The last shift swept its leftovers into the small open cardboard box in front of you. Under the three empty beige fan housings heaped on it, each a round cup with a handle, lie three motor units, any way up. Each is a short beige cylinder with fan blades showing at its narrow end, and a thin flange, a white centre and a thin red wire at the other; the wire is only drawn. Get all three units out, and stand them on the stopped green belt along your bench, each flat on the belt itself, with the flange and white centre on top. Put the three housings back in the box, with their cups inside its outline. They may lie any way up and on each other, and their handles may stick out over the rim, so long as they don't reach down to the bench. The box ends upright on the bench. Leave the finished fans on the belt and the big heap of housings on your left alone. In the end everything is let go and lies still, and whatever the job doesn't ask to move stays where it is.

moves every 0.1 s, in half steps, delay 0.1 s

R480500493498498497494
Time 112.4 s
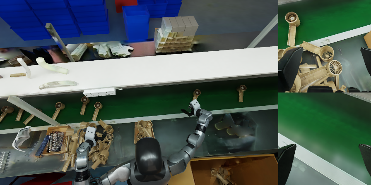C561 R586729345451561563582506557082e582703278 L436709298522561576597497474082e435688222

R462498485496496493494
R426490475493492488500
R398482470491488484500
R381484459485484477500
R375490453479480471500
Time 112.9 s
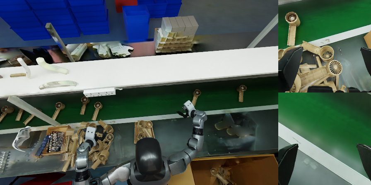C561 R574729341454569556579502562077e583707275 L436709298522561576597497474082e435688222

R377494450474478466500e489458534
R384498448470478464500e477442549
R384506441464476465500
R385516439460476465500
R389518438460474465500
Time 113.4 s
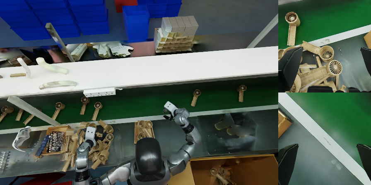C561 R546724332465587536564494577077e577697284 L436709298522561576597497474082e435688222

R390522431454474466500
R391526428449478471500
R394520438456480474500
R406510452466486480500
R413500460473488485500
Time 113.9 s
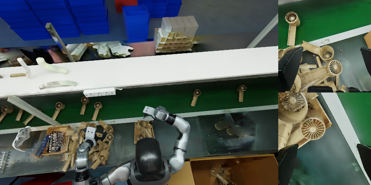C561 R520725319483598504543504590077e556677294 L436709298522561576597497474082e435688222

R427496472481492490500
R439494486489496492500e419474483
R459494496e445478483
R469494494496502500500
R483496498
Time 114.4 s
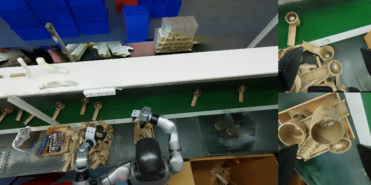C561 R505726312491599490537513592077e537672293 L436709298522561576597497474082e435688222

R490494503
R494492506
R496492505
R496492505
R494492506
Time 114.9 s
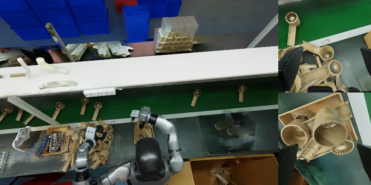C561 R504726312491599489537514592077e535673292 L436709298522561576597497474082e435688222

R494492506
R494492506
R494492506
R496492505
R496494505
R493494504
R493492504
R495492503
R496492505
R496492505
R496494505
R496492505
R496492505
R496492505
R496494505
R497494506
R496492505
R496492505
R496494505
R490498510506502503500
R484502516509500504500
R480518514509498504500
R478532515512498505500
R483538510509500504500
R484536504505500504500e496514505
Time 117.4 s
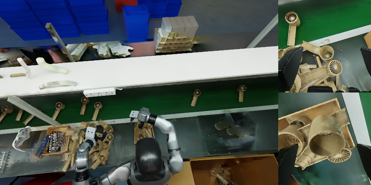C561 R502730314490599494535509593077e534675293 L436709298522561576597497474082e435688222

R487528501e494506501
R489526501
R491516505
R493512504
R493504504
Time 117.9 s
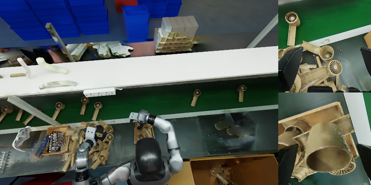C561 R501737314490599494534509594077e534678294 L436709298522561576597497474082e435688222

R495500503
R495496503
R495496503
R495496503
R495494503
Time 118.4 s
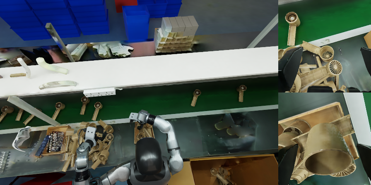C561 R501738314490599495534508594077e534679294 L436709298522561576597497474082e435688222

R495494503
R495496503
R496496505
R495496503
R495494503
R495494503
R495496503
R495496503
R495496503
R495496503
R495494503
R495496503
R495496503
R496494505
R495494503
R496496505
R496496505
R496496505
R496496505
R495496503501502502460
R495496503501502502460
R496494505501502502460
R496496505501502502460
R496496505503502501460
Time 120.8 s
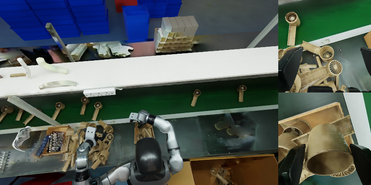C561 R501738314490599495534508594057e534679294 L436709298522561576597497474082e435688222

R494494506502502503460
R496494505
R495494503
R495496503
R495496503
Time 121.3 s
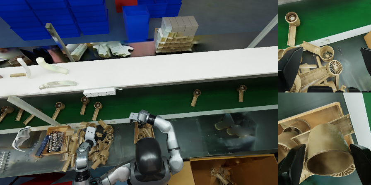C561 R501738314490599495534508594057e534679294 L436709298522561576597497474082e435688222

R495496503
R495496503
R493496504
R494496501
R495496503
R494496501
R494496501
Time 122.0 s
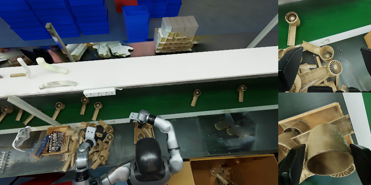C561 R501738314489599495534508593057e534679294 L436709298522561576597497474082e435688222

R495496503
R495496503
R495496503
R496496505
R496496505
R496496505
R495496503
R495496503
R497496502
R497496502
R497496502
R497496502
R497496502
R497496502
R498476501
R503454501
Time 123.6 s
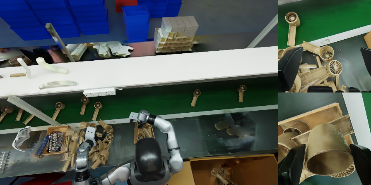C561 R501737314489599495535508593057e535678294 L436709298522561576597497474082e435688222

R530444488503490501490
R559448478504478500490
R568472471507454501490
R557494463510432501490e584466482
R548512471513418499490e574478481
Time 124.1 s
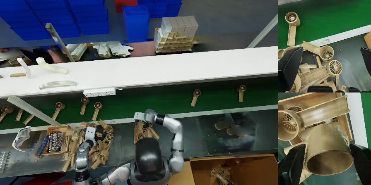C561 R512728311487599496515506599057e548671292 L436709298522561576597497474082e435688222

R545518474515416498490
R539520480516416500490
R539518483516416500490
R536518482513414499490
R534518483515416498490
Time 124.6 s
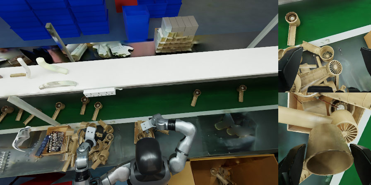C561 R521731306488599499463496593057e562669288 L436709298522561576597497474082e435688222

R535518485515416498490
R535518485515416498490
R535518485515416498490
R534520483514416497490
R534522483516416496490
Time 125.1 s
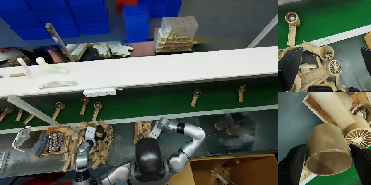C561 R529734303487599502418488556057e574671282 L436709298522561576597497474082e435688222

R535524485516416496490e530526483
R534528488516416496490e526526485
R532528491517416497490
R527532494519416496490
R530540492516418496490
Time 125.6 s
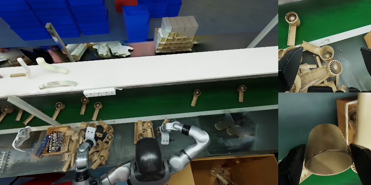C561 R537741299487599504401487497057e580676279 L436709298522561576597497474082e435688222

R526548492513426495490
R523550496513432495490
R516550500511448496490
R510550501511460499490
R501540502506478499490
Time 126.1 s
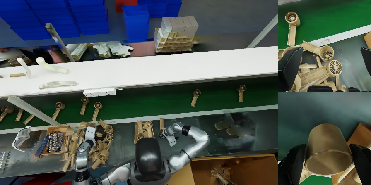C561 R542751297488599506413492450057e580680279 L436709298522561576597497474082e435688222

R497532504505490502490
R496516505
R499508503
R497502502
hold
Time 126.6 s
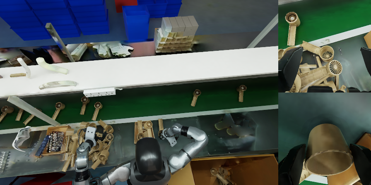C561 R542756298488599507417494444057e580682280 L436709298522561576597497474082e435688222

hold
hold
hold
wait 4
R500506500
R500512500
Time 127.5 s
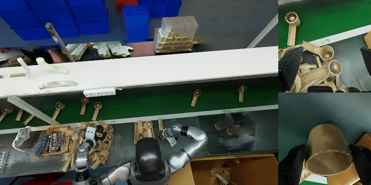C561 R542756298487599507417493444057e580682281 L436709298522561576597497474082e435688222

R500514500
R500514500
R501516502
R501514502
R500500500
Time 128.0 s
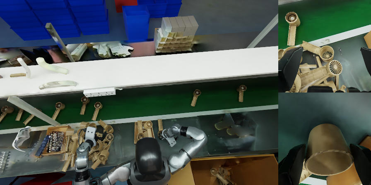C561 R542758297487599507418493444057e580684281 L436709298522561576597497474082e435688222

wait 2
R498498497
R499496498
R500494496
R500496496
R501496497
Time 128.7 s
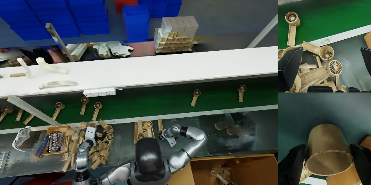C561 R542758297487599507418493444057e580684281 L436709298522561576597497474082e435688222

hold
hold
R500498500498500501520
R499496498498500501520
R502498499500500500517
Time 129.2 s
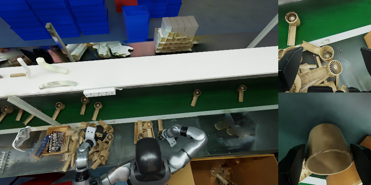C561 R542758297487599507418493444066e580683281 L436709298522561576597497474082e435688222

hold
hold
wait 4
R501480497
R501460497
R502426495496504500500
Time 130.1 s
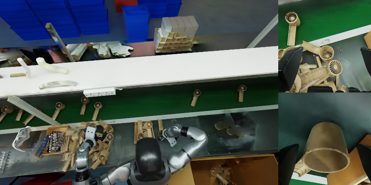C561 R542756298486599508418493444075e580682280 L436709298522561576597497474082e435688222

R500406491494506501500
R479394491490516499500
R460396490486526499500
R422422500481536499500
R403448507479542500500
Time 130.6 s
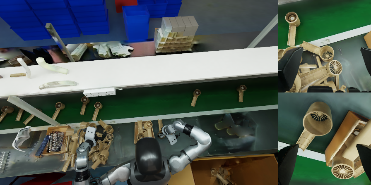C561 R538735299489599508413494452075e578673278 L436709298522561576597497474082e435688222

R384478515480548497500
R382490523485552497500
R388502526487548498500e407512555
R397506528493542499500e413522542
R412504527497532502500
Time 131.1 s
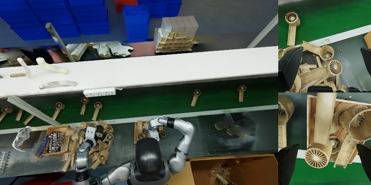C561 R514733300494600498403494478075e559670290 L436709298522561576597497474082e435688222

R426504523498524501500
R451504519497518504500
R464502513497512504500
R480498509499508503500
R487496505
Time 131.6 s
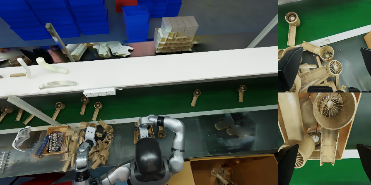C561 R503735304494600497401494491075e548674294 L436709298522561576597497474082e435688222

R493494504
R495494503
R494496501
R494496501
R494496501
R494496501
R494494501
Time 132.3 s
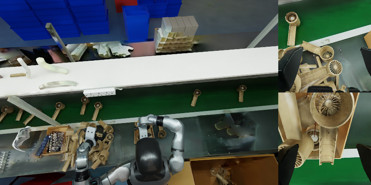C561 R502735304494600497400494492075e547674294 L436709298522561576597497474082e435688222

R494496501
R494496501
R494496501
R494494501
R494494501
R494496501
R494496501
R494494501
R494494501
R494496501
R494496501
R494496501
R494494501
R494494501
R494496501
R495496503
R497496502
R497496502
R496496500
R496496500
R494506501500502500480
R492514502499502498480
R490532503498502497488
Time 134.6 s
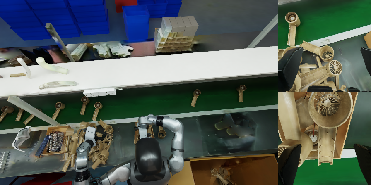C561 R501735304495600496400494492063e546675294 L436709298522561576597497474082e435688222

R492542507
R495548507
R496546509
R498538508
R498530508
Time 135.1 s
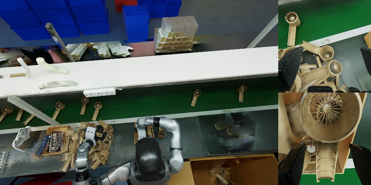C561 R501745303497600494400496493056e543680296 L436709298522561576597497474082e435688222

R498520508
R497514506
R498508505
R498504505
R498500505
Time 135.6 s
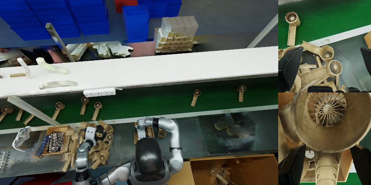C561 R500749303497600495400496493056e543682296 L436709298522561576597497474082e435688222

R498500505
R498500505
R498500505
R497498504
R497498504
R497500504
R499500503
R497498504
R499498503
R500498504
R498498505
R498498505
R498498505
R499498503
R499500503
R499500503
R498498505
R498498505
R498498505
R498498505
R497498504
hold
R499498503502500499460
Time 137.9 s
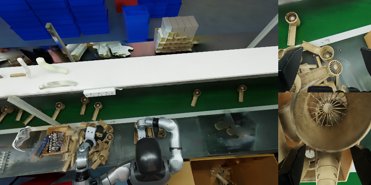C561 R500749304497600495400496494056e543682296 L436709298522561576597497474082e435688222

R499500503502500499460
R499500503502500499460
R497498504500500500469
R497498504500500500469
R497498504500502500469
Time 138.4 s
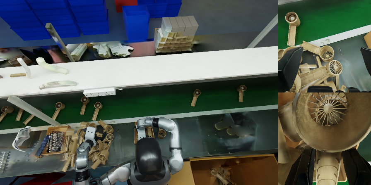C561 R500749304497600495400496493032e542682296 L436709298522561576597497474082e435688222

hold
hold
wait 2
R498476501
R498452501
R516416500
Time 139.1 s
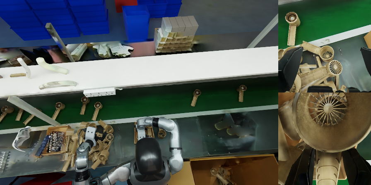C561 R500747305497600496400497495032e544681296 L436709298522561576597497474082e435688222

R530392497
R572404498496496500490
R603428495493494499490
R631464500492492498490
R637486499493490495490
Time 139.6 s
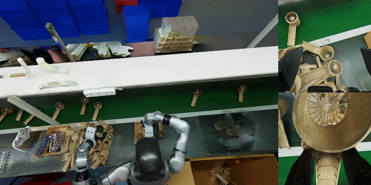C561 R514729307496600495400495498032e557672291 L436709298522561576597497474082e435688222

R643500502493490495490
R647504504493492492490
R646512507493492495490
R646520507493492495490
R624558508493492495490
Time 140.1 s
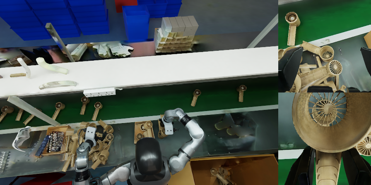C561 R545728308498599489400497496032e574675284 L436709298522561576597497474082e435688222

R601590508495494496490
R559608506497494495490
R531604510503494496490
R506586510503494498490
R507574512505498497490
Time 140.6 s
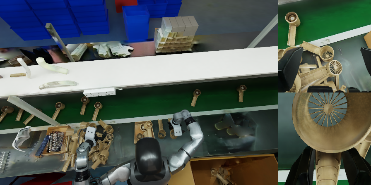C561 R561749308500598482400499493032e578688284 L436709298522561576597497474082e435688222

R504548511
R506536506
R506516503
R504508500
R504502500
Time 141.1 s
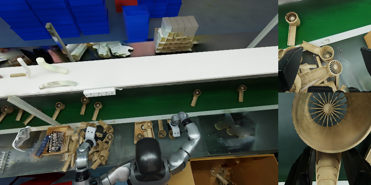C561 R561759309500599485400499493032e577695285 L436709298522561576597497474082e435688222

R503502498
R503502498
R503502496
R504502495
R503500496
R503500496
R505502497
R503500496
R504500495
R504500495
R503500496
R504502495
R504502495
R503500496
R505500497
R505500497
R504500495
R504500495
R504500495
R504500495
R505500497
R504500495
R505506497
R504512495
R505514497
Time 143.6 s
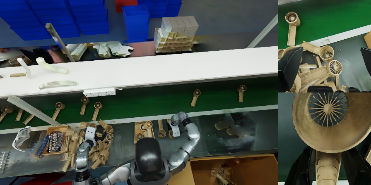C561 R561759309500599485400499493032e577695285 L436709298522561576597497474082e435688222

R505514497
R503516498
R503514498
R503514498
R505514497
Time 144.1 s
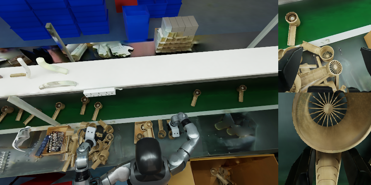C561 R561762309500599485400499493032e576697286 L436709298522561576597497474082e435688222

R505514497
R505514497
R500500500500500500490
hold
hold
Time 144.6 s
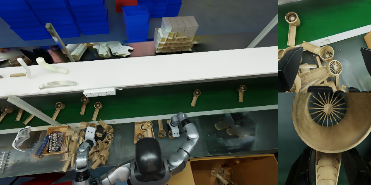C561 R561763309500599485400498492032e576697286 L436709298522561576597497474082e435688222

hold
R499500498500500500525
R502500499500500500525
R501500497498498501521
R502498495
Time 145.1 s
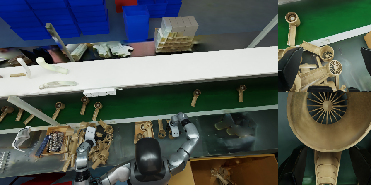C561 R560763310499599486400498493053e576697286 L436709298522561576597497474082e435688222

R504498495
R505498497
R505498497
R503498498
R503498498
R503478501
R502458503
R484428504499504503500
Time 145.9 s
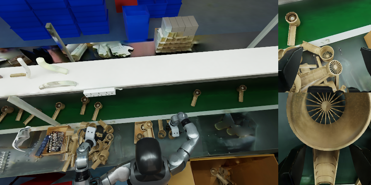C561 R560761310499599486400498493055e576696286 L436709298522561576597497474082e435688222

R468410504498508505500
R435410502499522514500
R409420501498532522500
R391438497495544528500
R378448500494548531500
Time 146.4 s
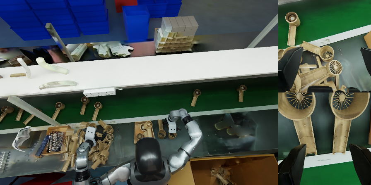C561 R549743314489599490401490506055e576685286 L436709298522561576597497474082e435688222

R385458503493544529500
R393460505493540525500
R411466504495528519500
R425470506497520515500
R447476504499512510500
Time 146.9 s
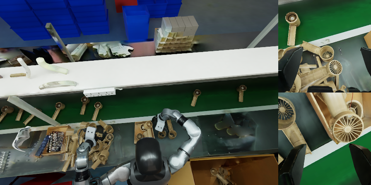C561 R527735315471595492410476535055e573682287 L436709298522561576597497474082e435688222

R459480505500506509500
R476486502501502506500
R484490500
R491492500
R491492500
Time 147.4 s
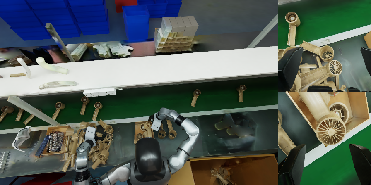C561 R522733315468595493412474540055e571681288 L436709298522561576597497474082e435688222

R491490500
R493490499
R493492499
R493492499
R493492499
R493492499
R493492499
R494492501
R494492501
R494492501
R494492501
R494492501
R494492501
R494492501
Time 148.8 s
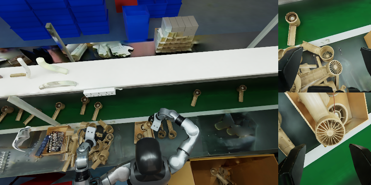C561 R522733315468594493412473540056e571681288 L436709298522561576597497474082e435688222

R497494502
hold
hold
hold
hold
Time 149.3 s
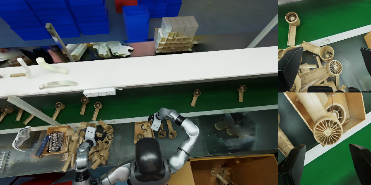C561 R521732315467594493412472539056e571681289 L436709298522561576597497474082e435688222

R495506498502500499520
R491514496503500498520
R486530496505500497512
R487544498507498496500
R488550500504498495500
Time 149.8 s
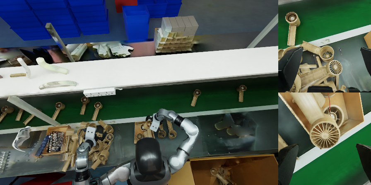C561 R519734315466594495412471539075e570681289 L436709298522561576597497474082e435688222

R491550500
R493542499
R497536502
R499526503
R501522502
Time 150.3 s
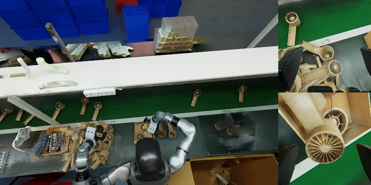C561 R516742314467594495412471537075e568685291 L436709298522561576597497474082e435688222

R504514503
R505510502
R505508502
R504508500
R504508500
R504508500
R504508500
R504508500
R504508500
R503508498
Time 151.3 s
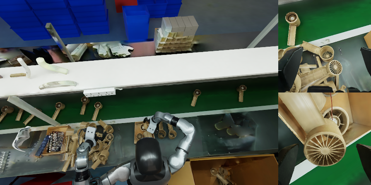C561 R516744315467594496412471538075e567685292 L436709298522561576597497474082e435688222

R503506498
R503504498
R503504498
R503504498
R503504498
R503504498
R504504500
R504504500
R503504501
R503504498
R503504498
R503504498
R504504500
R504504500
R503502501
hold
R502502499500500500460
R502502499500500500460
R502502499500500500460
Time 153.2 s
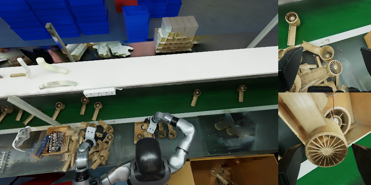C561 R516744315468595496412472538054e567686292 L436709298522561576597497474082e435688222

R502502499500500500460
R502502499500500500460
R502502499502500499460
hold
hold
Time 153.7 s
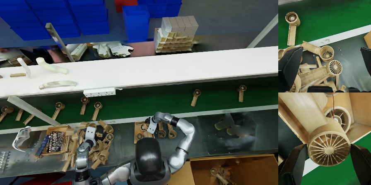C561 R516744315467594497412471538054e567686291 L436709298522561576597497474082e435688222

hold
hold
R504480500
R508456502
R540432505
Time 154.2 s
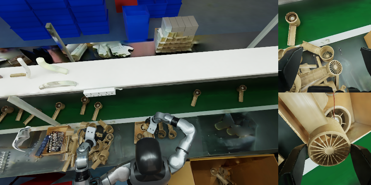C561 R517743315469595497412472537054e569685291 L436709298522561576597497474082e435688222

R564418508500502500490
R602440514503502494490
R616464515506502490490
R632486518510502485490
R640498520512504480490
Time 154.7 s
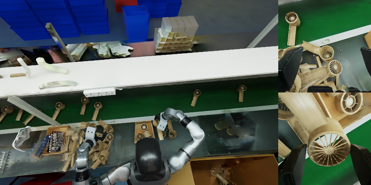C561 R536731318473596501412475539054e577679283 L436709298522561576597497474082e435688222

R643504521513504479490
R643504521515504478490
R643516521515504478490
R640528520513506479490
R612556515511506482490e510532497
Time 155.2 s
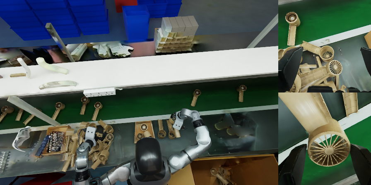C561 R566733322489599512410485540054e583680277 L436709298522561576597497474082e435688222

R585574512510506485490e511538499
R544574512508502491490
R520562519512500493490
R510546513508502498490
R506534506
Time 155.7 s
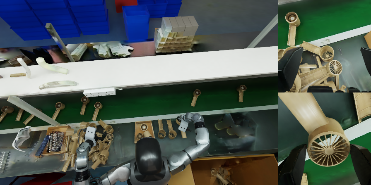C561 R580749324498599517410491542054e584687277 L436709298522561576597497474082e435688222

R501516506
R505508502
R503502501
R504500500
R503500498
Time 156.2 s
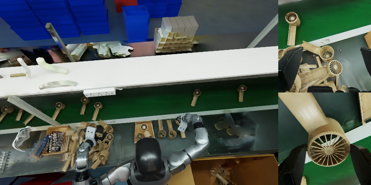C561 R580752325498598519409490541054e584688277 L436709298522561576597497474082e435688222

R503502498
R503500498
R505500497
R505500497
R506500499
R506500499
R505500497
R503500498
hold
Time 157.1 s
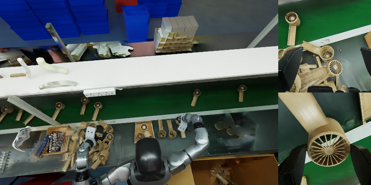C561 R580752324498598519410490542054e584688277 L436709298522561576597497474082e435688222

R503502498
R503500498
R503500498
R503502498
R503502498
R503500498
R503500498
R503500498
R503500498
R503502498
hold
R503506498
R503512498
R503512498
R503514501
R503516501
R503512501
R506512499
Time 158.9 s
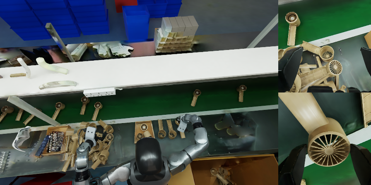C561 R580754324498598519410490542054e584689277 L436709298522561576597497474082e435688222

R503514498
R503514498
R500500500
hold
hold
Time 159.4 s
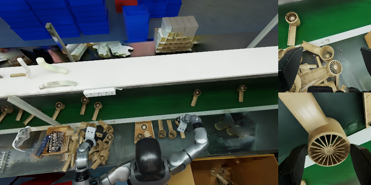C561 R580755325498598519410490542054e584690277 L436709298522561576597497474082e435688222

hold
hold
R498502501501500502523 L516502507509506495492
R498502501501500502523 L531504515516514488492
R500502500500500500519 L560506528532524480495
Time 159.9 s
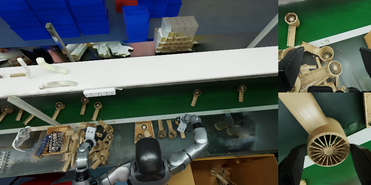C561 R580755325498598519410490542064e584690277 L437709298524559577596497473077e435689222

L578510536543532474500
R500484496 L593510542551536472500
R500466491 L599514545553536472500
R486436492499498503500 L599514545552530478500
R474416494 L598516543551526480500
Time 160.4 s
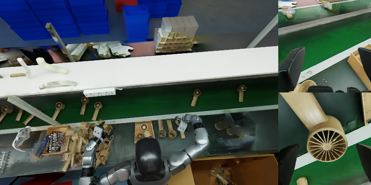C561 R580752324499598519410491542075e584688276 L453709308549522584587494451074e434700223

R453406499503498510500 L601518544543520487500
R441408501503498514500 L602520546535518492500
R434418505505498518500 L607526552519512505500
R434426510504496516500 L614534560504508516500
R446440510505498513500 L610542557484504532500
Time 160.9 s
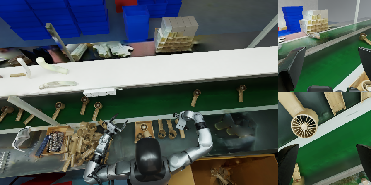C561 R571733325493597522410484541075e585682274 L474708321560492580580507441074e432710239

R453450510503498510500 L601548553466500545500
R465466508502500508500 L580552540454496553500
R473474506501500506500 L562554529449494556500
R484484504 L549562518444496564500
R488490502 L539560517443498569500
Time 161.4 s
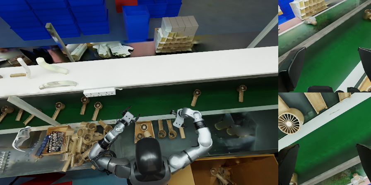C561 R564725326488597523411479541075e584680275 L494711332557525578575521438074e437707265

R492494502 L527562512442500576500
R493494504 L520560507442502581500
R495494503 L507556501448510580500
R495494503 L499548498453514575500
R495494503 L487540501463518565500e578410516
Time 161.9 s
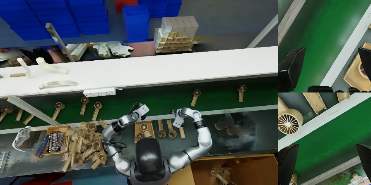C561 R563725326488597522411480541075e583680275 L504719333535576555554531422074e456691287

R495494503 L488530502468522557500e573418503
R495494503 L488530500469532552500
R495494503 L493532495471542551500
R495494503 L489528492473554545500
R497494502 L490528487470564540500
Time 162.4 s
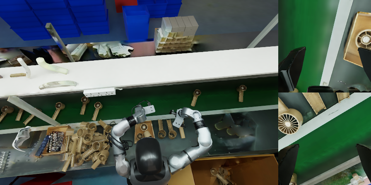C561 R563725326488597523411479541075e583680275 L505727331512596525521522405074e471678289

R497494502 L490526483471572530500
R497494502 L493524479473578522500
R497494502 L493524476476582511500
R497496502 L495526475478584506500
R497496502 L499524473481586495500
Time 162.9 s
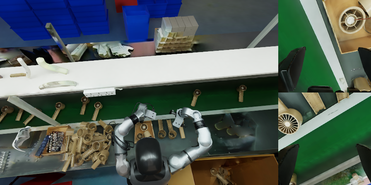C561 R563725326488597523411479541075e583680275 L505735325503600497465498406074e475680291

R497496502 L499524473484586488500
R498496501 L500520475488578484500
R498496501 L505518476490574483500
R498496501 L505512484495560482500
R498496501 L505508488497550483500
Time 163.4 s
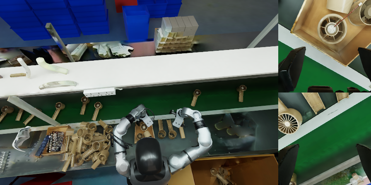C561 R563725327488597523411479541075e583680275 L505743317508597479419493442074e472688292

R498496501 L505502493500534488500
L505498497501524493500
L504494503503514496500
L503492505503506498500
L500490504
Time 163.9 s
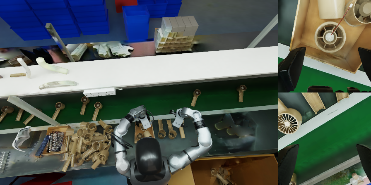C561 R563725327488597523411479541075e583680275 L506746315510596474409499460074e472692293

L500490504
L500490504
L499490507
L499490507
L499490507
L499490507
L499490507
L499490507
L499490507
L499490507
L499490507
L499490507
L499490507
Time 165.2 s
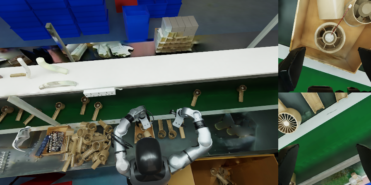C561 R563724327487596523411478541075e583680275 L506745315510596475408499460074e472692293

L498494505
L499498503
hold
hold
L501508497
L503518496
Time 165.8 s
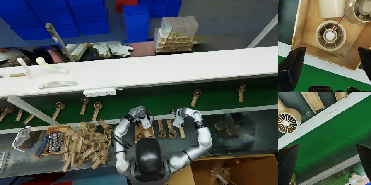C561 R563724327487596523411478541075e583680275 L506745315510596475408499460074e472692293

L504534491
L504548486
L507554484
L507554484
L505544488
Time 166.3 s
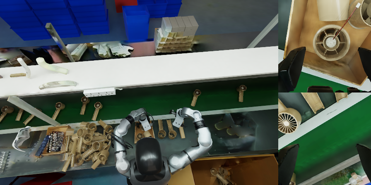C561 R563724327487596523411478541075e583680275 L507753313510596476408500460074e472695293

L503536489
L504526491
L505520493
L503512496
L501506497
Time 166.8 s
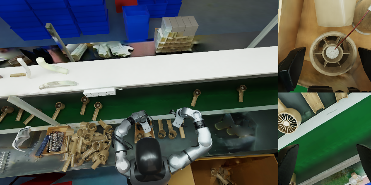C561 R563724327487596523411478541075e583680275 L508759312510597476408500460074e472698293

hold
L501502497
L501502497
L501502497
L501502497
L501502497
L501502497
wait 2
L501502497500500500460
L500502500500500500460
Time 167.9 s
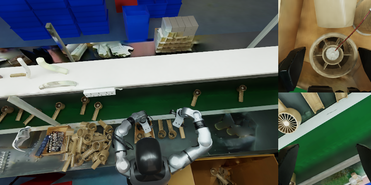C561 R563724327487596523411478541075e583680275 L508759312510597476408499460068e472698293

L502500499500500500460
L500500500500500500460
L500500500500500500460
L499500498500500500460
hold
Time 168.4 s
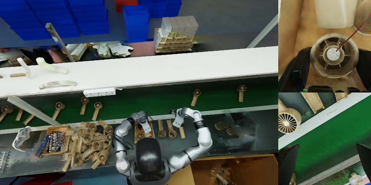C561 R563724327487596523411478541075e583680275 L508759312510597476408500460056e472698293

hold
hold
hold
R500500500500500500488 L500478500
R500500500500500500488 L500454500
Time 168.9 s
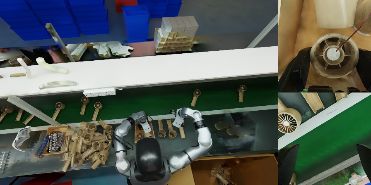C561 R563724327487596523411478541073e583680275 L508759312510597476408500460056e472697292

R500502500500500500492 L501414502501488502490
L505386502504476503490
L503378501507452508490
L503384501509432511490
L493404513510420510490
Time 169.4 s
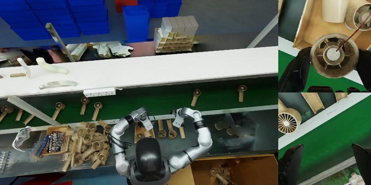C561 R563724327487596523411478541063e583680275 L507739313509598483417498445056e469684291

L488418523509416508490
R483508491496504500500 L475440542510414506490
R467516482492508502500 L470450553514412504490
R436530465483520507500 L465470564514412501490
R415542451474528510500 L462480567516412500490
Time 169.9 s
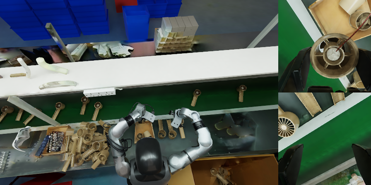C561 R559725325487597522413478544063e583680276 L503724320508600497463500407056e469673287

R399548442463540512500 L460488571518412495490
R394552438454548512500 L460492571519412494490
R392552435450554510500 L460498571517412490490
R395550435451556507500 L461502570518414487490
R405544441457550501500 L460512568519414485490
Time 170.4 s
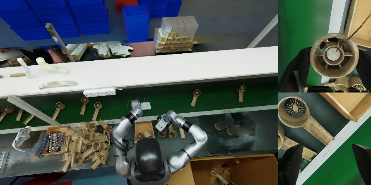C561 R536735314482598499431488572063e579682282 L495724334507599514524512404056e474675289

R416540449463546500500 L458520565520414482490
R434532459474534499500 L464538555520414479490
R445526467480526497500 L467548548521414477490
R462516478487514498500 L478564531519418473490
R473512485493510499500 L488574520518420471490
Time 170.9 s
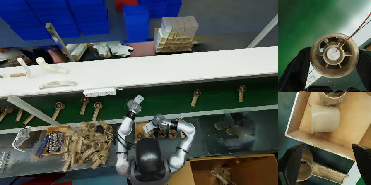C561 R518744303479596481453508588063e567687292 L488735346504594533581517444056e476688292

R488504495498506501500 L499576507516430468490
R494502497 L515570506518438467490
L519552510521454472490
L520540514519466478490e483576482
L512524516514482488490e499544489
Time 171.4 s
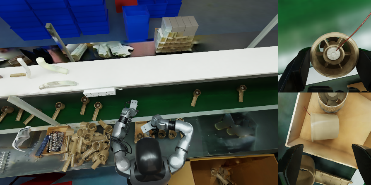C561 R517744303478596481456508590063e565688293 L487754345504591541598504483056e467704291

L504514516509492495490
L501500513506498499490
L503500505
L502498503
L504498503
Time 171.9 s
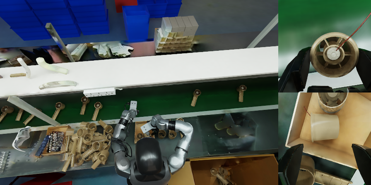C561 R517744303478596481456508589063e565688293 L487758347504589545599501489056e467710290

L504496503
L504496503
L504496503
L504494503
L505494504
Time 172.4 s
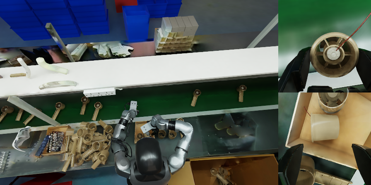C561 R517744303478596481456508589063e565688293 L487758347504589545599501489056e467710290

L505494504
L502496503
L503494505
L505494504
L502494503
L505492504
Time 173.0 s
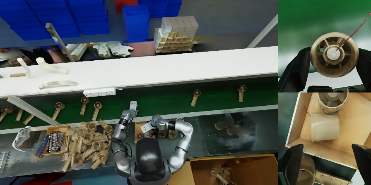C561 R517744303478596481456508589063e565688293 L487758347504589545599501489056e467710290

L505492504
L505494504
L505494504
L505494504
L505494504
L504494503
L505494504
L505494504
L502496503
L502494503
L504494503
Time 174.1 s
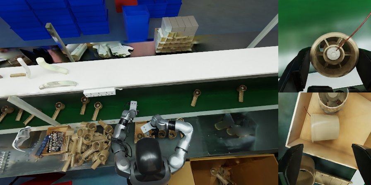C561 R517744303478596481456508589063e565688293 L487758347504589545599501489056e467710289

L504494503
L504500503
L502506503
L504508503
L503514501
L502516499
L501514502
L501514502
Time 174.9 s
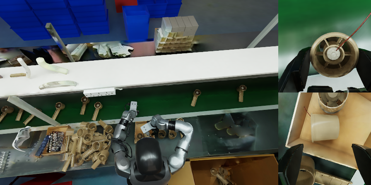C561 R517744303478596481456508589063e565688293 L487760347504589545599501489056e467711289

L503516501
L503512501
L500500500
L500500500
hold
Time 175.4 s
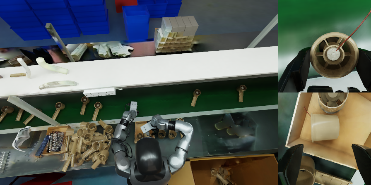C561 R517744303478596481456508589063e565688293 L488762347504588546599501489056e468711289

hold
hold
hold
R496510497 L502500499500500500523
R495520496 L500500500500500500523
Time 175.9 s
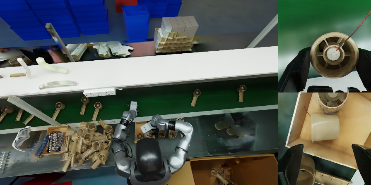C561 R517744302478596481456508589063e565688293 L487762348505589546599501489057e468711289

R492538491497500499500 L502500499500500500519
R492548491
R492554491498500497500 L502488495
R494550497 L502478492
R496544497500502496500 L504460486
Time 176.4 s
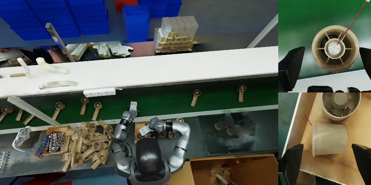C561 R514753299478595477455511588063e563693294 L487761347503589546599502489077e467711289

R497536499 L500448484
R500526500 L502450483
R501518502 L505456484
R502510503 L503468489
R503506505 L501476493
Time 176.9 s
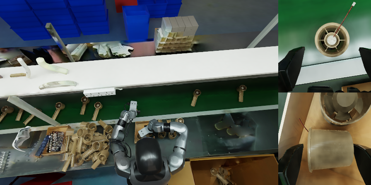C561 R513759298479595477455512589063e561697294 L487752344503589546599502489077e464711289

R505504504 L501488497e503508498
R504502503 L502492499e503508498
L498494501
L497496502
hold
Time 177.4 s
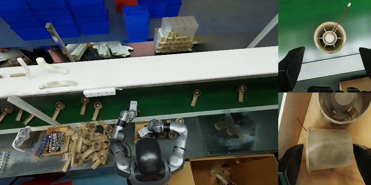C561 R513759298479595477456512589063e561697294 L488750343504589546599501488077e464711288

hold
hold
R501502502500498500460
R501502502500498500460
R501500502500500500460
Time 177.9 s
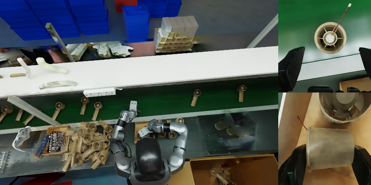C561 R513759298480595477455512589049e561697294 L487750343504589546599501488077e464711288

R500500500500500500460
R500500500500500500460
R500500500500502500460
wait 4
R501480502
R500458504
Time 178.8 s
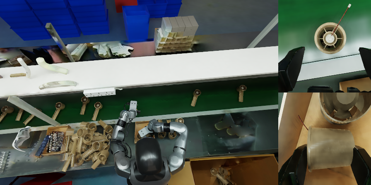C561 R514759298480595478455511589048e561696294 L487750343505589546599501489077e464711288

R501428511500508504490
R500412516503514510490
R500424521508534523490
R495440516511548535490
R495456516509558545490
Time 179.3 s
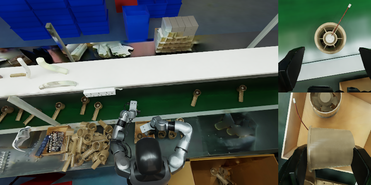C561 R515746303470594486469504595048e567691292 L487750343505589546599501489077e464711288

R493458516509558548490
R489458518504556553490
R486456520503554558490
R485454522500552562490e551536439 L505490488502514499500
R483452523498548565490e544536439 L512482477502526499500
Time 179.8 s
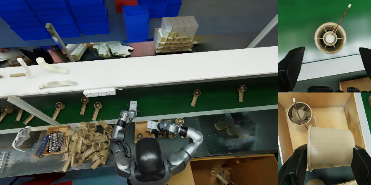C561 R516741306439579510515499599048e581696281 L487750343505589546599501488077e463711288

R485448527497544568490 L522470462506548499500e478508489
R489446534496542571490 L534466454508564498500e471500489
R489446534494536575490 L528462452516574500500
R493446536490534577490 L525464454522578502500
R497448536490528572490 L529470454526580501500
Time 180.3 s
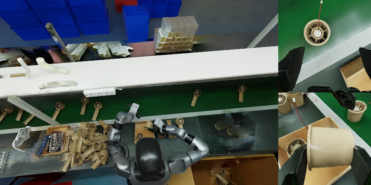C561 R515735311416545531544521588048e588704268 L491743336525585547588501452077e457710285

R500450532490522568490 L526472456531578501500
R502458529490514556490 L529472458537574500500
R504464523490510547490 L534472458540574498500
R505472518494506533490 L535470460545572498500
R504478511496504525490 L532468463551570497500
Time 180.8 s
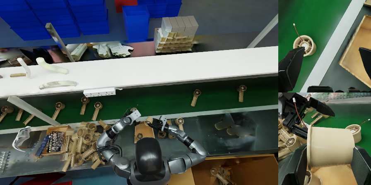C561 R515728317410512541542546578048e587712264 L495737327550573545550518415077e443706277

R501484506499502514490 L532464463555566496500
R501488502499500510490 L530462464561564493500
R499492498 L529458463565558493500
R499492498 L529456461568556494500
R499492498 L528452459567548492500
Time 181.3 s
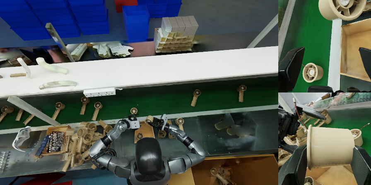C561 R516727319410507543540550577048e586713263 L500731319573553542512551415077e435705265

R499492498 L526454460563540494500
R498490497 L520460466553528493500
R498492497 L519464469545522495500
R498492497 L512474477532514496500
R498492497 L509480483521510497500e499508489
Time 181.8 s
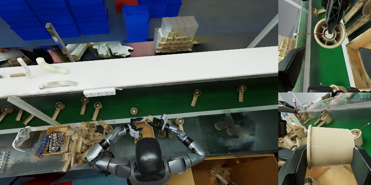C561 R516727319410507543540551576048e586714263 L506722311586532539495582443077e433706260

R498492497 L502490492511504499500e501510493
R498492497 L499494498
R498492497 L498496501
R499494498
L497502504
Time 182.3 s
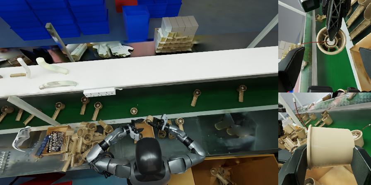C561 R516726318410505542539551577048e586714263 L507720309588530538494585448077e433706259

L496502505
L496502505
L496502505
L496502505
L496502505
L497502504
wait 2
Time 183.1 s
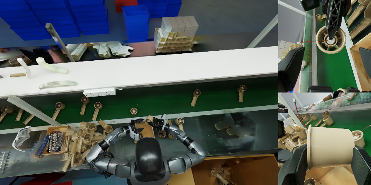C561 R516726318409505542539551577048e586714263 L506721310587530539494585447077e433707259

hold
L507506505502496499500
L516510507504494500500
L530516513505494502500
L539518517506494503500
L544516521504496503500
L541518520
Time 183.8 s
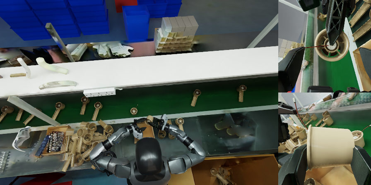C561 R516726318409505542539551577048e586714263 L512723312586528542497586450077e436711263

L534518520
L526518518
L518514511
L513508507
L506504503
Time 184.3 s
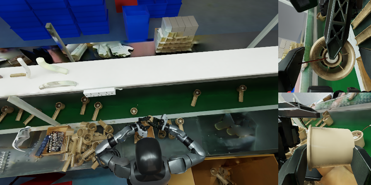C561 R516726318409505542539551577048e586714263 L519725315586529543497586449077e441716268

L504500503
hold
L503498501
L503496498
L503496498
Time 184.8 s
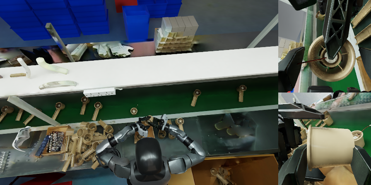C561 R516726318409505542539551577048e586714263 L519726316585529543496586449077e441716269

L503496498
L503496498
L503496498
L503496498
L503496498
L503498498
L503498498
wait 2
L502500499502500499460
L501500497502500499460
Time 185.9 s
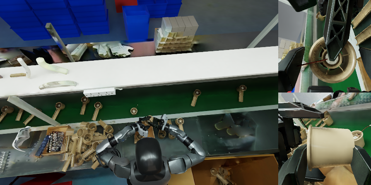C561 R516726318409505542539551577048e586714263 L519726316585529543496586450071e441716269

L500500500500500500460
L499502498500500500460
L499502498500500500460
L499500498500500500460
hold
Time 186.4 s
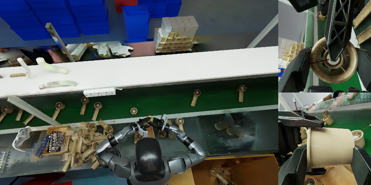C561 R516726318409505542538551577048e586714263 L519726316585529544496587450056e441716269

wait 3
R498500501502500499523
R500500500502500499523
R500500500502500499519
R498502497
R498504497
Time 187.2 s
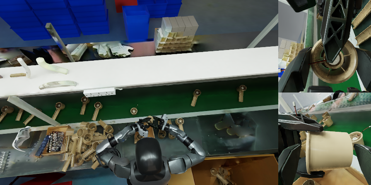C561 R516726319410504543539551577069e587713263 L519726316585529543496587450056e441716269

R498504497
R498504497
R498504497
R498504497
R518502487
R538502478
R552502462503496489500
R551500453510494481500
R533502456520484461500 L482500501
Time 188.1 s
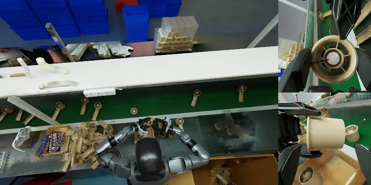C561 R523728314410510542541549577069e590708259 L519726316585529543496587450056e441716269

R512502468530476447500 L462500501
R501506477531466437500 L459514525480490502490
R501514477529464433500 L474524547462480498490
R503520477525460435500 L489532559444466499490
R504522475523456439500 L492538559436458500490
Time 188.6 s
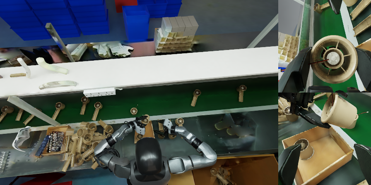C561 R526728308412539528536514592069e592695259 L513728321582535546499580440056e441715269

R507526475519450441500 L496538550434450501490
R511530475515446441500 L494540547434446501490
R515532478512448447500 L494538542438440500490
R516532480507452455500 L492536543442436498490
R514528480503460464500 L491536542448432497490
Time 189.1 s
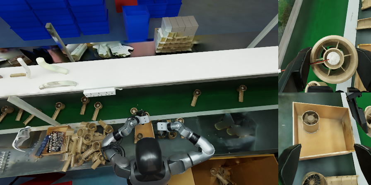C561 R525730302427568504496490599069e590693267 L514735331564557552528546416056e451716279

R512522484502466471500 L487532542452430497490
R513518490500478479500 L487530542459428496490
R510514494499484487500 L485530543463426496490
R506510499499492494500 L485530543467424494490
R504504503 L484530546474422494490
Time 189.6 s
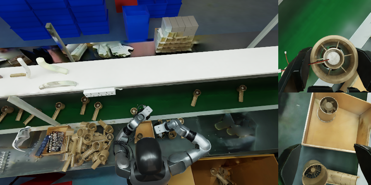C561 R526733299440579489472491595069e587694272 L514742339539572558571516432056e472719286

R503502505 L484532546480420493490
R503500505 L487534546485420494490
R503500505 L489536545493426495490
R503500505 L492538543497432495490
R503500505 L495540535503450496490
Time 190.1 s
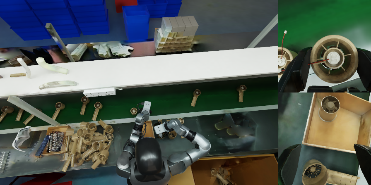C561 R526734299440579489470491595069e587694272 L513750348509579560598503481056e491718285

R503500505 L501538530505464497490
R503500505 L505528520507482501490
R503500505 L509516516508494502490
R502500503 L510502510508502502490
L509490508508504502490
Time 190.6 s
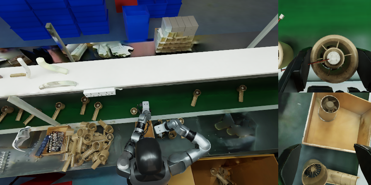C561 R526734299440579489470491595069e587694272 L511760351497580559600501504056e494714285

L509482508509504504490
L509482508507506505490
L508482507506506506490
L510484506505506504490
L509482508506504503490
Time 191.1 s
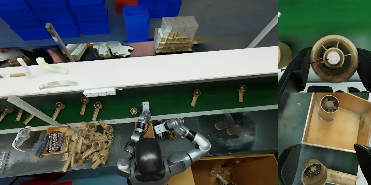C561 R526734299440579489471491595069e587694272 L511761352497580560600500504056e494715285

L511482508506506503490
L509480508508504502490
L509480508508506502490
L509482508507506505490
L510484506506506506490
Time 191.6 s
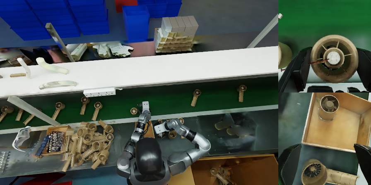C561 R526734299440579489471491595069e587694272 L511760352498580560600500504056e494715285

L510484506505504504490
L509480508508504502490
L509480508508504502490
L509480508509504504490
L508482507506506506490
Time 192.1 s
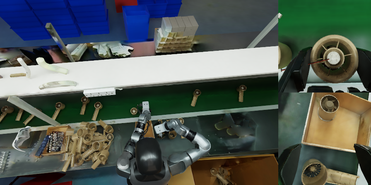C561 R526734299440579489471491595069e587694272 L511760352498580560600500504056e494715285

L508484507505506504490
L510484506505506504490
L511484508506504503490
L509482508506504503490
L509480508508504502490
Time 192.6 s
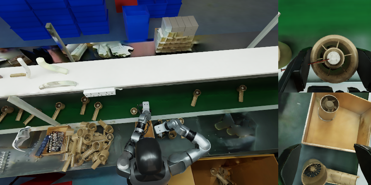C561 R526734299440579489471491595069e587694272 L511761351497580560600500504056e494714285

L509480508508506502490
L508480509509506504490
L510484506506506506490
L510484506505506504490
L510484506505504504490
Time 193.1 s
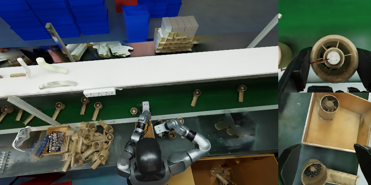C561 R526734299440579489471491595069e587694272 L511761352497580560600500504056e494715285

L509482508506504503490
L509482508508504502490
L509480508508504502490
L508480509508504502490
L508482507506506503490
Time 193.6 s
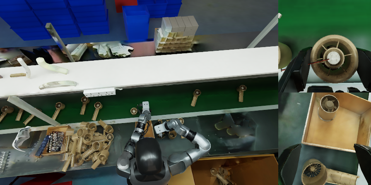C561 R526734299440579489471491595069e587694272 L511761352497580560600500504056e494715285

L510484506505506504490
L510484506506506506490
L510486506506506506490
L509482508508504502490
L509482508506504503490
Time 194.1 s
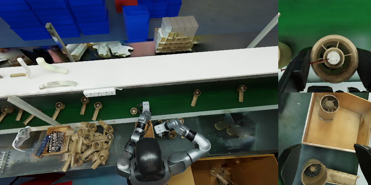C561 R526734299440579489471491595069e587694272 L511761352497580560600501504056e494714285

L509480508506504503490
L510484506506506503490
L509482508508504502490
L509480508506504503490
L508482507507506505490
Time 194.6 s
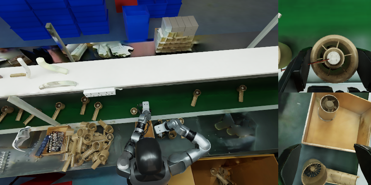C561 R526734299440579489471491595069e587694272 L511761352497580560600500504056e494715285

L510484506506506503490
L509482508506504503490
L511488508506506503490
L510496506506504503490
L508494509506504503490
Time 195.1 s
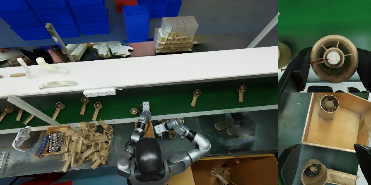C561 R526734299440579489471491595069e587694272 L511761352497580560600500504056e494714285

L508496507506504503490
L507502505505506504490
L500500500500500500490
L500500500500500500490
L502498499
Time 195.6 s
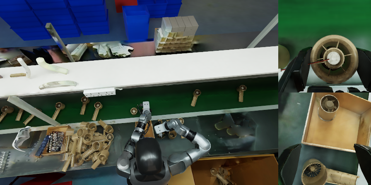C561 R526734299440579489471491595069e587694272 L512761353497579561600500505056e494714286

hold
hold
hold
hold
R500500500500500500491 L502498499502504503523
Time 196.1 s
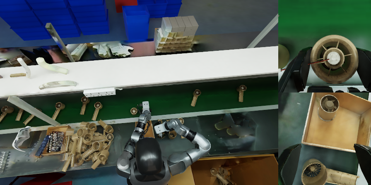C561 R526734299440579489471491595069e587694272 L512761353498579561600499505056e494714286

R500500500500500500491 L502498499501502502523
R500500500500500500494 L502496499501502502520
L504486507
L505486509
L506488506
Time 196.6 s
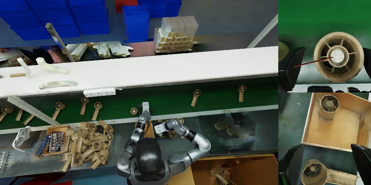C561 R526734299440579489471491595060e587694272 L511763351497580560600500505078e493715285

L506488506
L506484510
L505486509
L505468497
L506444490
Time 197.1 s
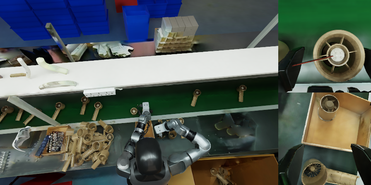C561 R526734299440579489471491595060e587694272 L511763351497580559600500504078e494715285

L501408477504512503500
L497384470504522507500
L462396457500546516500
L434420448498564522500
R480510502500494496500 L417440446500578528500
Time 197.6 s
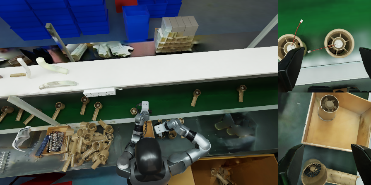C561 R526734299440579489471491595060e586695274 L505746346500580559599506491078e490717283

R461520504500488491500 L443452436498590524500
R434538505497472483500 L445460427498598524500
R423552507495460475500 L452470424495598524500
R428552506493462476500 L473474432501594518500
R447550507494470478500 L443466452512584521500
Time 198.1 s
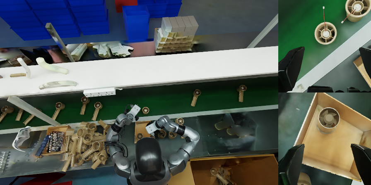C561 R512738300449583477452494587060e576700285 L485737334518582554575524438078e453707283

R466536505495482487500 L442462455518584520500
R475522505499488494500 L445460455521586518500
R489510504 L443456456524582514500
R491502500 L441454460526576513500
R495498498e496484505 L447454468526560509500
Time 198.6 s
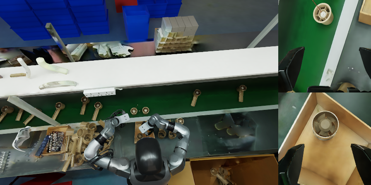C561 R506745301459586470443501582060e565702292 L469731323536581546528537412078e434692262

R495496498e498482505 L451454477525546507500
R495496496 L464460486518530504500
R493498492 L473466492515520503500
R494496497 L484476500510510501500
R494496497 L489482504508504502500
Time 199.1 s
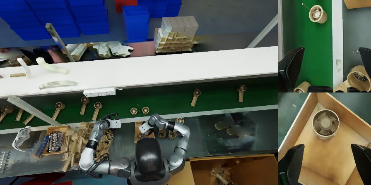C561 R507745301460587470442501582060e565700292 L460726318546578542503546411078e432687252

R494496497 L495486507505500502500
R494496497 L495486507
R494496497 L495486507
R494496497 L497486506507500501500
R494496497 L495486507507500501500
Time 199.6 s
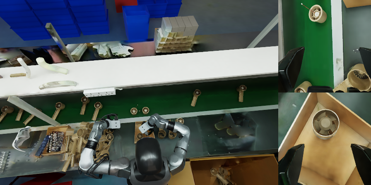C561 R507745301460587470442502582060e565700292 L460726317546578542502546411078e432687251

R494496497 L495484507507500501500
R495496496 L495486507505498502500
R496496497 L493486508
R496498497 L493486508505498502500
L495484507507498501500
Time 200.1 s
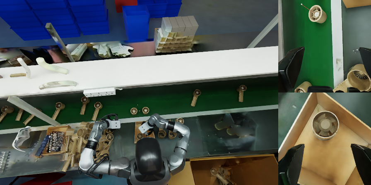C561 R506744301459586470442501581060e565700292 L460726317546578542502546411078e432687251

L495484507507498501500
L496484509507498501500
L495486507
L493486508
L495486507
L495484507
L495484507
L495486507
L493486508
L493486508
L493484508
L493484508
L495484507
R496510497 L495486507
R492520493 L495486507
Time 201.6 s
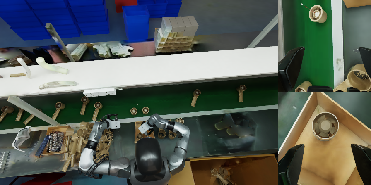C561 R506744301459586470441501581060e564701292 L460726317546578542502547412078e432687251

R483540487 L493484508
R480556484 L493484508
R480562484 L493484508
R481560487 L495486507
R485552490 L495484507
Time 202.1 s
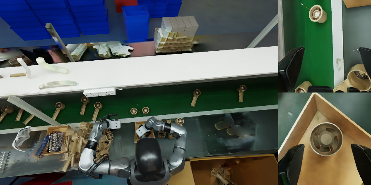C561 R500754296459585469441501581060e561706292 L460726317546578542502547412078e432687251

R489544492 L493484508
R495534496 L495484507
R498526497 L495484507
R502516499 L495484507
R503510501 L495486507
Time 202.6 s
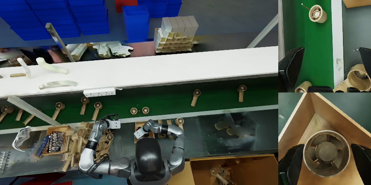C561 R498759295459586469442501581060e558709292 L460726317546578542502547412078e432687251

R503506501 L493486508
R504506500 L495488507
R503506498 L495488507
R503506498 L497488506
R503506498 L497488506
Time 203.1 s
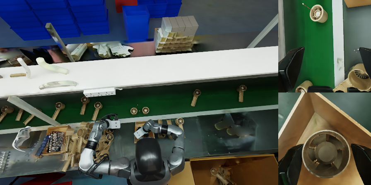C561 R498760295459586470442501581060e558709292 L460726318546578543502548412078e432687251

R503506498 L497490506
R503506498 L497490506
R503506498 L497490506
R503506498 L497490506
R503506498 L497490506
R503506498 L497492504
R503506498 L498494501
R502504499
hold
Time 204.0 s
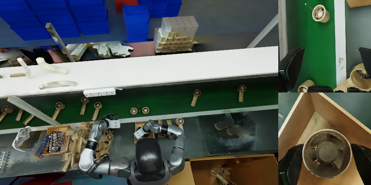C561 R498760295459586470442501581060e558710292 L459725318546577544502549413078e432687251

hold
R500502500498500501460
R500502500498500501460
R500500500500500500460
R501500502500500500460
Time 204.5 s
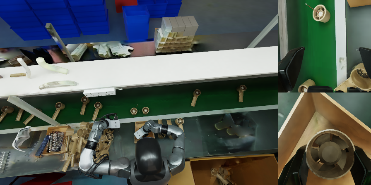C561 R498760295459586469441501581044e558710292 L459724318545577545502549413078e432687251

R500500500500500500460
R501500502500500500460
hold
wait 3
R503476501
R504454500
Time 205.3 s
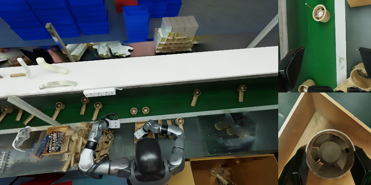C561 R498760295459586469441501581044e559709292 L459724318545577545502549413078e432687251

R511424499508496509490
R517410493511488519490
R519420494527476535490
R511434491542466550490
R508450491553460557490 L519498494498508501500
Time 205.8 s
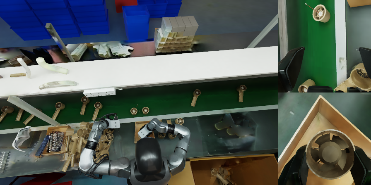C561 R503747296451584476437485576044e568703290 L459724318545577545502549413078e432687251

R507454496560460558490 L538496486497514502500
R504456495565460555490 L570492474496532500500
R506458494567464554490 L595490465494546501500
R508460493570466550490 L608488460495562498500
R512462493571468549490 L609488457496568497500
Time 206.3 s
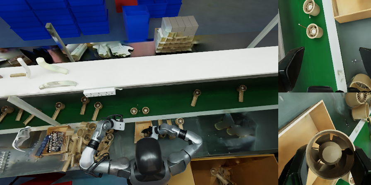C561 R507739296422563496440429537044e583703277 L475722313556578528480546413078e432689256

R515464494574472546490 L606486456500572491500
R519466496576478545490 L604486457502572487500
R520466498578484541490e524508445 L598486458505564484500
R520464495580484540490e520512445 L591486462506554483500e529540559
R521462500578490536490 L576486468506540485500e526534545
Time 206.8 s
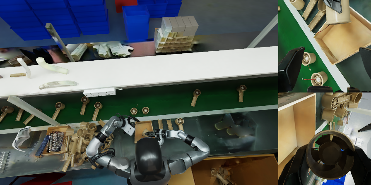C561 R511734295407536509463408489044e589703267 L496720304569572499448549430078e435695267

R521460504573494532490 L567488476507530487500
R520464503560498526490 L544492484505516493500
R519468501551500522490 L533494489504510495500
R516474500535500517490 L518496495
R513480499525500511490 L511498496
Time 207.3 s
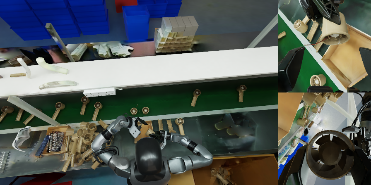C561 R515728296402511517481417448043e591705258 L507718300574566488441555441078e439700273

R506486499513500507490 L506500499
R504494500505502504490 L506500499
L506500499
L506498499
L506498499
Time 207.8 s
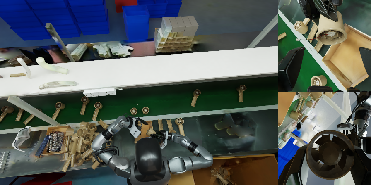C561 R516726296402506518484421441043e591705256 L507718300574566488441555441078e439700274

L506498499
L505500497
L505500497
L505500497
L504500500
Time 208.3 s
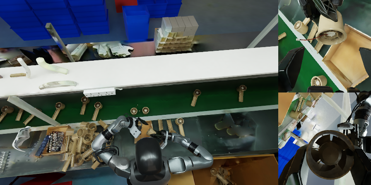C561 R516726296402506518484421441043e591705256 L507718300574566488441555441078e439700274

L504500500
hold
hold
hold
hold
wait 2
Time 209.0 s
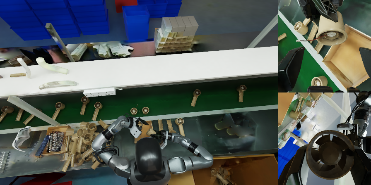C561 R516726296402505518485421441043e591705256 L508718299574566488440556442078e440700275

L509502500498504501500
L517508502499508503500
L527520499497512504500
L531530498497512504500
L533534493497508504500
L531534494
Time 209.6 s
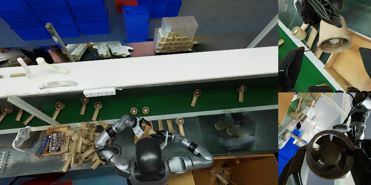C561 R516726296402505518485420441043e591705256 L513721299572567481436554446078e444702278

L525530495
L524526493
L515518494
L510514494
L505508497
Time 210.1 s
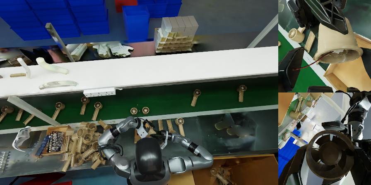C561 R516726296402505518485420441043e591705256 L518726298571568482435554446078e447705281

L503504496
hold
hold
hold
L499502498500500500460
L500502500500500500460
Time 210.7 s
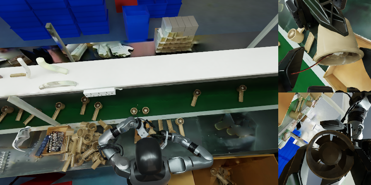C561 R516726296402505518485420441043e591705256 L519727298571568481435554446071e447705281

L500500500500500500460
R498502497 L504498503501500497460
R498502497 L504498503501498497460
L504498503501498497460
L503496501
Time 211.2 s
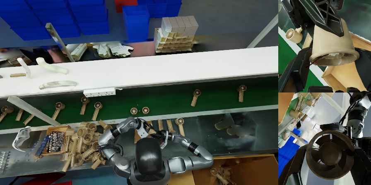C561 R516726296402505519484421441043e591705256 L518728297571568481434553446056e447705281

L502496503
L504496503
L504496503
L504496503
L504496503
L504496503
L502496503
R499500498500498500527 L504496503
R499500498500498500527 L504496503
R500500500500500500523
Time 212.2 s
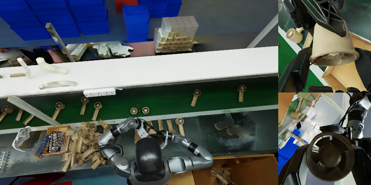C561 R516726295402506518485420442055e591705256 L519728298571568481435553446056e447705281

R501498506504502500506
R502496508
R502498508
R502498508
R504498507
R504498507
R520496503
R537496500
R559494499 L481490506
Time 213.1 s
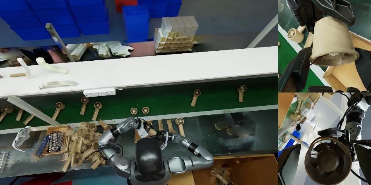C561 R517726294402506517485419443069e592703256 L519727298572567482436554445056e446705280

R569490500505504502500 L460480515
R565502514501504493500 L430488542509500511490
R555512529497504486500 L408502561515500522490
R543526540484504463500 L395528582526498538490
R537538541471504445500 L389546592533496550490
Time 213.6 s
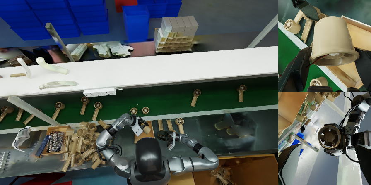C561 R529728294402513516480419444069e593694254 L507726305566574485431551449056e445703279

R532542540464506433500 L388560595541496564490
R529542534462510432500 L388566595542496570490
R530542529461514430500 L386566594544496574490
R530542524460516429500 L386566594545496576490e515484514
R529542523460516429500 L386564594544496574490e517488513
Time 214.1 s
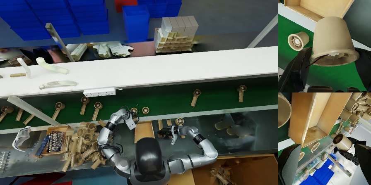C561 R533735302421560510441428463069e591690263 L484738325526596513413529460056e447700282

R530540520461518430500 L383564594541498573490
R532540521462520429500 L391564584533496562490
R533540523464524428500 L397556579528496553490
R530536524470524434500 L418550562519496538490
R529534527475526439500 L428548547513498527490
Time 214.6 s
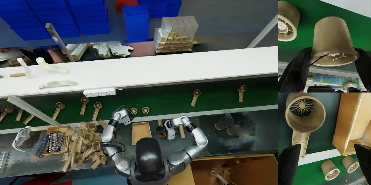C561 R537743307463593497409464482069e583692279 L465751343485591538407500463056e452701285

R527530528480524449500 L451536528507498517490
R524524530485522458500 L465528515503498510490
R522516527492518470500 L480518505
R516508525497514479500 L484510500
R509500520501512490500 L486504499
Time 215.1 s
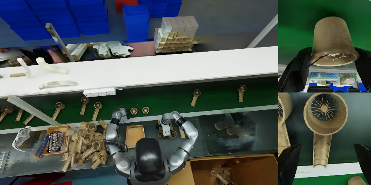C561 R541749310495599486400494494069e573693288 L459757348478588542408495462056e457703288

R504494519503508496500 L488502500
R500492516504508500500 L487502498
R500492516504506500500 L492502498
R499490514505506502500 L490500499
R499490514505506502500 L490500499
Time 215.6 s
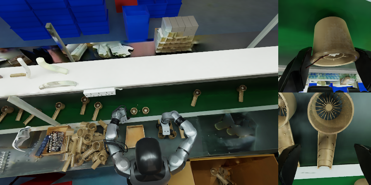C561 R542750310498599485400498496069e572693289 L458758348478588542407495462056e457703288

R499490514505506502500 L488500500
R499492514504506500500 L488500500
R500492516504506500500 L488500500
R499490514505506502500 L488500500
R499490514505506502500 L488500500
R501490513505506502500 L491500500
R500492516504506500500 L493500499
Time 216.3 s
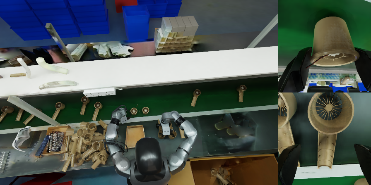C561 R542750310498599485400498496069e572693289 L458758348477588542408494462056e457703288

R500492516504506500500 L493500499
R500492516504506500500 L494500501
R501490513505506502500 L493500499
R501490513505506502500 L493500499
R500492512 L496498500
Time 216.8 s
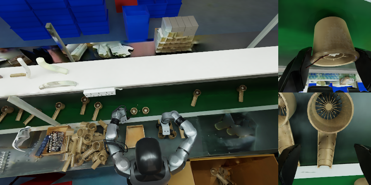C561 R542750311498599485400498496069e572693289 L458758348477588542408494462056e457703288

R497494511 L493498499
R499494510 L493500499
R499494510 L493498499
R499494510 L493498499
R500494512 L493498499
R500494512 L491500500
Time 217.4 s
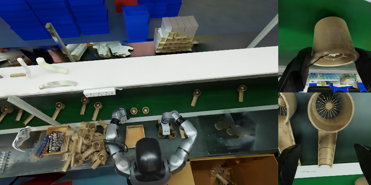C561 R542750311498599486400498497069e572693289 L458758348477588542407494463056e457703288

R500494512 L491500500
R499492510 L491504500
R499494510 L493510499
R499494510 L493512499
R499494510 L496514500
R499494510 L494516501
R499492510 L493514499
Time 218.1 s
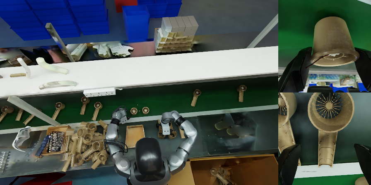C561 R542750311498599486400498497069e572693289 L458760348477588542408494462056e457704288

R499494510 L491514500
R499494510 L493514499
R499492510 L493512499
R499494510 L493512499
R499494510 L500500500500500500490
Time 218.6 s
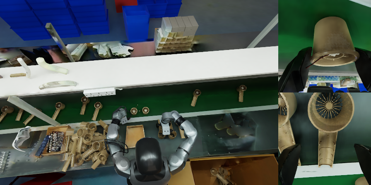C561 R542750311498599486400498497069e572693289 L458762349477588542408494462056e458705288

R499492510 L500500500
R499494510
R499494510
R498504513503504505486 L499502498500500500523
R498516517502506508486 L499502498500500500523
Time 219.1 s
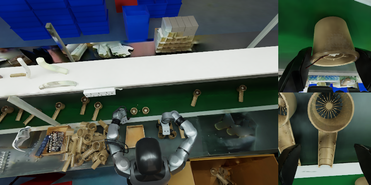C561 R542750311498599486400497497067e572694289 L458762349477588542408494462057e459705288

R499536514502506508492 L497500499500500500519
R499546510503506505500 L496500500
R499544507 L496482493
R500536509504504500500 L502462487
R501524511506504499500 L508426482
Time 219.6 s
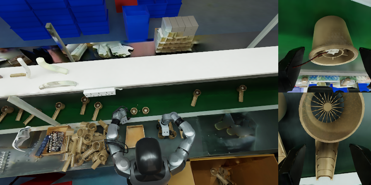C561 R541759311494599484400493498056e571698289 L458760348477588542408494462077e457704288

R501518511504504500500 L517400481
R501508511 L514380488
R500502509 L515376489
R500498509 L508374493
R500498509 L502376495
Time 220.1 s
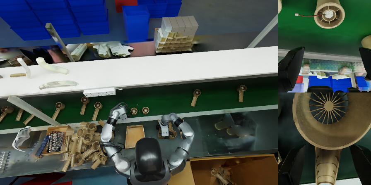C561 R541762311494599485400493499056e571700289 L460737346477587543408494462077e451695285

R503498510 L478390478
R501496511 L460406461
R500498509 L431446435
R500498509 L421476425
R500496509 L412496417
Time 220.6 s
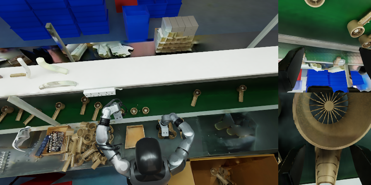C561 R541762311494599485400493499056e571700289 L450716339476588542409495460077e447685280

R500496509 L419500417498506501500
R500496509 L426502425500506500500
R500496509 L434508432500506500500
R500498509 L446512445
R500496509 L451514454
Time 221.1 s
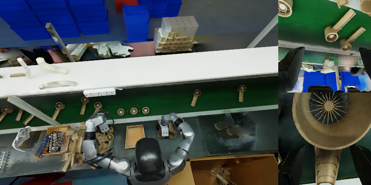C561 R541762311494599485400493499056e571700289 L432716322477588542408495460077e435685264

R502496508 L467512470
R502498508 L474510478
R500498509 L489506488
R503496510 L492504493
R503496510 L496504497
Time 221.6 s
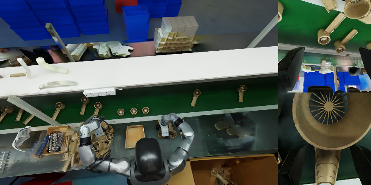C561 R541762311494599485400493498056e571700289 L426718316477587543408495462077e433685258

R501496511 L496504497
R501496511 L498504497
R501496511 L498504497
R500496509 L496504497
R500496509 L496504497
R500496509 L496504497
R500496509 L496504497
R500496509 L496504497
R501496511 L496504497
R500496509 L496504497
R500496509 L496504497
R500496509 L496504497
R501496511 L496504497
R501496511 L496504497
R500496509
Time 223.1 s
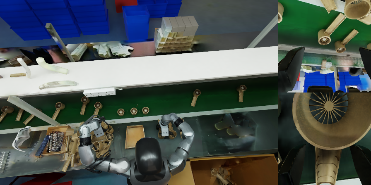C561 R541762311494599485400493499056e571700289 L426718316477588543407494463077e433685257

R500496509
R500496509
R500496509
R500496509
R500496509
R500496509
R501496511
R501496511504502500460
R501496511503502498460
R500496509503502498460
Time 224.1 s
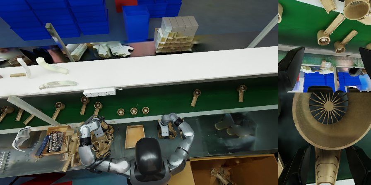C561 R541762311494599485400493499038e571700289 L426718316477588542408494462077e433685257

R502496508503502498468
R500496509503504501468
R500496509503504501468
R500496509
R500496509
R500496509
R503496510
R500496509
R500496509
R500496509
R502496508
R502496508
R500496509
R500496509
R500496509
R500496509
R500496509
R500496509
R500496509
R501498506
R501498506
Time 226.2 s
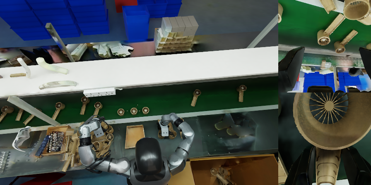C561 R541762311494599485400494499032e571700289 L426718316477588542408494462077e433685257

R501498506
R501498506
R501498506
R501498506
R501498506
R501498506
R501498506
R500476504
R500452504
R490412499503504501490
R479392482498504501490
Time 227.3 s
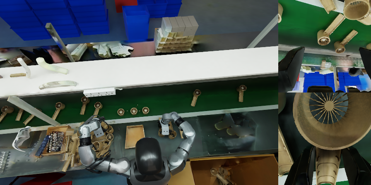C561 R542756314494599489400494502032e572697289 L426718316477588542408494462077e433685257

R444396470499516498490
R409412457500526496490
R381452448501538493490
R373480445504546491490e427460534
R368500446507550492490e396464540
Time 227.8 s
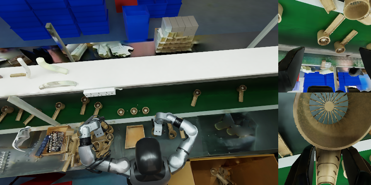C561 R526737309496600495402497518032e568686290 L426718316477588542408494462077e433685257

R372510448508552491490
R388518453507548492490
R397514464508542493490
R418512477507532496490
R429512485503524498490e413496485
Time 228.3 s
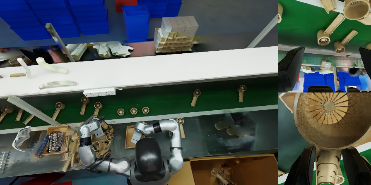C561 R498738298502600503411500545032e543682296 L426718316477588542408494462077e433685257

R455512493503516501490e446494487
R475518496500508500490
R492516498
R495510496
R500506496
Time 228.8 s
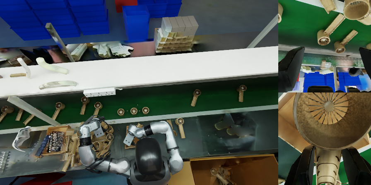C561 R490740297502600505415499553032e532682294 L426718316477588542408494462077e433685257

R500506496
R500506496
R500506496
R500504496
R500504496
R500506496
R500506496
R500504496
R500504496
R500504496
R500504496
R500506496
R500504496
hold
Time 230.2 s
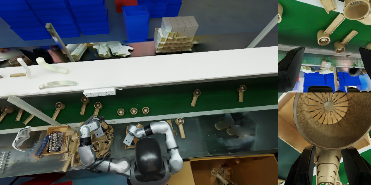C561 R490740297502600505416499553032e531682294 L426718316477588542408494462077e433685257

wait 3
R502508495
R502512492
R502512492
R503512494
R502514495
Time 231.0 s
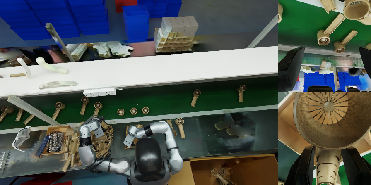C561 R490742295502600504415500553032e531683294 L426718316477588542408494462077e433685257

R502514495
R500514496
R501516497
R499514498
R499514498
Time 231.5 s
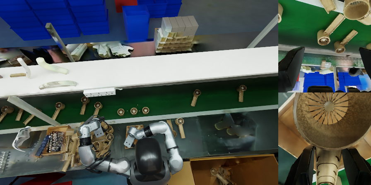C561 R490745294502600503415500553032e531685294 L426718316477588542408494462077e433685257

R496514497
R496512497
R495512498
R496514500
R496512500
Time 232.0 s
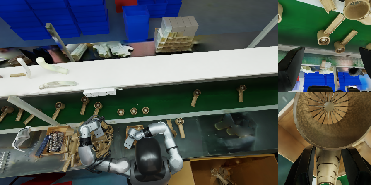C561 R490748293503600503415500553032e530687294 L426718316477588542408494462077e433685257

R498512501
R498512501
R499516503
R499516503
R499514503501500502490
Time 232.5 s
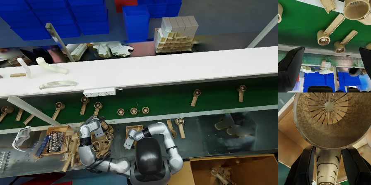C561 R489751292503600503415501553032e529689294 L426718316477588542408494462077e433685257

R497514504
R497516504499498503490
R498514505
R498512505499498503490
R498514505
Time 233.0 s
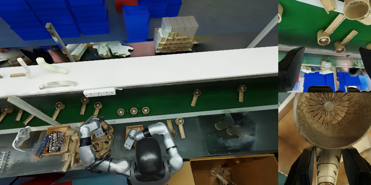C561 R489754292502600502415501553032e529691294 L426718316477588542408494462077e433685257

R498512505499500503490
R498514505
R499514503497498504490
R500514504
R499514503
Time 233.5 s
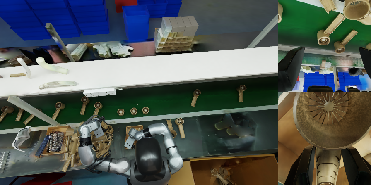C561 R490757292500600499415501553032e530694294 L426718316477588542408494462077e433685257

R498514505
R497512504501500502490
R497514504
R499516503
R498514501501498502490
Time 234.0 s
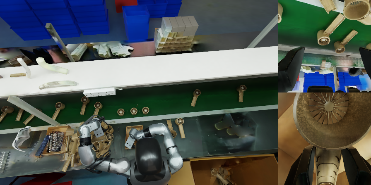C561 R490760293500600498416501554032e530695294 L426718316477588542408494462077e433685257

R498512501
R500500500500500500490
hold
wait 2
R500498500500500500515
R500500500500500500515
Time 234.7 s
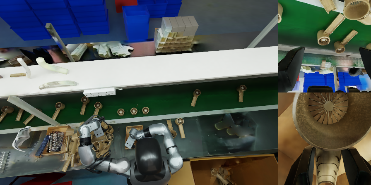C561 R490760293500600498416501554033e530696294 L426718316477588542408494462077e433685257

R500500500500500500513
hold
hold
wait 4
R500478500
R500456500
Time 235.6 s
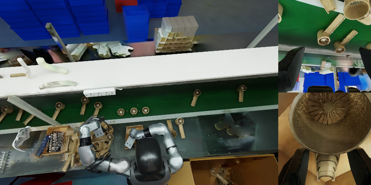C561 R490760293500600498416500554046e531695294 L426718316477588542408494462077e433685257

R510420501500498500500
R521400500497496499500
R557404507496488500500
R584420510491478500500
R611452518491468500500
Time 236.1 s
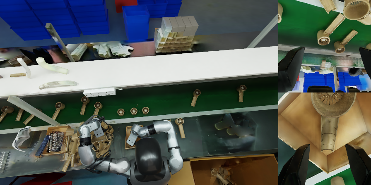C561 R496743297499600499415499553046e539685295 L426718316477588542408494462077e433685257

R617476517491460500500
R622494521493454499500
R626502523492452498500
R626502523493450499500
R627502530493452499500e568496457
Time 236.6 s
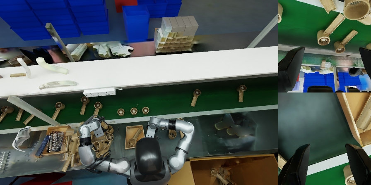C561 R523738303499600492405501531046e566681291 L426718316477588542408494462077e433685257

R629508529491454500500e548500466
R631516529491456500500
R619528527492464502500
R608538524494470501500
R582540520496478500500
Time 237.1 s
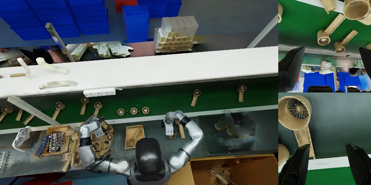C561 R550742309501599487400501502046e576683285 L426718316477588542408494462077e433685257

R564540516497482499500
R541530511498490501500
R530522508
R516508505
R508504502
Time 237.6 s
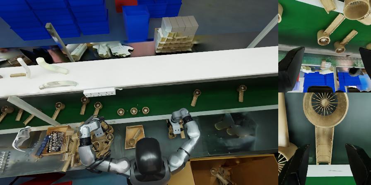C561 R560749312501599485400500492046e575690287 L426718316477588542408494462077e433685257

hold
hold
hold
hold
R503514496499498498510
R502526495499498498510
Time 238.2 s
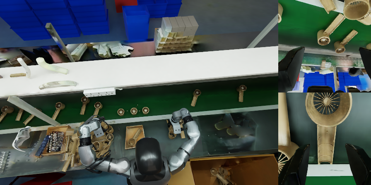C561 R561750312501599485400500492048e575691287 L426718316477588542408494462077e433685257

R502542495500500500506
R500552496
R499550498501500502500
R498542501
R499528503
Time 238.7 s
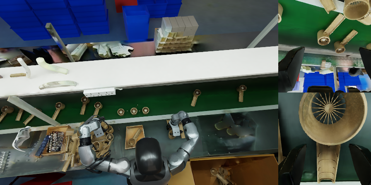C561 R561760310501598483400499491055e575697286 L426718316477588542408494462077e433685257

R504520503e497498502
R502508503e496492505
R504504500
R504502500
hold
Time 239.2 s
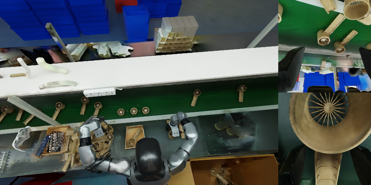C561 R561763310500599483400499492055e575698287 L426718316477588542408494462077e433685257

hold
hold
hold
hold
hold
R500498500500500500460
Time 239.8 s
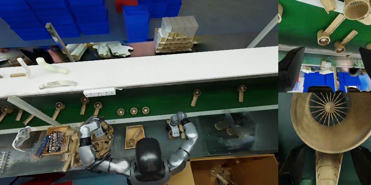C561 R561763310500599483400499492055e575698287 L426718316477588542408494462077e433685257

R500498500500500500460
R500500500500500500460
R500500500500500500469
R500500500500500500469
R500500500500500500469
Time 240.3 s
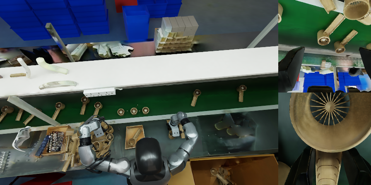C561 R561763310501599484400499492032e575697287 L426718316477588542408494462077e433685257

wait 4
R500476500
R500452500
R488414495499498503490
R476392490500496504490
R437394485505490509490
R405410478508486509490
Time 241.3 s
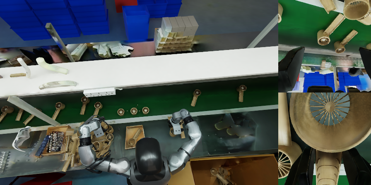C561 R560747312502599489400501490032e576688286 L426718316477588542408494462077e433685257

R372450476512482509490
R359476478517482509490
R350494482521480509490
R346494488526480510490
R346492492526480510490
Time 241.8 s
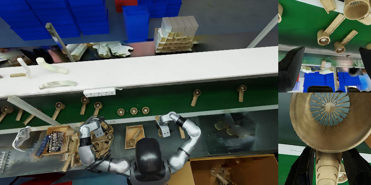C561 R532738308497600501403497475032e571681288 L426718316477588542408494462077e433685257

R351492497529482507490
R364492499524488505490
R376494501521492504490
R399498504516496505490
R417500508514498504490
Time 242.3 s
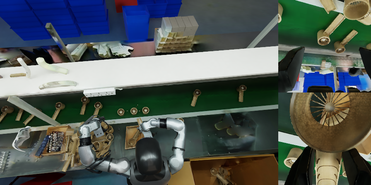C561 R502738306492598516408499460032e552682296 L426718316477588542408494462077e433685257

R447504507509500504490
R465508508
R483504507
R490502503
R496500500
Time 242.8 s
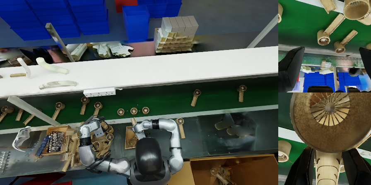C561 R494739307492597522408501460032e542684296 L426718316477588542408494462077e433685257

R496500500
R496500500
R495500498
R495500498
R496500497
hold
R497500499
R497500499
R497500499
R496500497
R496500497
R497498499
R496498500
R496498500
R496498500
R496498497
R496498497
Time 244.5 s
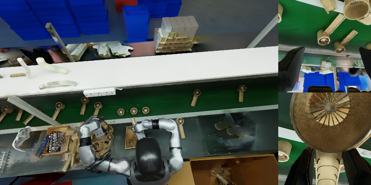C561 R493739307492597522408501460032e542684296 L426718316477588542408494462077e433685257

R496498497
hold
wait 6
R502504495
R504506491
R504506491
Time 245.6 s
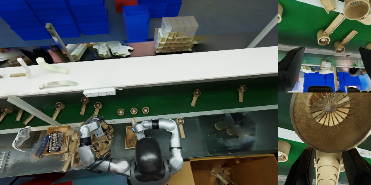C561 R493740306491597521408500460032e542684297 L426718316477588542408494462078e433685257

R507506492
R507508492
R507508492
R506510494e499492498
R507514496e499494498
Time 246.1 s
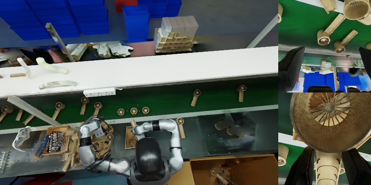C561 R493741303490597521409499459032e543685297 L426718316477588542408494462078e433685257

R506514499
R504514500
R503516501
R503516501
R503516501
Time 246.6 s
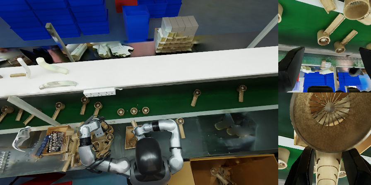C561 R494744303491597521408500460032e543685297 L426718316477588542408494462078e433685257

R503516501
R503516501
R501516502
R502516503
R501516502
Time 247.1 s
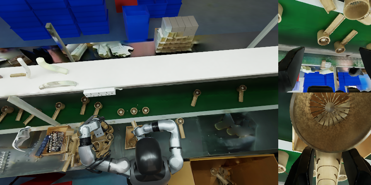C561 R494747303491597521408500460032e543687297 L426718316477588542408494462078e433685257

R503516505
R502518503
R502516503
R502516503
R502516503
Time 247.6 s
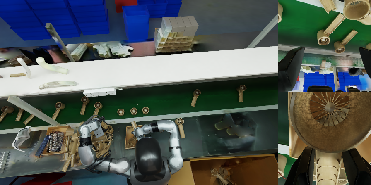C561 R494750303491597521409500460032e542689297 L426718316477588542408494462078e433685257

R504514503
R504516503
R502518503
R500500500
R500500500
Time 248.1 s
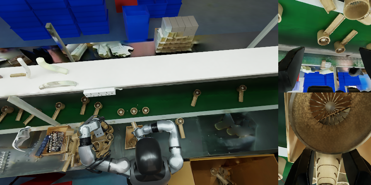C561 R494752303491597522409500460032e542690297 L426718316477588542408494462078e433685257

hold
hold
hold
R501500497498500501515
R501500497498500501515
R502500499500500500513
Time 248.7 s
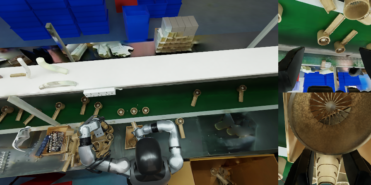C561 R494752303491597522408500460038e542690297 L426718316477588542408494462078e433685257

hold
hold
hold
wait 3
R503478498
R509456495
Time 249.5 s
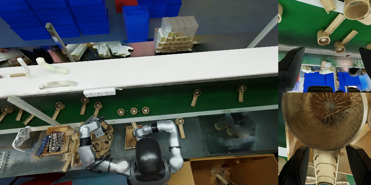C561 R494752303490597522408500460046e543689297 L426718316477588542408494462078e433685257

R536430494
R562420492496500500500
R599446497490502499500
R618478498486502499500
R631506504483504498500
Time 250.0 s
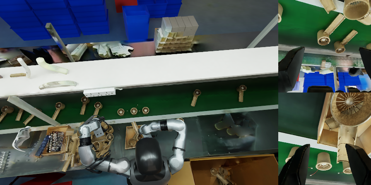C561 R508739305491597521407499464046e556681294 L426718316477588542408494462078e433685257

R633518508483506498500
R636524513481506495500
R638526516481508495500
R641526517481510495500
R643526518480512493500
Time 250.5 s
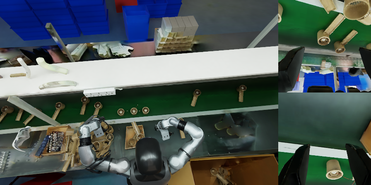C561 R537742308493599509404496473046e576681284 L426718316477588542408494462078e433685257

R647524520480512493500
R647524520480514493500
R643520521483514491500
R633516519486512492500
R612512515491508492500
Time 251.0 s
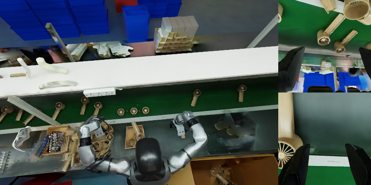C561 R565747313495600497402494482046e580683281 L426718316477588542408494462078e433685257

R601510512492508491500
R575508506495506491500
R559508503495504491500
R535504501499502494500
R522502499499502494500
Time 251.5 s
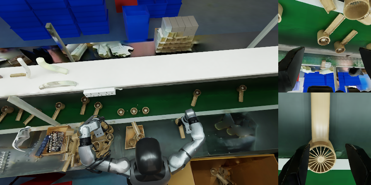C561 R580749315496600493401495486046e579685283 L426718316477588542408494462078e433685257

R512500498
R511500496
R511502496
R511502496
R512500498
R511500496
R511502496
R510502497
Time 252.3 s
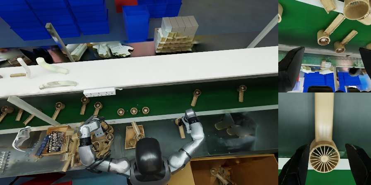C561 R581749315497600493401496486046e579685282 L426718316477588542408494462078e433685257

R510500497
R508500498
R510502497
R510502497
R510500497
R510500497
R510502497
R510500497
R510500497
R510500497
R510500497
R510500497
R510502497
R510500497
R510500497
R513500490507500496510
R515500482514500497510
R510514481523500501506
R499530487529498502500
R495546498522498502500
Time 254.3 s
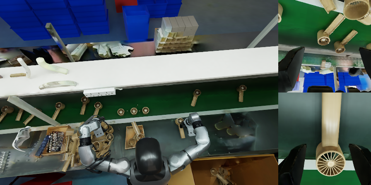C561 R584750312499600502401499487055e584685277 L426718316477588542408494462078e433685257

R490552510513498502500
R492550514
R505544504
R509532500
R511524499
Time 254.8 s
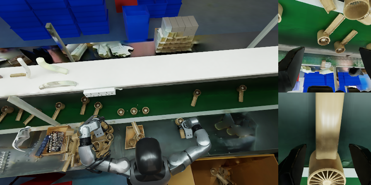C561 R582760313496599509401498485055e586688275 L426718316477588542408494462078e433685257

R510514497
R511510496
R510506494
R511506491
R511504491
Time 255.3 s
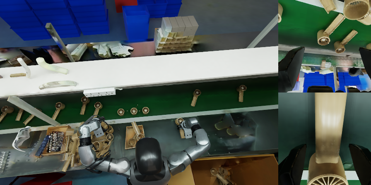C561 R582761314496599510401498485055e585689275 L426718316477588542408494462078e433685257

R509504492
R509504492
R511504491
R511504491
R509504492
R511504491
R511504491
R509504492
R509504492
R511504491
R509504492
R509504492
R509504492
R509504492
R511504491
R509504492
R508504493
R509504495
R509504495
R509504495
R509504495
R509504495498500497460
R509502495498500497460
R509502495498500497460
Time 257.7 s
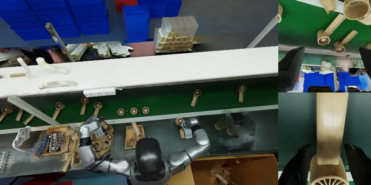C561 R582762314496599510401498486037e585689275 L426718316477588542408494462078e433685257

R507504496498500497469
R507502496498500497469
R507502496498500497469
R507502496
R507502496
R507502496
R507502496
R507502496
R507502496
R507502496
R507502496
R505502497
R505502497
R505502497
R505502497
R505502497
R505502497
R505502497
R505502497
R505502497
R503480498
R503460496
R476426495
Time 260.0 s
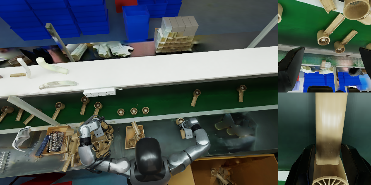C561 R584760313500600508401501485032e585688275 L426718316477588542408494462078e433685257

R449406494499500507490
R408412483496500509490
R381430473492500509490
R356454464487500510490
R350468463485502511490
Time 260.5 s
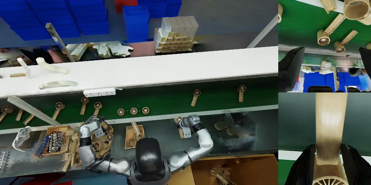C561 R573744311503600507401504486032e585682274 L426718316477588542408494462078e433685257

R346480458481504511490
R352480457480508509490
R355480458479508507490
R356480457481510506490
R357478459481510506490
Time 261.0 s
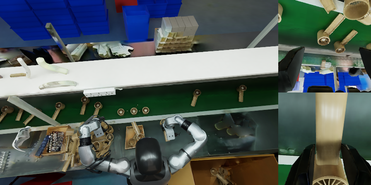C561 R543740304503600496401502486032e577680283 L426718316477588542408494462078e433685257

R360476460480510505490
R363476460481510504490
R362474463481512504490
R361472466484512504490
R361470466484512504490
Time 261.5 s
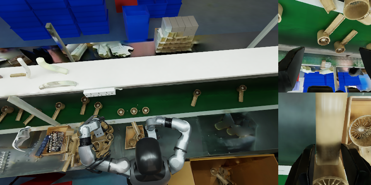C561 R515737296505599484401503488032e557680294 L426718316477588542408494462078e433685257

R369474468487510505490
R380474471488510507490e398488491
R400480478491510508490e415488484
R418488480492508507490
R443498484492506507490
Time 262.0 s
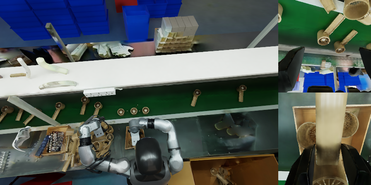C561 R492735290506597478400504491032e535679294 L426718316477588542408494462078e433685257

R459500489495504507490
R474496494495504507490
R482494492496502505490e490490494
R487492493496502505490e494488494
R490492490496502505490
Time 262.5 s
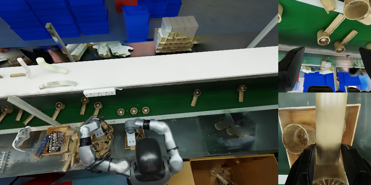C561 R487736289505597477400503493032e529681293 L426718316477588542408494462078e433685257

R488492491495502507490
R488490491497502506490
R488488491497502506490
R488490491497502506490
R487490493497502506490
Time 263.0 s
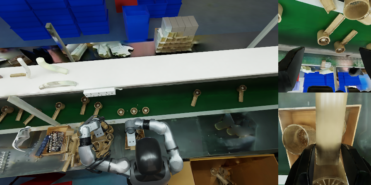C561 R487736289505597476400503492032e529680293 L426718316477588542408494462078e433685257

R487490493497502506490
R489490492496502505490
R489490492496502505490
R487490493497502506490
R488490491497502506490
R488490491497502506490
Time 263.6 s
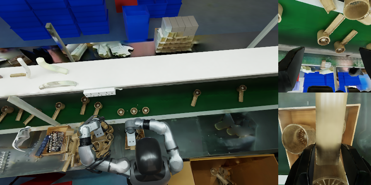C561 R486736289504597476400503493032e529680293 L426718316477588542408494462078e433685257

R488490491496502505490
R487490493496502505490
R487490493497502506490
R488490491497500506490
R487490489496500505490
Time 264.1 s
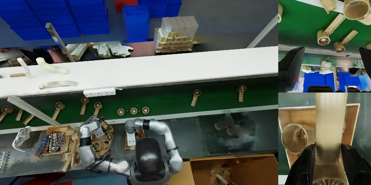C561 R486736289504597476400503493032e529680293 L426718316477588542408494462078e433685257

R488490491496502505490
R488490491497502506490
R488490491497502506490
R489490492497502506490
R489490492496502505490
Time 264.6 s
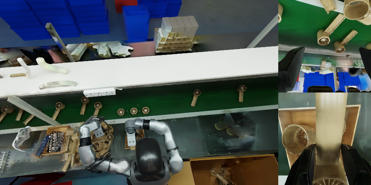C561 R487736289505597476400503493032e529680293 L426718316477588542408494462078e433685257

R489490492496502505490
R482490489497502506490
R476490486497502506490
R475490484497502506490
R476488486497502506490
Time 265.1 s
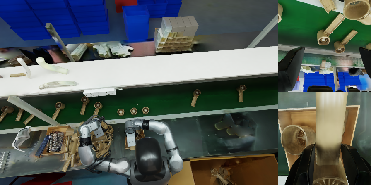C561 R485736289505597476400503492032e528680292 L426718316477588542408494462078e433685257

R474488487497502506490
R477488488496502505490e485486490
R481488490497502506490e490484490
R489490492496502505490
R490492490494502506490
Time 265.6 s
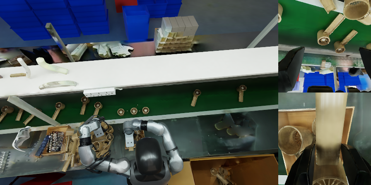C561 R484736288505597477400503492032e526679291 L426718316477588542408494462078e433685257

R488490491494502506490
R488490491497502506490
R487490493497502506490
R489492492497502506490
R489492492497504506490
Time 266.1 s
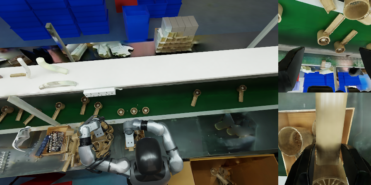C561 R484736288505597476400503492032e526679291 L426718316477588542408494462078e433685257

R489492492497504506490
R489492492497502504490
R487490493
R488490495496502505490
R487490493497502506490
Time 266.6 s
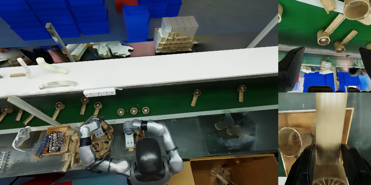C561 R484736288504597476400503493032e526679291 L426718316477588542408494462078e433685257

R489490492497502506490
R488492491496502505490
R489492492496502505490
R489490492496502505490
R489490492497502506490
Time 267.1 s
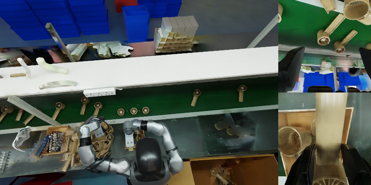C561 R484736288504597476400503492032e526679291 L426718316477588542408494462078e433685257

R489490492497502506490
R489492492497502506490
R489492492496502505490
R489490492496504505490
R489490492496504505490
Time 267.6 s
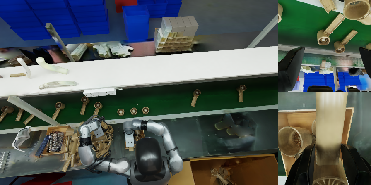C561 R484736288504597476400503492032e526679291 L426718316477588542408494462078e433685257

R488492491497502506490
R488492491497502506490
R489498492496502505490
R489502497497504504490
R489504497498504505490
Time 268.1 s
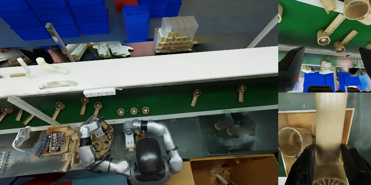C561 R484736288505597476400503492032e526679291 L426718316477588542408494462078e433685257

R489506497498502505490
R491510496497502506490
R491508496
R489508497e493496495
R488508495e490496494
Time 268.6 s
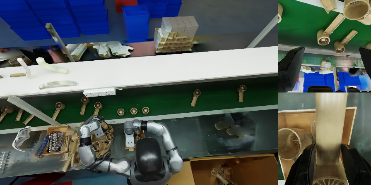C561 R484739288504597476400502493032e526680291 L426718316477588542408494462078e433685257

R490506494
R489506492496502505490
R487508493496502505490
R487508493496502505490
R488508495498502505490
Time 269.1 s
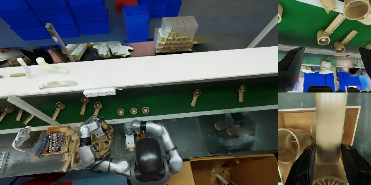C561 R484742288505597475400503492032e525681291 L426718316477588542408494462078e433685257

R488508495498502505490
R488508495
R490510494
R489510497498504505490
R489508497
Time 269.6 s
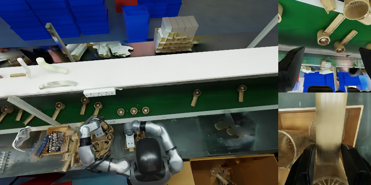C561 R484745288504597475400503492032e524683291 L426718316477588542408494462078e433685257

R488510495
R488510495
R489508497
R489508497
R489510497
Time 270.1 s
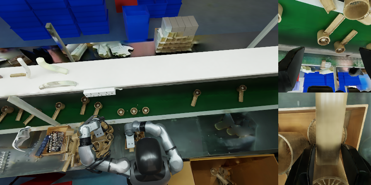C561 R484748288504597475400503492032e524685291 L426718316477588542408494462078e433685257

R488510495
R487508498
R487508498
R489504497
R491500496
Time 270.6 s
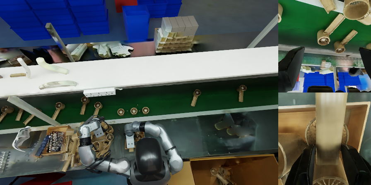C561 R483751288503597475400501493032e523686291 L426718316477588542408494462078e433685257

R493498495
R493498495
R493498495
R493498495
R494498497
R495498496
R495498496
R496498497
R496498497
R496498497
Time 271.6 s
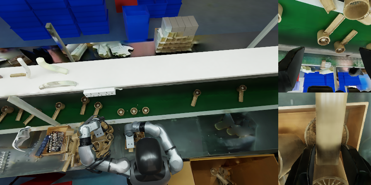C561 R483751288502597475400500494032e523687291 L426718316477588542408494462078e433685257

R496498497
R496498497
R496498497
R496498497
R496498497
R497498499
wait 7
R499504498
R499510498
R500514500
R500500500
R500500500500500500490
hold
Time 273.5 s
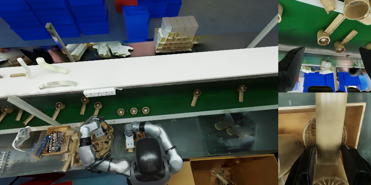C561 R482751287501597474400500494032e523687291 L426718316477588542408494462078e433685257

hold
R500502500500500500514
R500502500500500500510
R500502500500500500508
hold
hold
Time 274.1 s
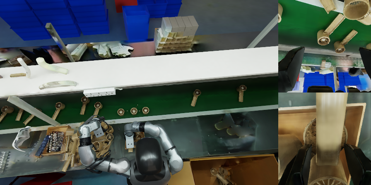C561 R482751287501597474400500494041e523687291 L426718316477588542408494462078e433685257

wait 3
R503478505
R505454509
R526422522500502500500
R547406531500504500500
R584418542504514503500
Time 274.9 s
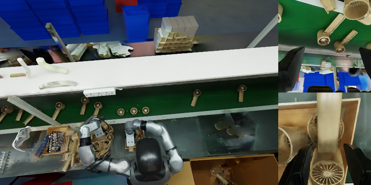C561 R484743291500597475400499496041e528682292 L426718316477588542408494462078e433685257

R605440544506518503500
R624464545510526506500
R628480547514530504500
R631486550515534506500
R630488551515536506500
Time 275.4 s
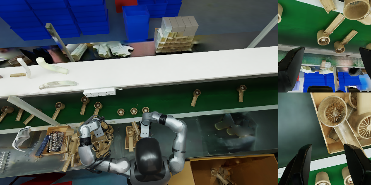C561 R509731303491598483402494517041e552670291 L426718316477588542408494462078e433685257

R631486553514536508500e612510455
R631484553513536511500e599520451
R628482556513534511500
R626478560513532511500
R618480555510528510500
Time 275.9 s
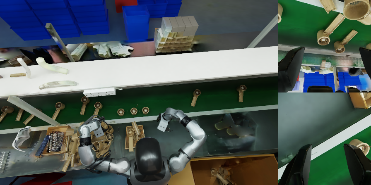C561 R538728315479598497412483545041e574672282 L426718316477588542408494462078e433685257

R613482549508524509500
R590484541507518508500
R572484535505514509500
R549486525504508507500
R533486518503504505500
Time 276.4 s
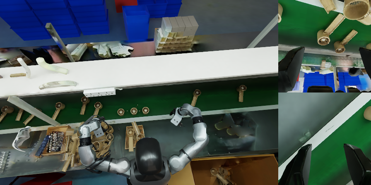C561 R560726324475597505421477557041e578676280 L426718316477588542408494462078e433685257

R515488510
R504492507
R499494503
R498496501
R497496499
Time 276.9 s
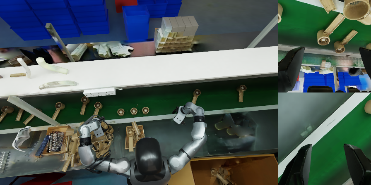C561 R563725326474596506422475558041e577678282 L426718316477588542408494462078e433685257

hold
hold
R498498501
hold
R498498501
R498498501
R498498501
hold
R498498501
hold
R498498501
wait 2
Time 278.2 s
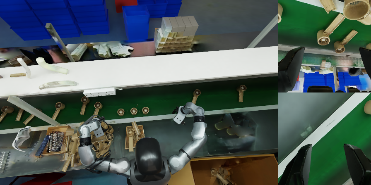C561 R563724326473596506422475558041e577678282 L426718316477588542408494462078e433685257

hold
hold
hold
hold
hold
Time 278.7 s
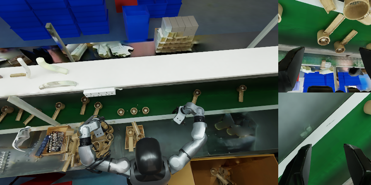C561 R563724326473596506422475558041e577678282 L426718316477588542408494462078e433685257

hold
hold
hold
hold
hold
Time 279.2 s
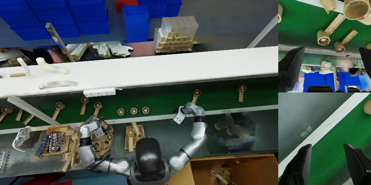C561 R563724326473596506422475558041e577678282 L426718316477588542408494462078e433685257

hold
hold
hold
hold
hold
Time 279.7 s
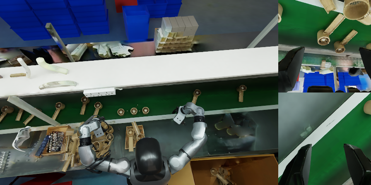C561 R563724326473596506422475558041e577678282 L426718316477588542408494462078e433685257

done
